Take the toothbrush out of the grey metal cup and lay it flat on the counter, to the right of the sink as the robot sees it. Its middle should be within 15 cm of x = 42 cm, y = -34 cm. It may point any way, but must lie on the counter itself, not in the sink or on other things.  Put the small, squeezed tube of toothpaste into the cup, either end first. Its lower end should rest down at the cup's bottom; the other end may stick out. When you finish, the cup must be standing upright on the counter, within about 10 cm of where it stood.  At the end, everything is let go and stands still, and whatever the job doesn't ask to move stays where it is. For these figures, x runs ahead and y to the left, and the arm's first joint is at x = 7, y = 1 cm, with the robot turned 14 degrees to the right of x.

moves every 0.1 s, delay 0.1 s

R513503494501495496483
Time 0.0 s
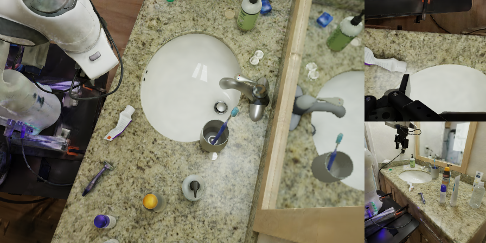C572 R445665342490596525520477595089e333589337

R527506488503489492483
R529507487503489492485
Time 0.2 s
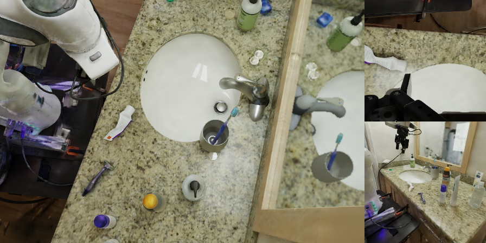C572 R446666342492596525517477596081e333588337

R535509483504486491479
R540510482504484490483
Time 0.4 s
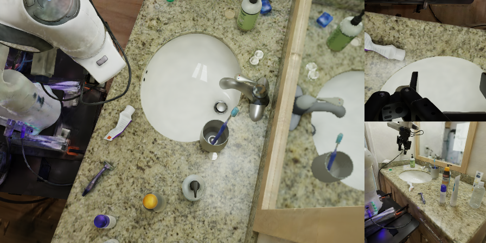C572 R450667340495596526511474596071e335587336

R536506484503486491485
R539507483503486490479
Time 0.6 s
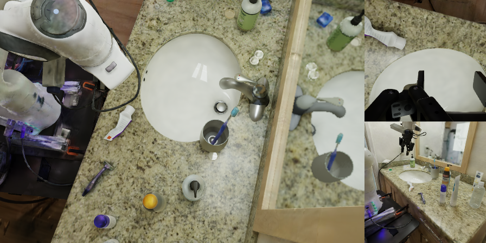C572 R455669338498596528502472596056e339586335

R542507482503485489484
R537505485503486490486
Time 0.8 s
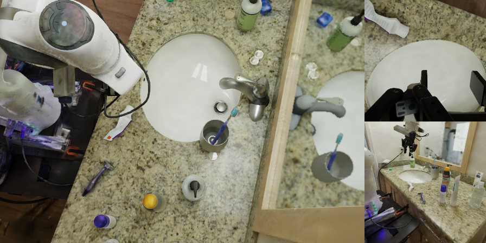C572 R460670335500596529494471596047e342584333

R540506485503486490500
R544507485503485489500
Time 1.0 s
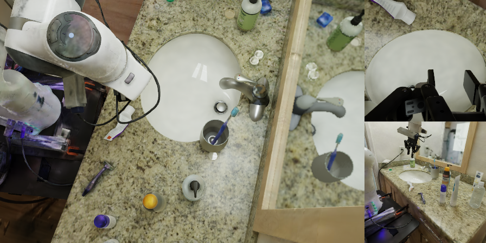C572 R465672333503596529486471595038e346583332

R540506488503487490500
R542508487503486489500
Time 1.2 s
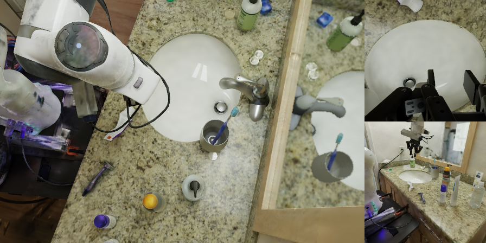C572 R470673331506595530478472593038e350582331

R545509486503485488500
R541508487503487489500
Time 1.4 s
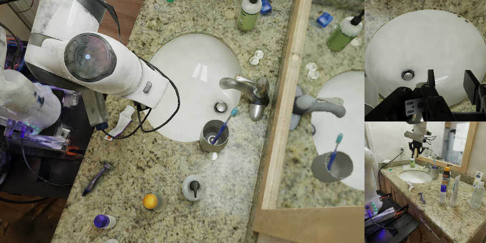C572 R475675329509594532470472591038e355581330

R543509486502486488500
R546509484502485487500
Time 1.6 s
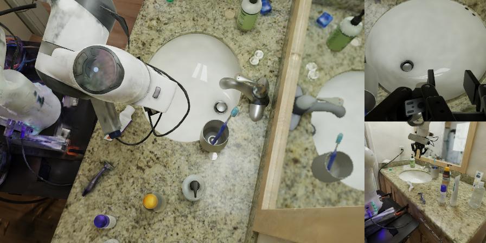C572 R480676327512593534462473589038e359580329

R542507486501487489500
R544507484501487489500
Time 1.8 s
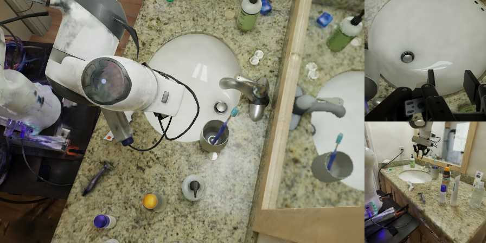C572 R486678325515592535455475585038e364580328

R547507482501486488500
R545506483501487488500
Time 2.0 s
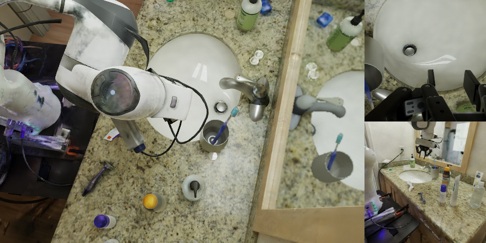C572 R491679323517591537448477582038e369580328

R547506479500487488500
R549506478499486487500
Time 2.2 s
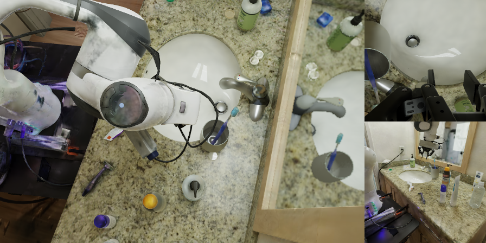C572 R496680321520590539441480578038e375580328

R548504478499487487500
R549506479499487487500
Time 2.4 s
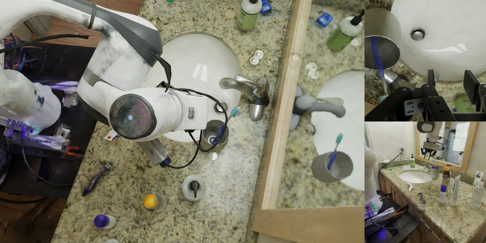C572 R502681318523589540435483574038e380580328

R548508480499489488500
R545508482499490490500
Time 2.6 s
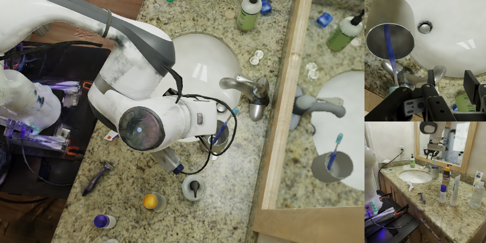C572 R507682315526587541430487570038e386581329

R534506486499492493500
R529505489499493494500
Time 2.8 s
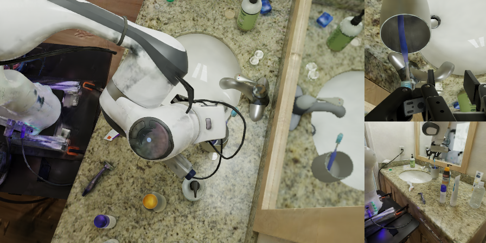C572 R513684313528586542426491567038e392582329

R525502491500494494500
R522501491500495494500
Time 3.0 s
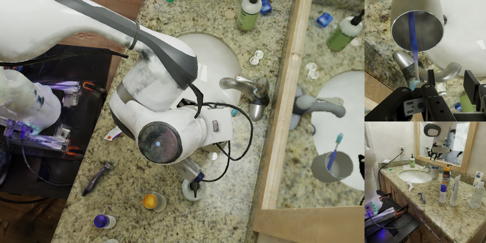C572 R516685312529586542424494565038e396584330

R520500491500495495500
R517500491501496496500
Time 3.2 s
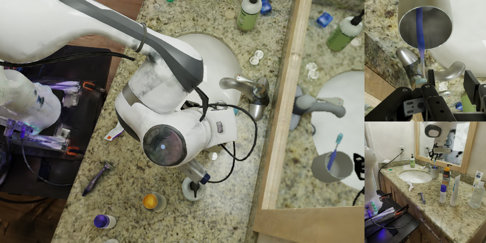C572 R519686311530586542423496563038e398584330

R516499492501496496500
R514499494501496496500
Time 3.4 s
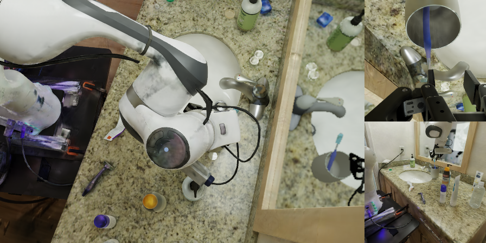C572 R521686310531586542422498562038e400585330

R514499495502496497500
R513499496502496497500
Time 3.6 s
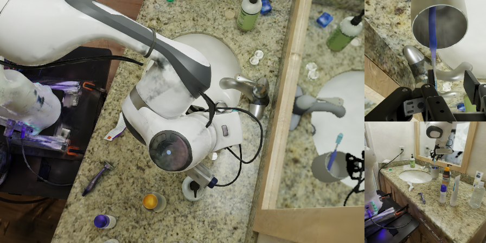C572 R523687309531585542421499561038e402586330

R510498496502497498500
R508497497502498498500
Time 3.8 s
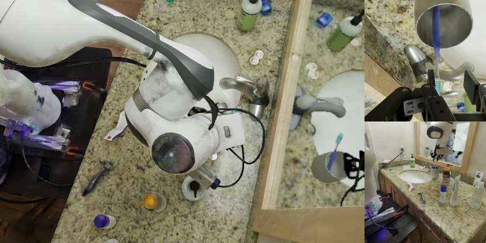C572 R524687309532585542420500560038e403586330

R506496499
R504495500502498499500
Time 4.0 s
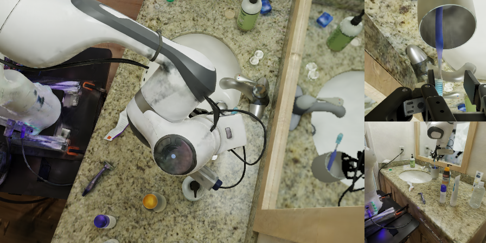C572 R524688309532585542420500560038e404587330

R504495500
R504495500
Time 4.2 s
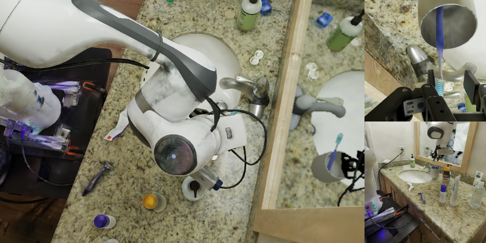C572 R525688309532585542420500560038e404587330

R503496499
R502498499
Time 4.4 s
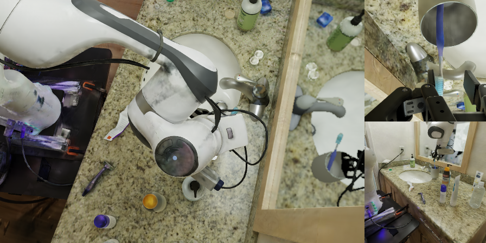C572 R525687309532584543419500559038e404587330

hold
hold
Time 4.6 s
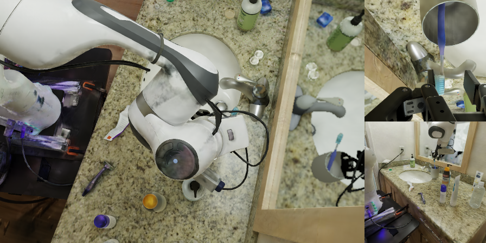C572 R525686308532584544419500559038e404587330

hold
hold
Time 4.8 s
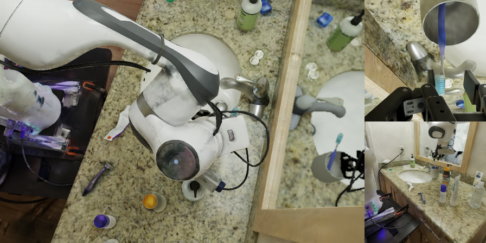C572 R525686308532584544419500559038e405587330

hold
hold
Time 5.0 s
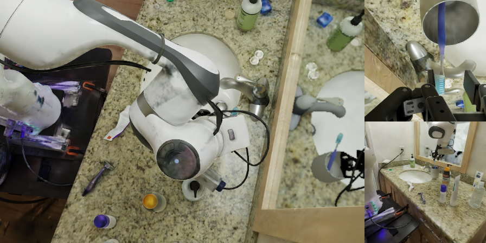C572 R525687308532584544419500559038e405587330

hold
R506512506
R512524513
R512525512
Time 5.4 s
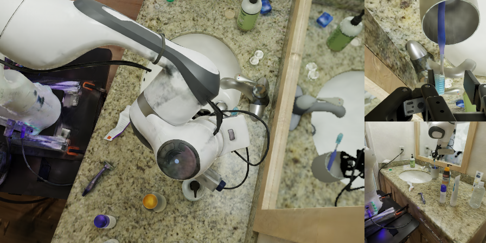C572 R526687310532584545419499558038e405588330

R515531511
R517531509
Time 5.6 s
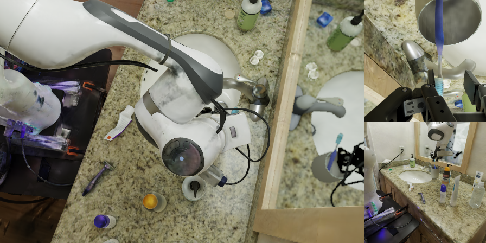C572 R527691312531583546419498558038e408589331

R516527507498502498500
R514523506498502498500
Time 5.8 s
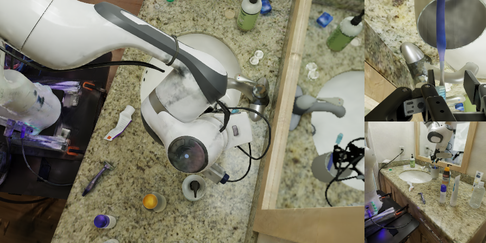C572 R529695315530583546419498558038e410590331

R511516502497501499500
R508510500497501499500
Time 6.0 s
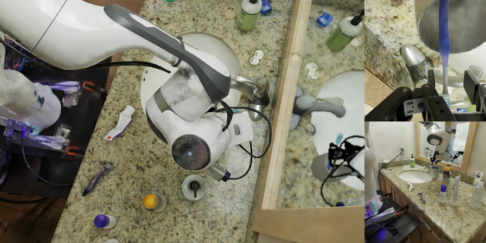C572 R530699316531583546419498558038e413591332

R507505498497501498500
R505503497498501498500
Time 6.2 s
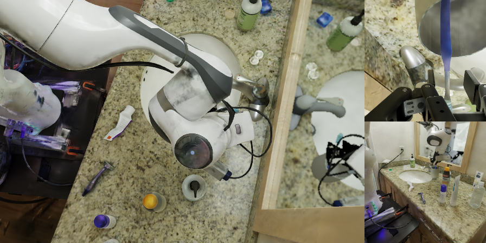C572 R531700317530583546419498558038e414592332

R504502497498501498462
R503502497498501499462
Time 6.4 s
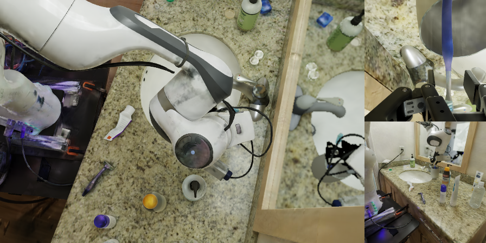C572 R531701317531583546419498558037e414592332

R503501497498501499464
R503501497498501499475
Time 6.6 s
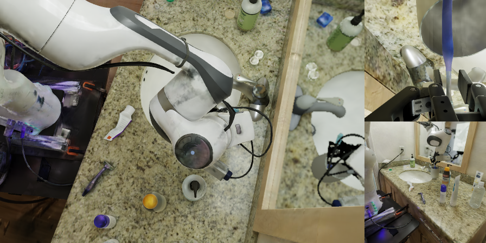C572 R531701317531583546419498558020e414592332

R503501497498501499486
R502501499498501499493
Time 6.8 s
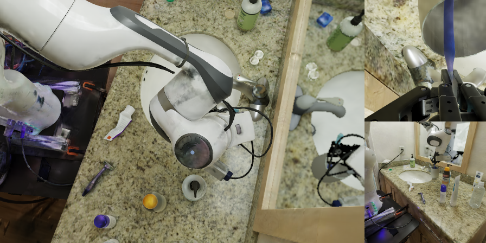C572 R532701316531583545419499558007e414592332

R501502499499501500493
R500502500499500500493
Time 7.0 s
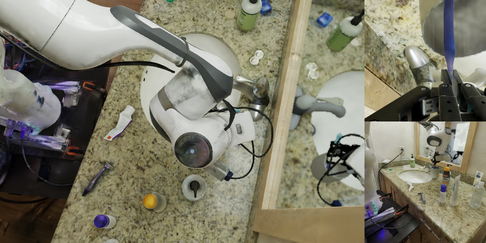C572 R532701316532584545419500559007e414592332

R499502500
R499502500
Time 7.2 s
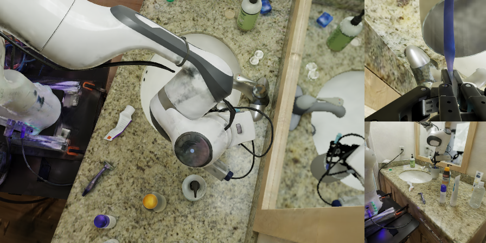C572 R532701316532584544419500559007e414592332

R499502500
R499502500
R498487504
R497472508
R497451510
R496432510
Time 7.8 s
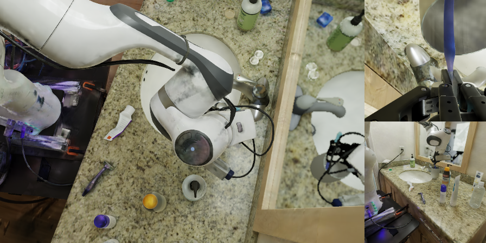C572 R533699317533584544419501559007e413592332

R495418510
R492412509
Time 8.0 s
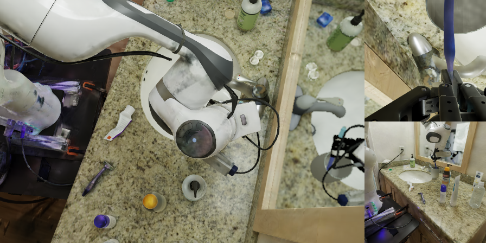C572 R535691318534584543419503559007e410590332

R489435506502500503493
R488460503502500503493
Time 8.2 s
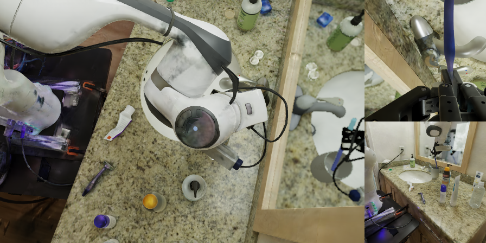C572 R535678319535583543419503559007e406588332

R487484501501500504493
R488496500500500505493
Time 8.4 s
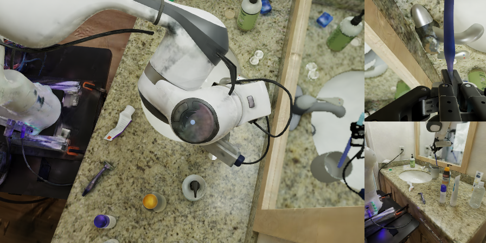C572 R535672320536582544419504559007e403586332

R488499500500500505493
R489498500500500505493
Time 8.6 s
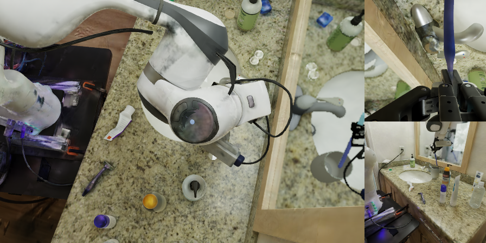C572 R535672320535583544419503559007e403586332

R491497500501500504493
R494495500
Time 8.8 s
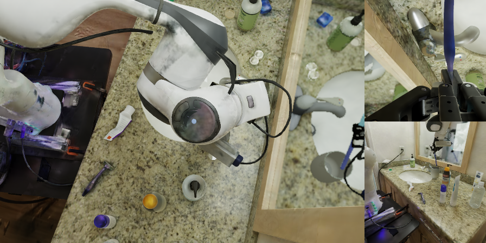C572 R533673320533584544419501559007e403586332

R497494500
R499495500
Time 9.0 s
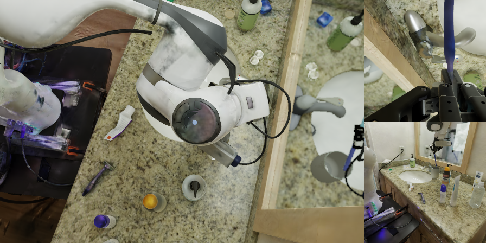C572 R532673320532584544419500559007e402586332

R500496501
hold
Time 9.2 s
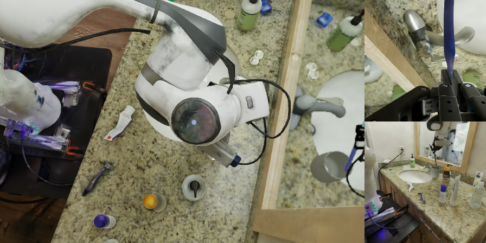C572 R532672320532584544419499559007e402586331

hold
hold
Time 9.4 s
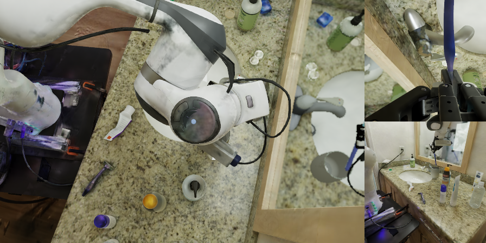C572 R532671320532584544419499559007e402586331

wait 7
R486500496493498502493
R471499492486495504493
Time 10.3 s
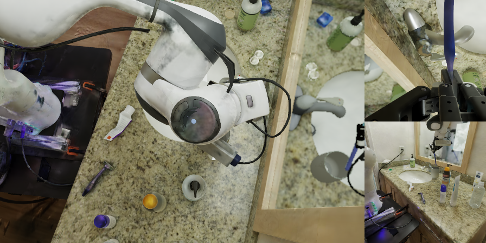C572 R532671320531584544419500559007e401586332

R471497494487496503493
R462499496486495503493
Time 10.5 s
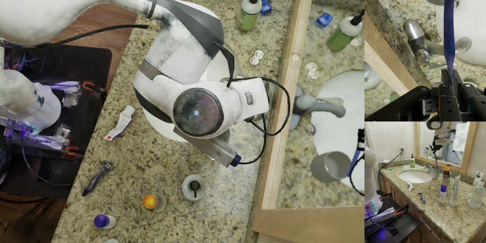C572 R529672318527588538417501556007e400585332

R456505495485495503493
R459508496487496502493
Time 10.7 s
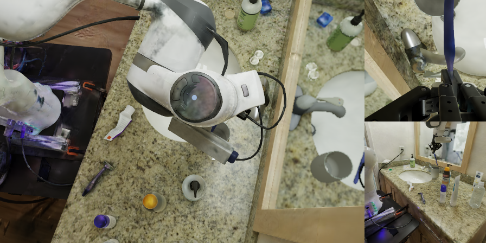C572 R524672317524592532416503554007e397584331

R459514497487496502493
R458518497487495502493
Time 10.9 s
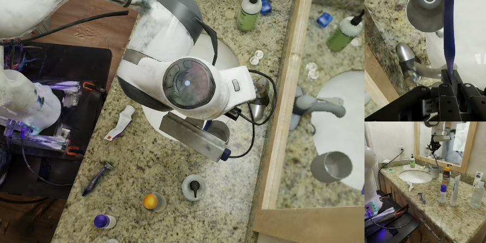C572 R518673315520595525414504551007e393583331

R459521498487495502493
R460525499488495502493
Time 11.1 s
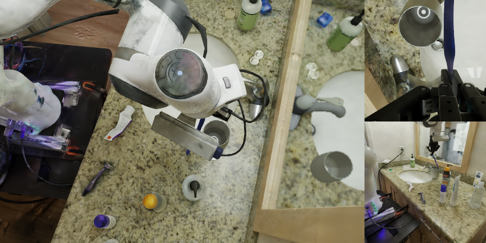C572 R513676313516597519413505548007e389582331

R460527500488495502493
R460529499488494502493
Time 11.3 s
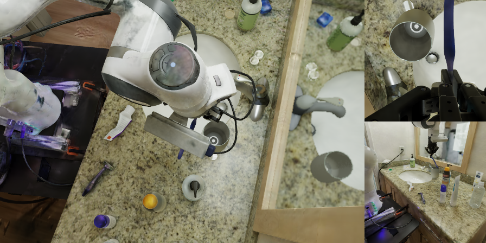C572 R507679312513598513411505546007e386581330

R469522501491496500493
R469523501492496500493
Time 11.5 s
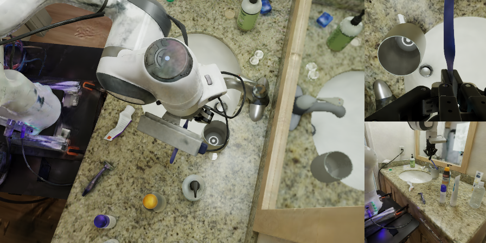C572 R501684311509599507410505543007e384581330

R468524499491495500493
R463528497490495501493
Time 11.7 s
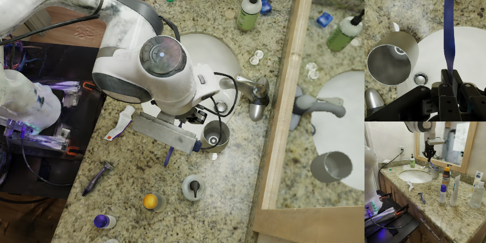C572 R497687310507600502409505541007e382580330

R470522499492496500493
R470523498492496500493
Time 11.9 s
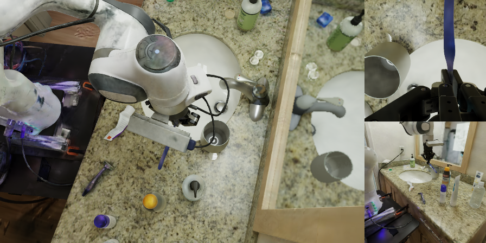C572 R492692309504600497408505538007e380580330

R469524495491495501493
R465528493490494501493
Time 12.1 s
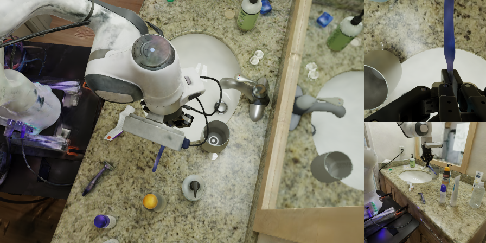C572 R488695308502600493407505536007e379580330

R473522496492496500493
R473524494493496500493
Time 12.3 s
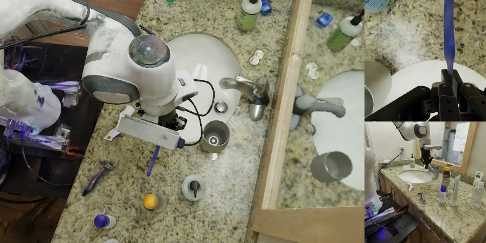C572 R484699306499599487406504533007e378580330

R473525490492495501493
R471528486491494502493
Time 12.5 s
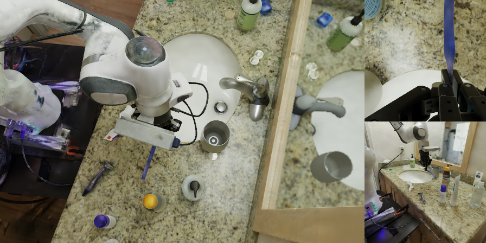C572 R480703304498598483405503531007e378580330

R471532484491494502493
R474535483491495502493
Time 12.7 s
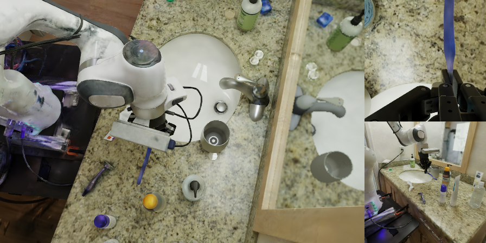C572 R475706301495597477404502529007e378580330

R478534485493496502493
R483536486494496502493
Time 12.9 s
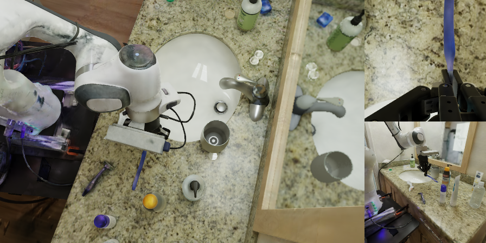C572 R471711297494596472404501526007e378580330

R488535488495496501493
R492533490497497501493
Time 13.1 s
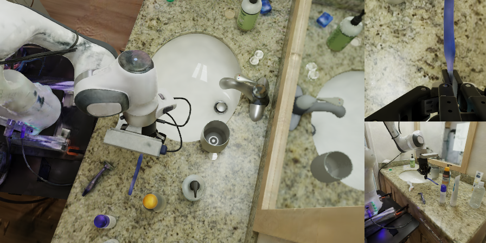C572 R468715294492594468403500525007e381580330

R495527494
R497524497499498499493
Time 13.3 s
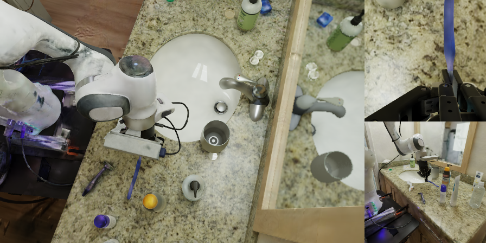C572 R466719292491593465403499524007e384581330

R499521499
R500519500500498499493
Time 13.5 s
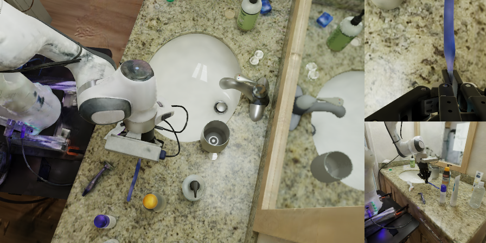C572 R466722291490593464403499523007e387581330

R499518502
R500516502
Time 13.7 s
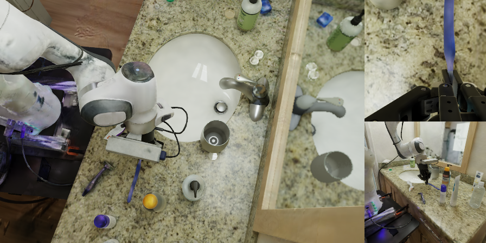C572 R465724290490592463403498523007e389582330

R501513502501499498493
R502512501
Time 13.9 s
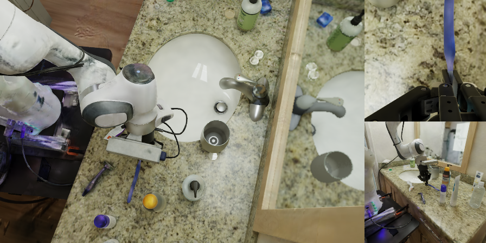C572 R465726290489592463403498522007e391582330

R502512501
R502511501
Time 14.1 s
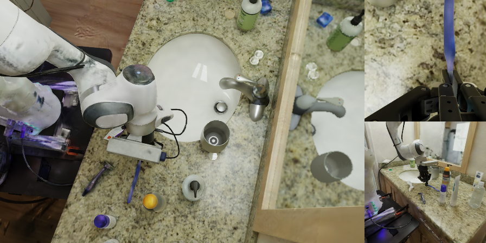C572 R465727290489592463403498522007e392582330

R502509502
R502508502
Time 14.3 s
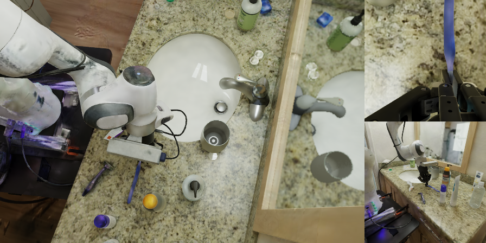C572 R465728290489592463403498522007e393583329

R503506503501499497525
R503505503501499497525
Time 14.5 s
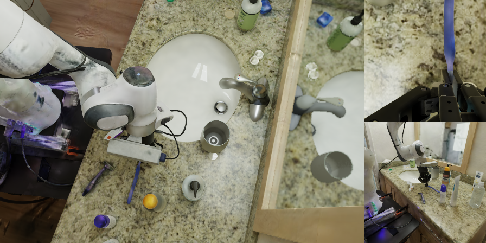C572 R465729290489592462403498522007e393583329

R503504503502499497525
R503504503502499498514
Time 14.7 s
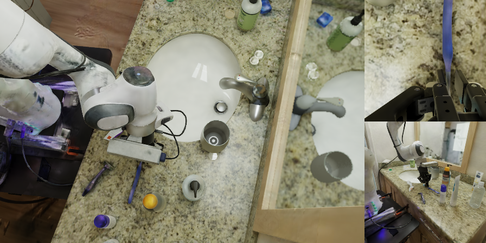C572 R465729290490592462402498522022e393583329

R501504503502500498505
R499503503
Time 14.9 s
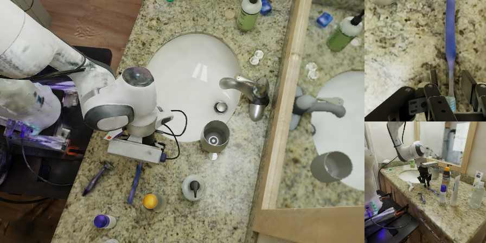C572 R466729290491592463402499522032e394583329

R498502503
R498501503
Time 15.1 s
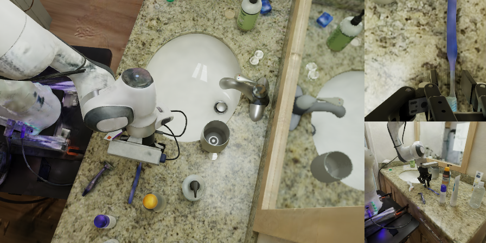C572 R466730290491593463402500522032e394583329

R499500502
hold
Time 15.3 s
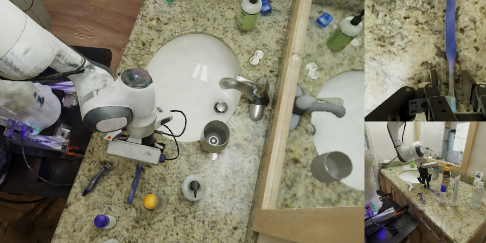C572 R465730290492593464402500522032e394583329

hold
hold
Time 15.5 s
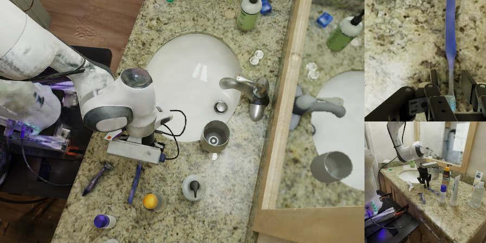C572 R465730290492593464402500522032e394583329

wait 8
R498485512497503502500
R496472524495505503500
R492463537491509505510
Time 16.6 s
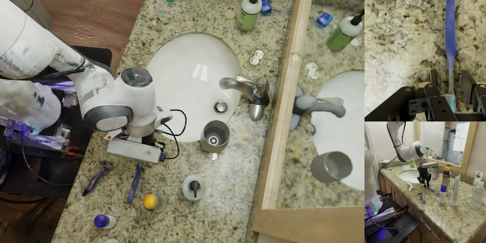C572 R465729291491592463403500523032e393583330

R491459546490511506510
R489467550489512506514
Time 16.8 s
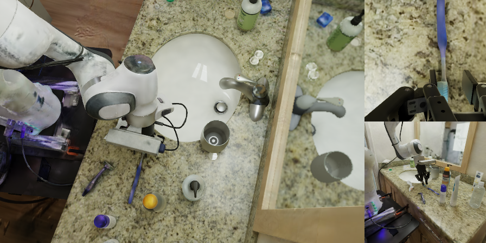C572 R464725296488591459404499526039e389582331

R488476550489512506505
R489485544489512506505
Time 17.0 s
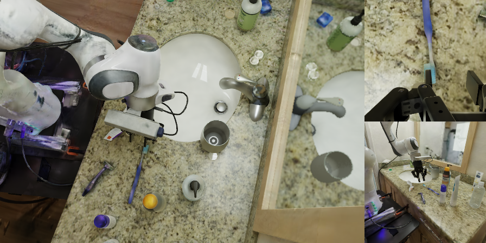C572 R463719303484588455405498531046e386581333

R489491544489512506500
R489495544488512507500
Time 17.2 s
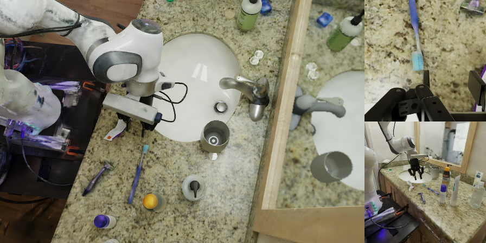C572 R461717310480585451407499536048e385581335

R491498543489512507500
R495501533491509506500
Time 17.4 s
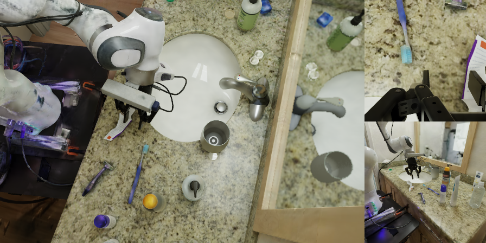C572 R458716316476582448409499541048e386581337

R496503528493508506500
R496504524493508505500
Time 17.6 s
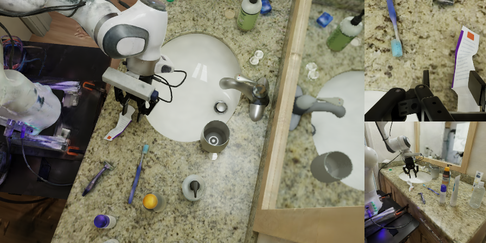C572 R457716321473579446410500544048e388581339

R496504523494508505500
R496503523494507505500
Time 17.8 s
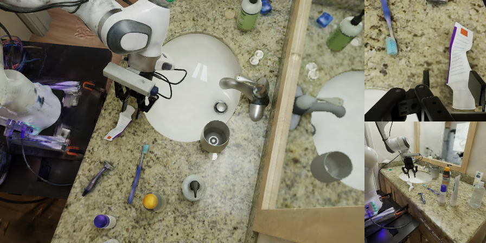C572 R456716323470578444412500547048e390582340

R497503522495506505500
R498502519495505505500
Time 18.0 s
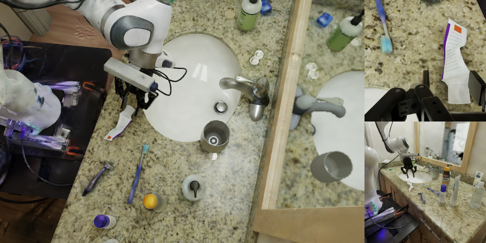C572 R455716326468576443413500549048e392582341

R498502518496505504500
R498502517496505504500
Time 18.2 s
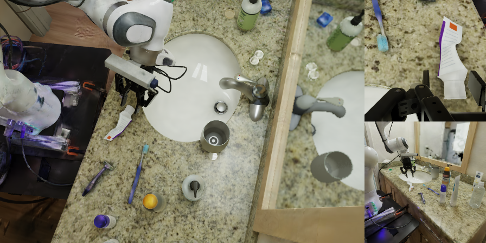C572 R455716328467575442414501550048e393583342

R497502517496505504500
R497502516496504504500
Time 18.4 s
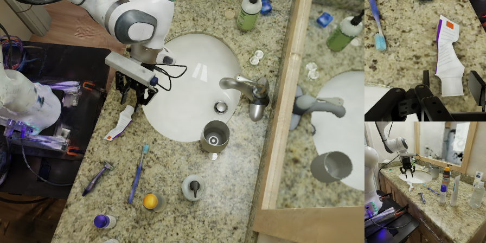C572 R455716329466574442414501552048e395583343

R498502513497503504500
R499502511498503504500
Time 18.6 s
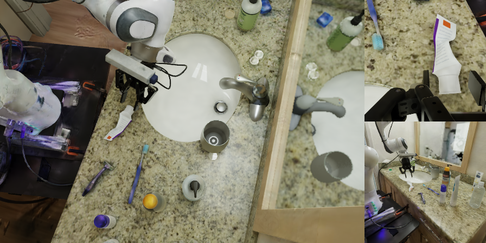C572 R454717330465573441415501552048e395584343

R499501509499503504500
R499501508499503503500
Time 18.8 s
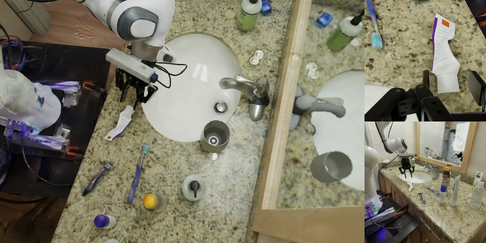C572 R454717331465572441415501553048e396584343

R499500507499502503500
R499500507499502503500
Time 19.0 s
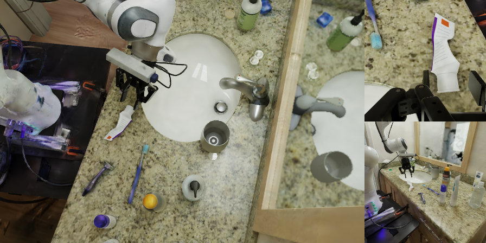C572 R454717331464572441415501553048e396584344

R500501507499502503500
R501501505
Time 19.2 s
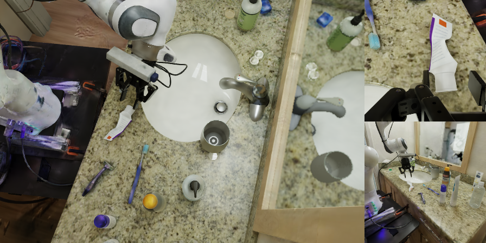C572 R454717332463572441416500554048e397584344

R501501502
hold
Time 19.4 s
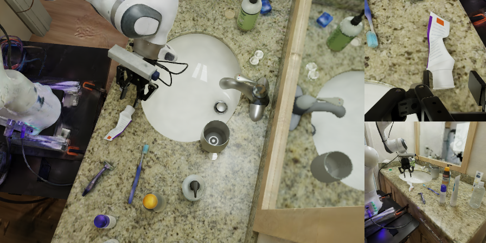C572 R454717333461571441416499554048e398585345

hold
R500499498
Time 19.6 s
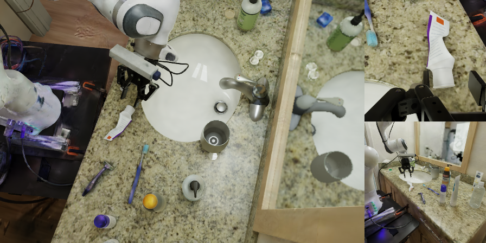C572 R454717333461571441416499554048e399585345

hold
hold
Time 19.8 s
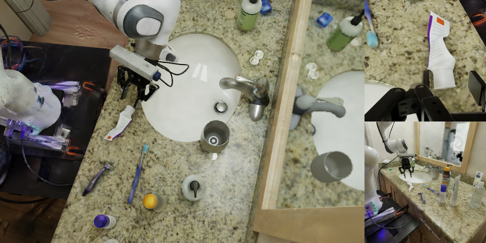C572 R454717333461571441416499555048e399585345

hold
hold
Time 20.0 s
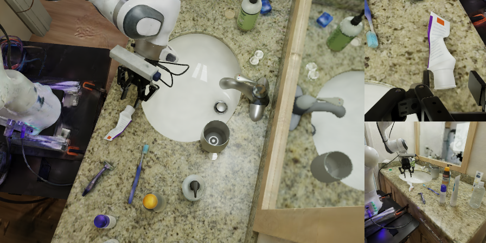C572 R454717333461571441416499555048e399585345

R499511496
R499524491
R499532490
R499539489
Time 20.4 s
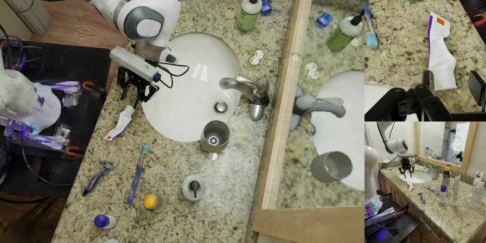C572 R454719332460570441417499555048e400586345

R500536491
R502530492
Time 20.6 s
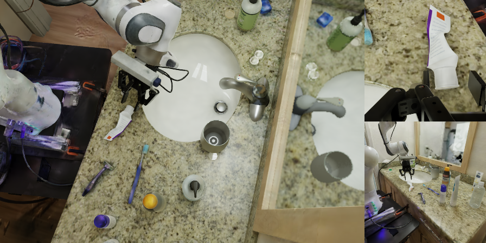C572 R453723331459570442417498556048e403587346

R503522493500497498500
R504516494500497498500
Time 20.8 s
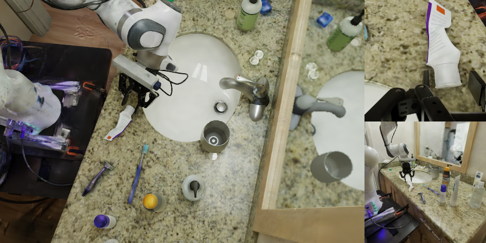C572 R453727331458570442418498557048e406588346

R505511494500497497500
R505509494500497497500
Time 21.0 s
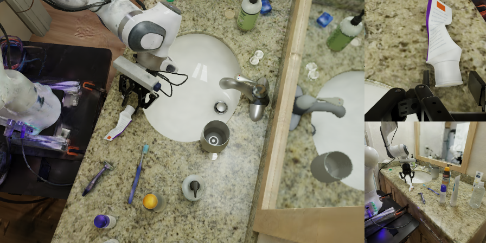C572 R453728331458570442417497556048e407589347

R505508494500497497460
R504507494500497498460
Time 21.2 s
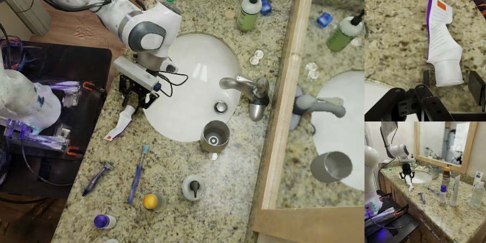C572 R453729331459570442417498556047e407589347

R504507494500498498460
R504507494500498498465
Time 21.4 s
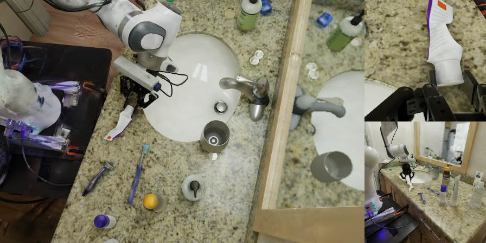C572 R453729331459570442417498556030e407589347

R503507495500498498475
R501507497501498499478
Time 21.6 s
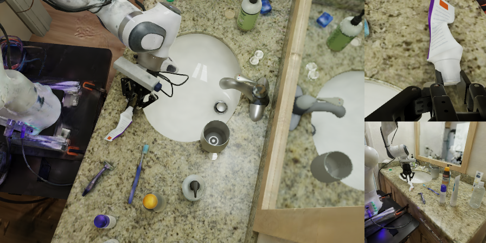C572 R454729330460570441417499556022e407589347

R500506499501499499478
R499506500501500499478
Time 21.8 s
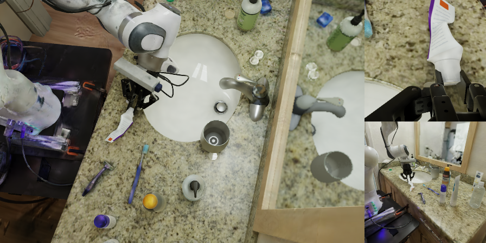C572 R454729329461570440416500555022e407589347

R499506501
R499506501
R499506501
R498506501
R498490501
R498473501
R498456501
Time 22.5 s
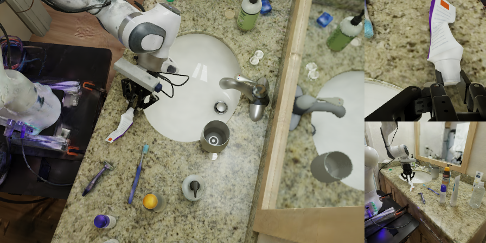C572 R455728329461570440416500555022e407589346

R497442501
R494432502
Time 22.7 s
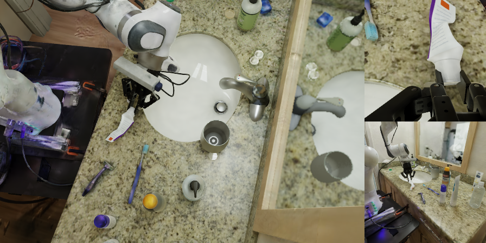C572 R456725329462571440417501555022e404587346

R492428503
R490445505502500503490
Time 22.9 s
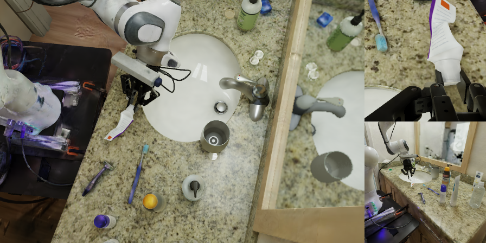C572 R457717328463571440416503555022e399585344

R489464506503500503490
R489480507503501504490
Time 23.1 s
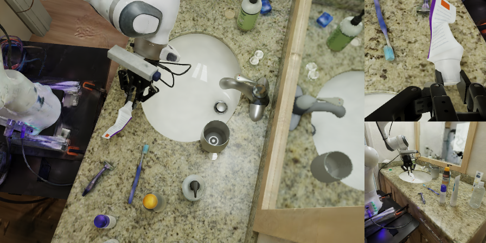C572 R457709328464571439416504554022e394583343

R488489507502501505490
R487492506502501505490
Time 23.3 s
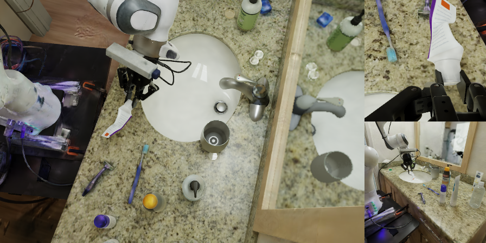C572 R457707328465571440416504554022e392582342

R488492506502501505490
R491492506502501504490
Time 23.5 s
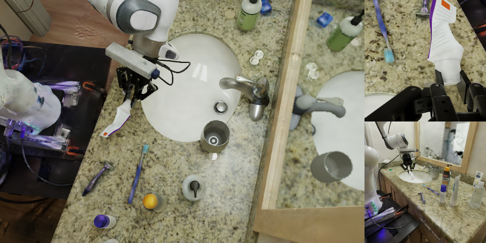C572 R456707328463571440416502554022e392582342

R495493504
R499494502
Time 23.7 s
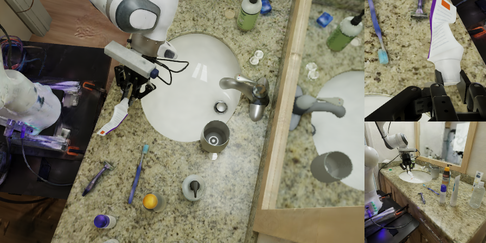C572 R454707329461571441416500554022e391582342

R501496500
R502498500
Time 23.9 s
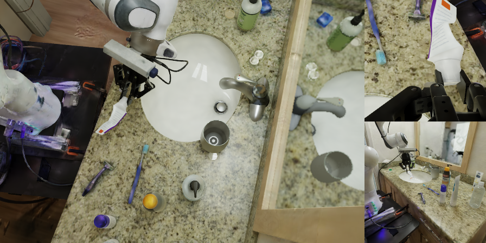C572 R454706330461571441416499555022e390582342

hold
hold
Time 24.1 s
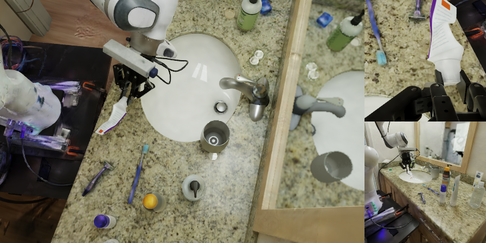C572 R454705329461571441416499555022e390582342

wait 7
R513495496502501494490
R525487492504503489490
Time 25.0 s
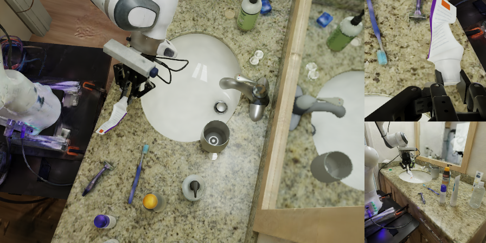C572 R454705330461571441416499555022e390582342

R532483489505503486490
R538479486507504482490
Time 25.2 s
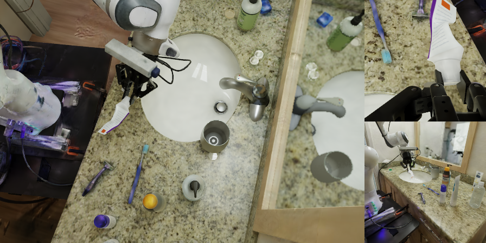C572 R457703329462573443417501556022e390582341

R540477484508503480490
R537479485507502481490
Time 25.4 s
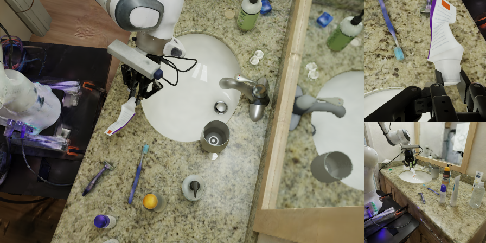C572 R463700327466577446419506559022e388581340

R540476484508503479490
R544475483509503477490
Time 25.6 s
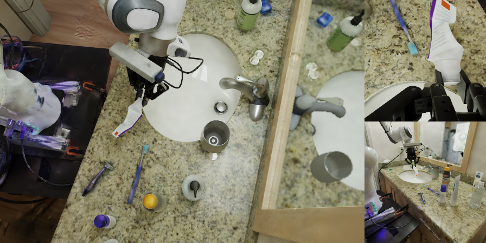C572 R468697326472582450421510561022e385581338

R547473482511504476490
R546471482512505475490
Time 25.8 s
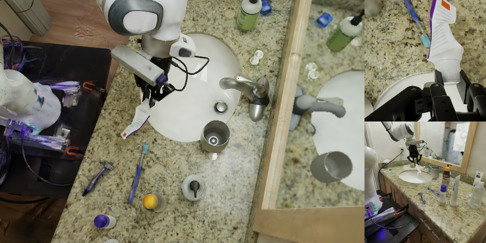C572 R475693323480587454424516563022e383580337

R543472484514506476490
R541473486515506477490
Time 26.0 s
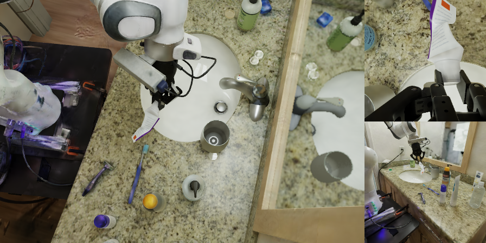C572 R482689320489591460429521567022e380580335

R539474488516506477490
R538474488517506478490
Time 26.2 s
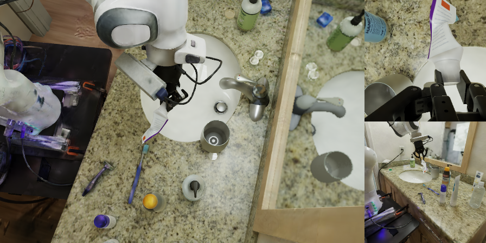C572 R488685318497594467434523572022e378580334

R536474489517506478490
R536474488517507478490
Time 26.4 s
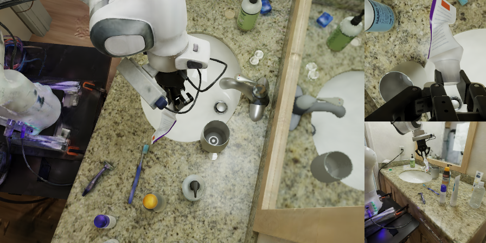C572 R494681316506597475440524576022e376580333

R536474488517507478490
R536474488516507478490
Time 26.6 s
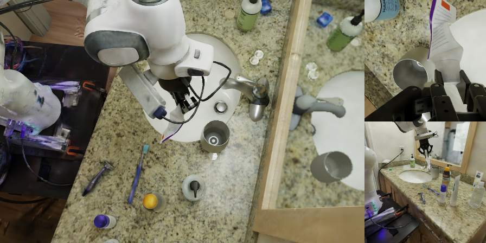C572 R499678315515597483446523581022e375580332

R536475487516506478490
R536476487516506478490
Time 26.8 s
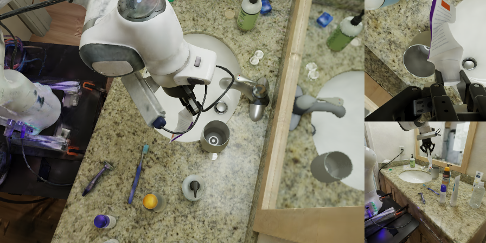C572 R505674313525596491452521585022e374580331

R535479487517506479490
R534483489516506481490
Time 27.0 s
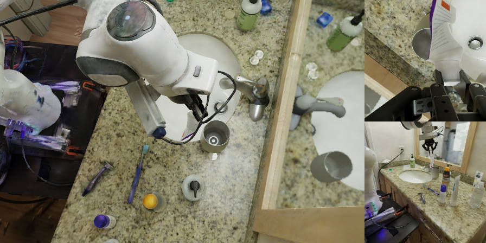C572 R510670311535594498457518589022e374580330

R526489492511504486490
R525497493509504488490
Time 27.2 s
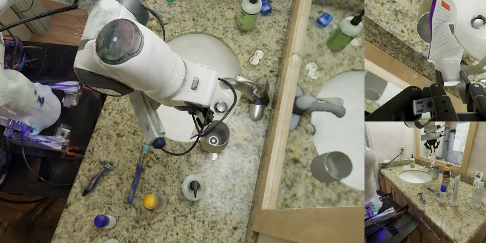C572 R514667309543590505462513591022e374580329

R524501494509503489490
R523504494508503489490
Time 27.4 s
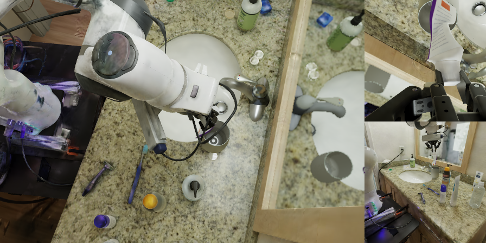C572 R517666309548587509464509593022e375580329

R517504493505502492490
R515505492503502493490
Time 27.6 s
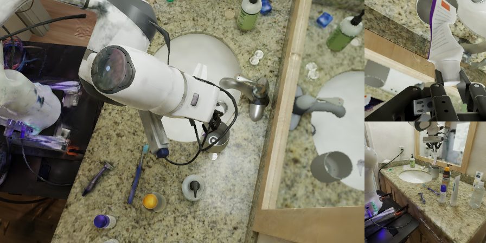C572 R520667309552585514466506594022e377580328

R513504493503502494490
R513505493503502494490
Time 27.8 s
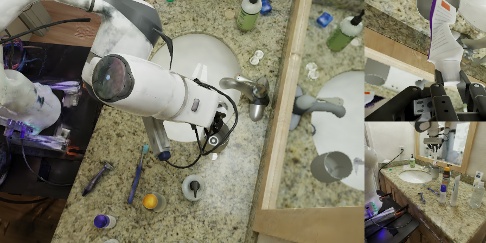C572 R521667308554583516467504594022e378580328

R513506492503502494490
R513506492503502494490
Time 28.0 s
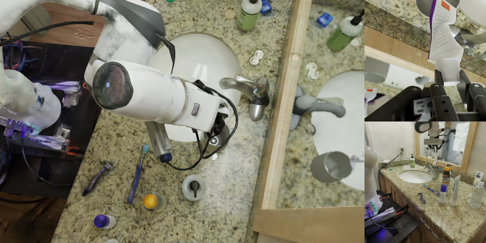C572 R523668308556581518468501595022e380580328

R513506491502502495490
R510505491500502496490
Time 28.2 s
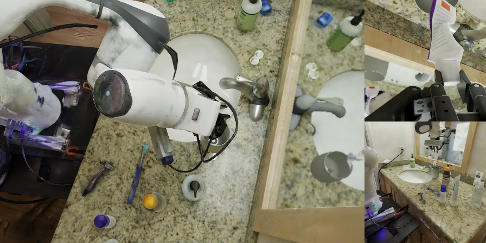C572 R524668308558579520468499595022e381580328

R507504492499502497490
R505503493498501498490
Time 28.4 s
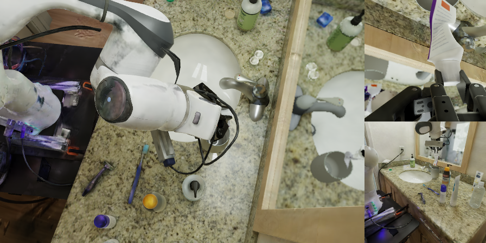C572 R525669308559578521469498595022e382581329

R503502493498501498490
R502501493497501498490
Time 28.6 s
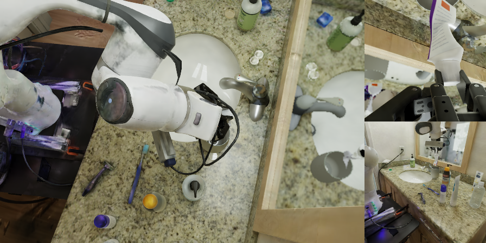C572 R526669308559578521469498595022e383581329

R502502493497501498490
R501502495
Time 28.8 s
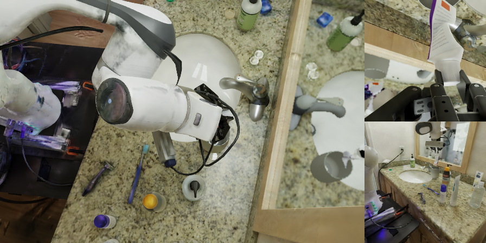C572 R526669307560578520469499595022e383581329

R500503497
R499502499
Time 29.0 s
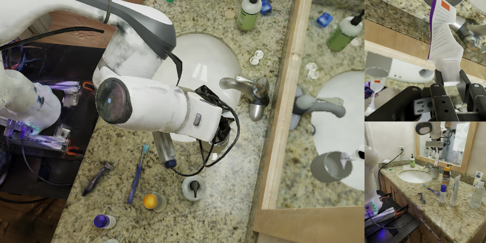C572 R526669306560577519470500595022e383581329

R498502500
R498501500
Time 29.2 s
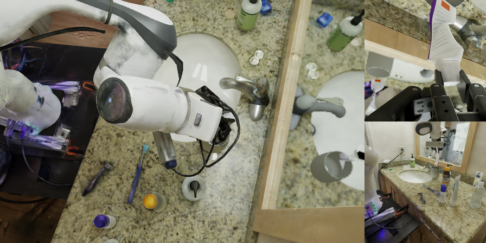C572 R527669306561577519470501595022e384581329

R497501501
R497501501
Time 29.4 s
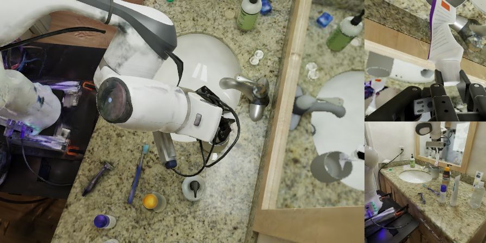C572 R527669306561577518470501595022e384581329

R498500501
R498499501
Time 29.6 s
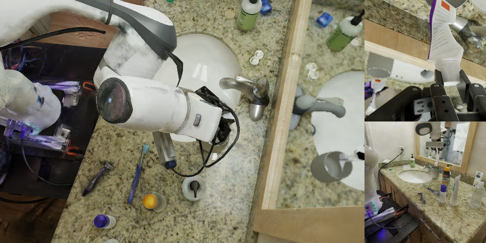C572 R527670306560578518470501595022e384581329

R499498501
R499498501
R499498501
R499513501
R498528501
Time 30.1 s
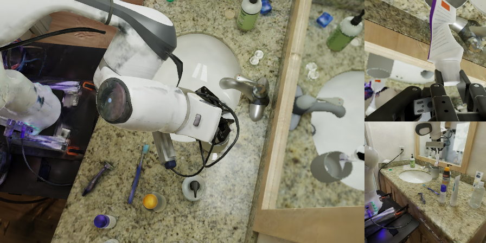C572 R526670306561577519470501595022e384581329

R499530500
R500539498
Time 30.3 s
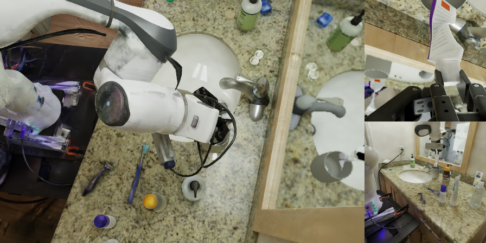C572 R526673306561577520470500595022e384581329

R503541497
R504537497
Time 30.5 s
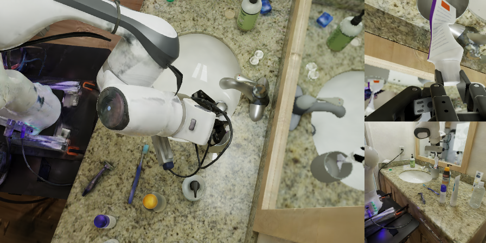C572 R525678307561577520470499595022e387581330

R505535496
R505530496
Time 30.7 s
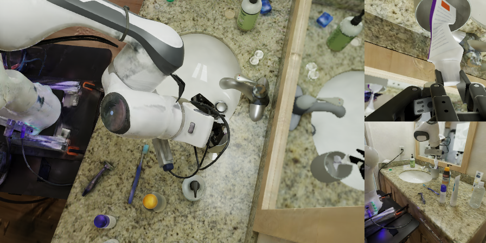C572 R525683307561577520470499595022e390582331

R506526497
R507522497
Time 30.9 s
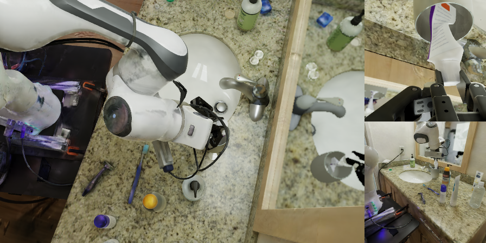C572 R524688307561577520470499595022e392583332

R508515497
R508512498
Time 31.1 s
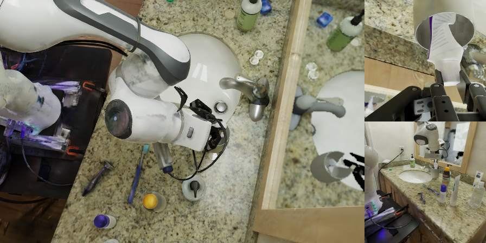C572 R524691306560577520470500595022e394583333

R509510498
R510509498
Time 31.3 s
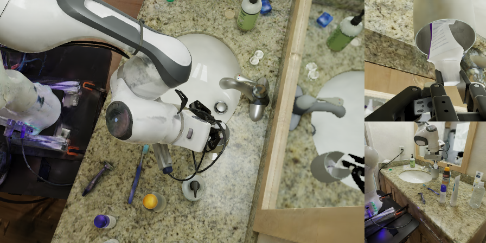C572 R523693306560577520470500595022e395583333

R510510498
R510511498
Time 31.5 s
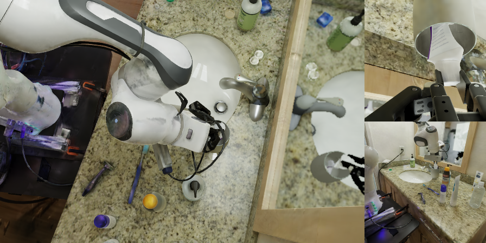C572 R523694306560577520470500595022e396584334

R511510498
R511507497
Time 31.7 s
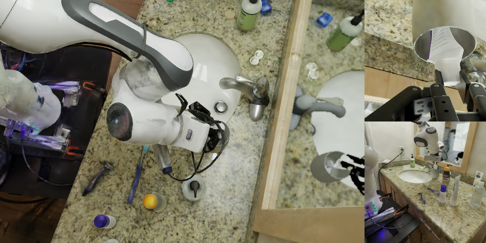C572 R523695307560577520470500595022e397584334

R511504497
R511502497
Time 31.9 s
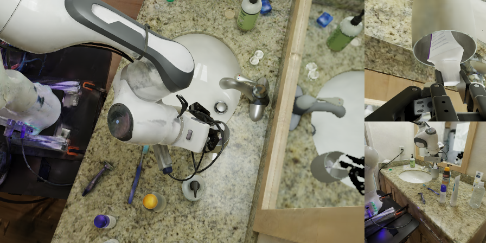C572 R523696307560577519470500595022e398584334

R511501497
R509501497
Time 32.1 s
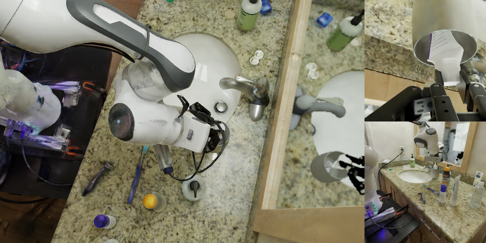C572 R524696307560577519470500595022e398584334

R506502497
R503502498
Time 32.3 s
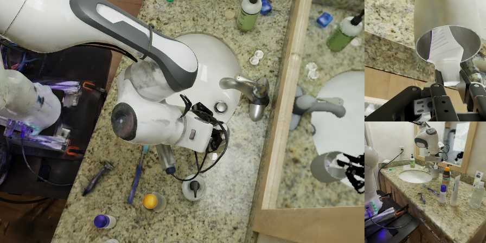C572 R525696306561577519470501595022e400585335

hold
hold
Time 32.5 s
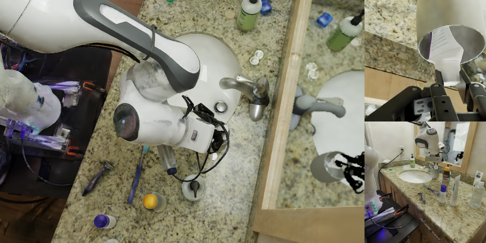C572 R526697306560578518470501595022e401585335

hold
R499499501
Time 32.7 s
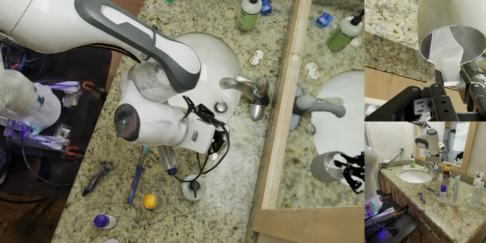C572 R526697306560578518470501595022e401585335

R499499501
R499499501
R499499501
R499499501
R499499501
R499499501
R499499501501500500533
R499499501501500500533
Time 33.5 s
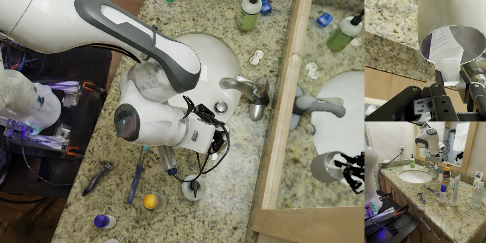C572 R526697306560578518470501595022e401585335

R499499501501500500533
R499499501501500500524
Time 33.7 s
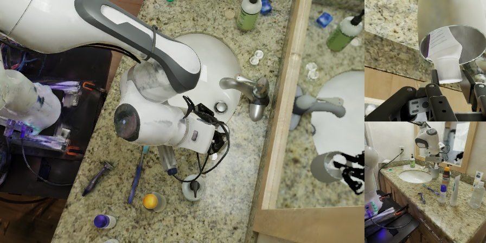C572 R526697306560578518470501595035e401585335

R499499501501500500515
R499499501501500500505
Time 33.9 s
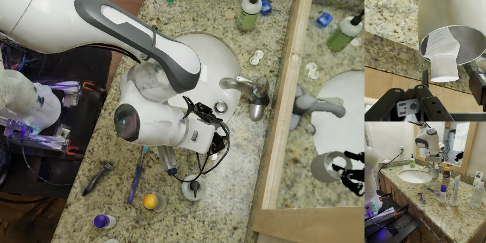C572 R526697306561578518470501595052e401585335

R499499501
hold
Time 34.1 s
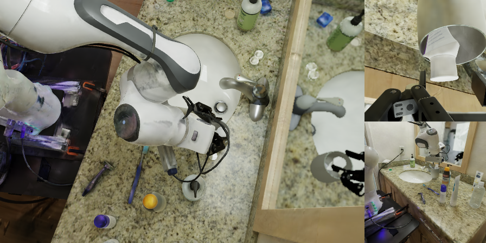C572 R526697306561577518470501595055e401585335

hold
hold
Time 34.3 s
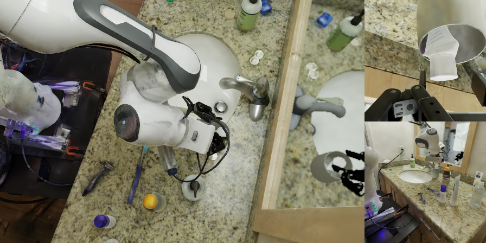C572 R526697306561577519470500595055e401585335

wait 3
R496491500500500501505
R493482499500500501505
R490471498500500501511
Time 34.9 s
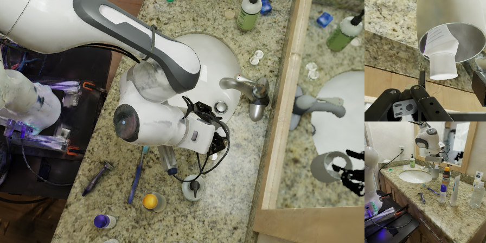C572 R526696306561577519470500595058e400585335

R486464497500500500506
R483456497500500500516
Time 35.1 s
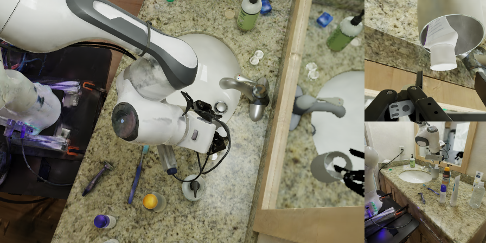C572 R526692305561577519470500595064e397584334

R480452497500500500511
R478447497499500501521
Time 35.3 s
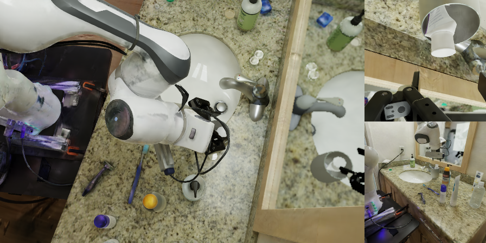C572 R525686305561577519470500595073e392582332

R477444497500500501511
R481459499500499501510
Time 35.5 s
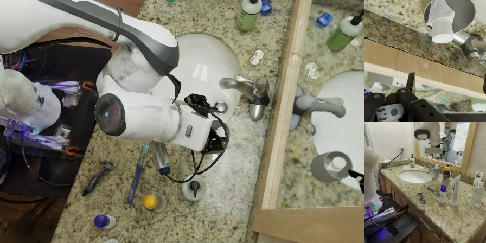C572 R522678304561577518470501596083e385581329

R486476501
R491493503
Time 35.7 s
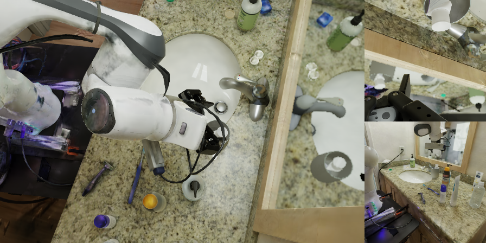C572 R520670303561577519470500595089e378580327

R495503503
R498506503
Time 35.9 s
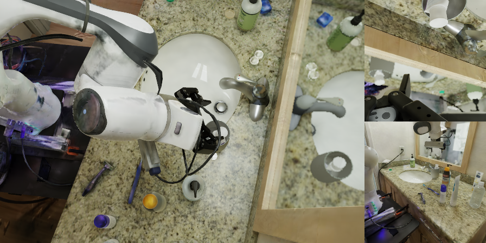C572 R519668303561576520470499595089e376580326

R500504501
R501501498
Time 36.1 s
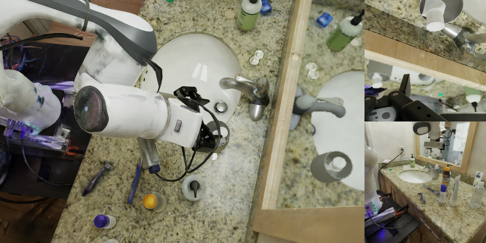C572 R518669304560577520469499595089e376580326

R502500496
R502500496
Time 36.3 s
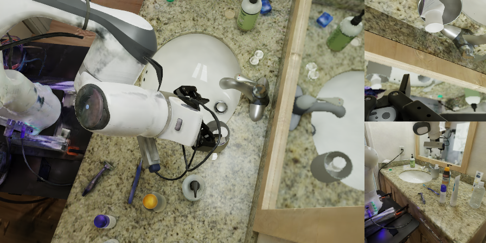C572 R518670304560578520469499595089e376580326

R502500497
R502500498
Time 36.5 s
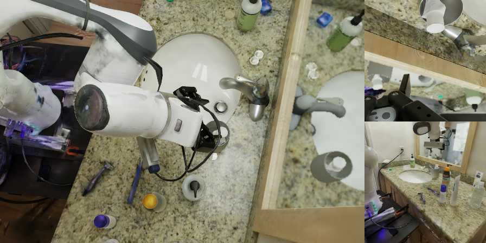C572 R518670304560578520469500595089e376580326

R502500499
R502500499
R503500499
R502500499
R502499499
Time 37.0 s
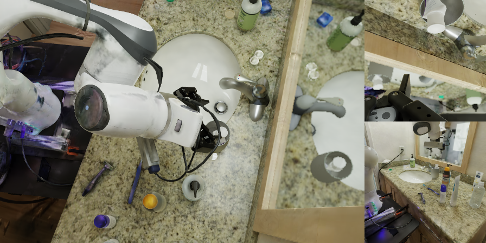C572 R518670304560578519469500595089e376580327

R502499500
R502499500
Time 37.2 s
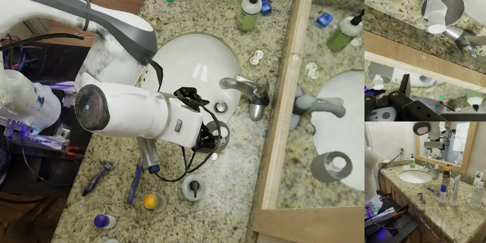C572 R518670304560578519470500595089e376580327

R502499500
hold
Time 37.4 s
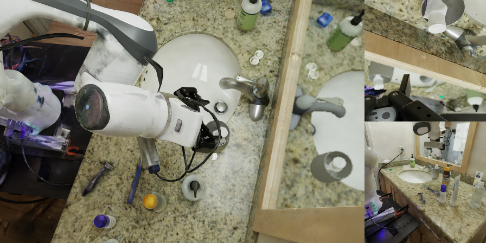C572 R518670304560578519470500595089e376580327

hold
hold
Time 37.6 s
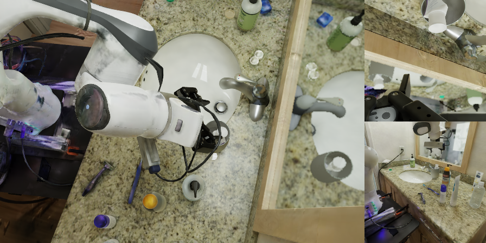C572 R518670303560578519470500595089e376580327

hold
hold
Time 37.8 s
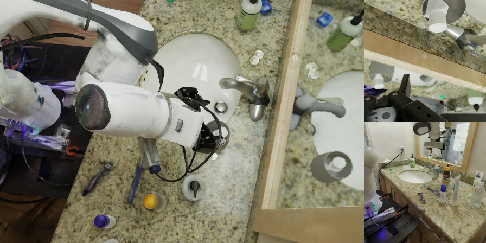C572 R518670303560578519470500595089e376580327

hold
hold
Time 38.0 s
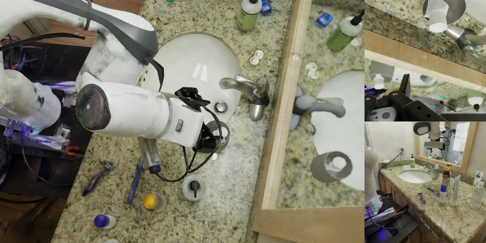C572 R518670303560578519470501595089e376580327

hold
hold
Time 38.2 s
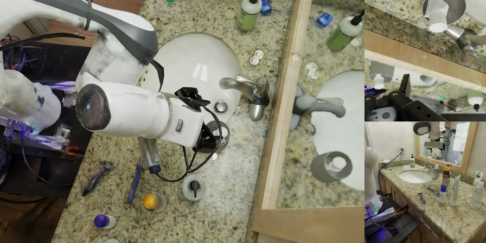C572 R518670303560578519470501595089e376580327

hold
hold
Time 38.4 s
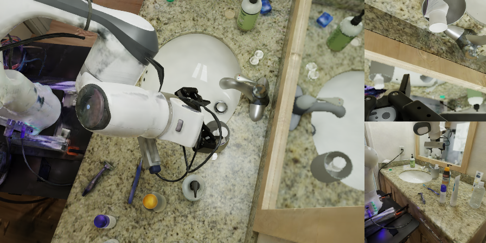C572 R518670303560578519470501595089e376580327

done
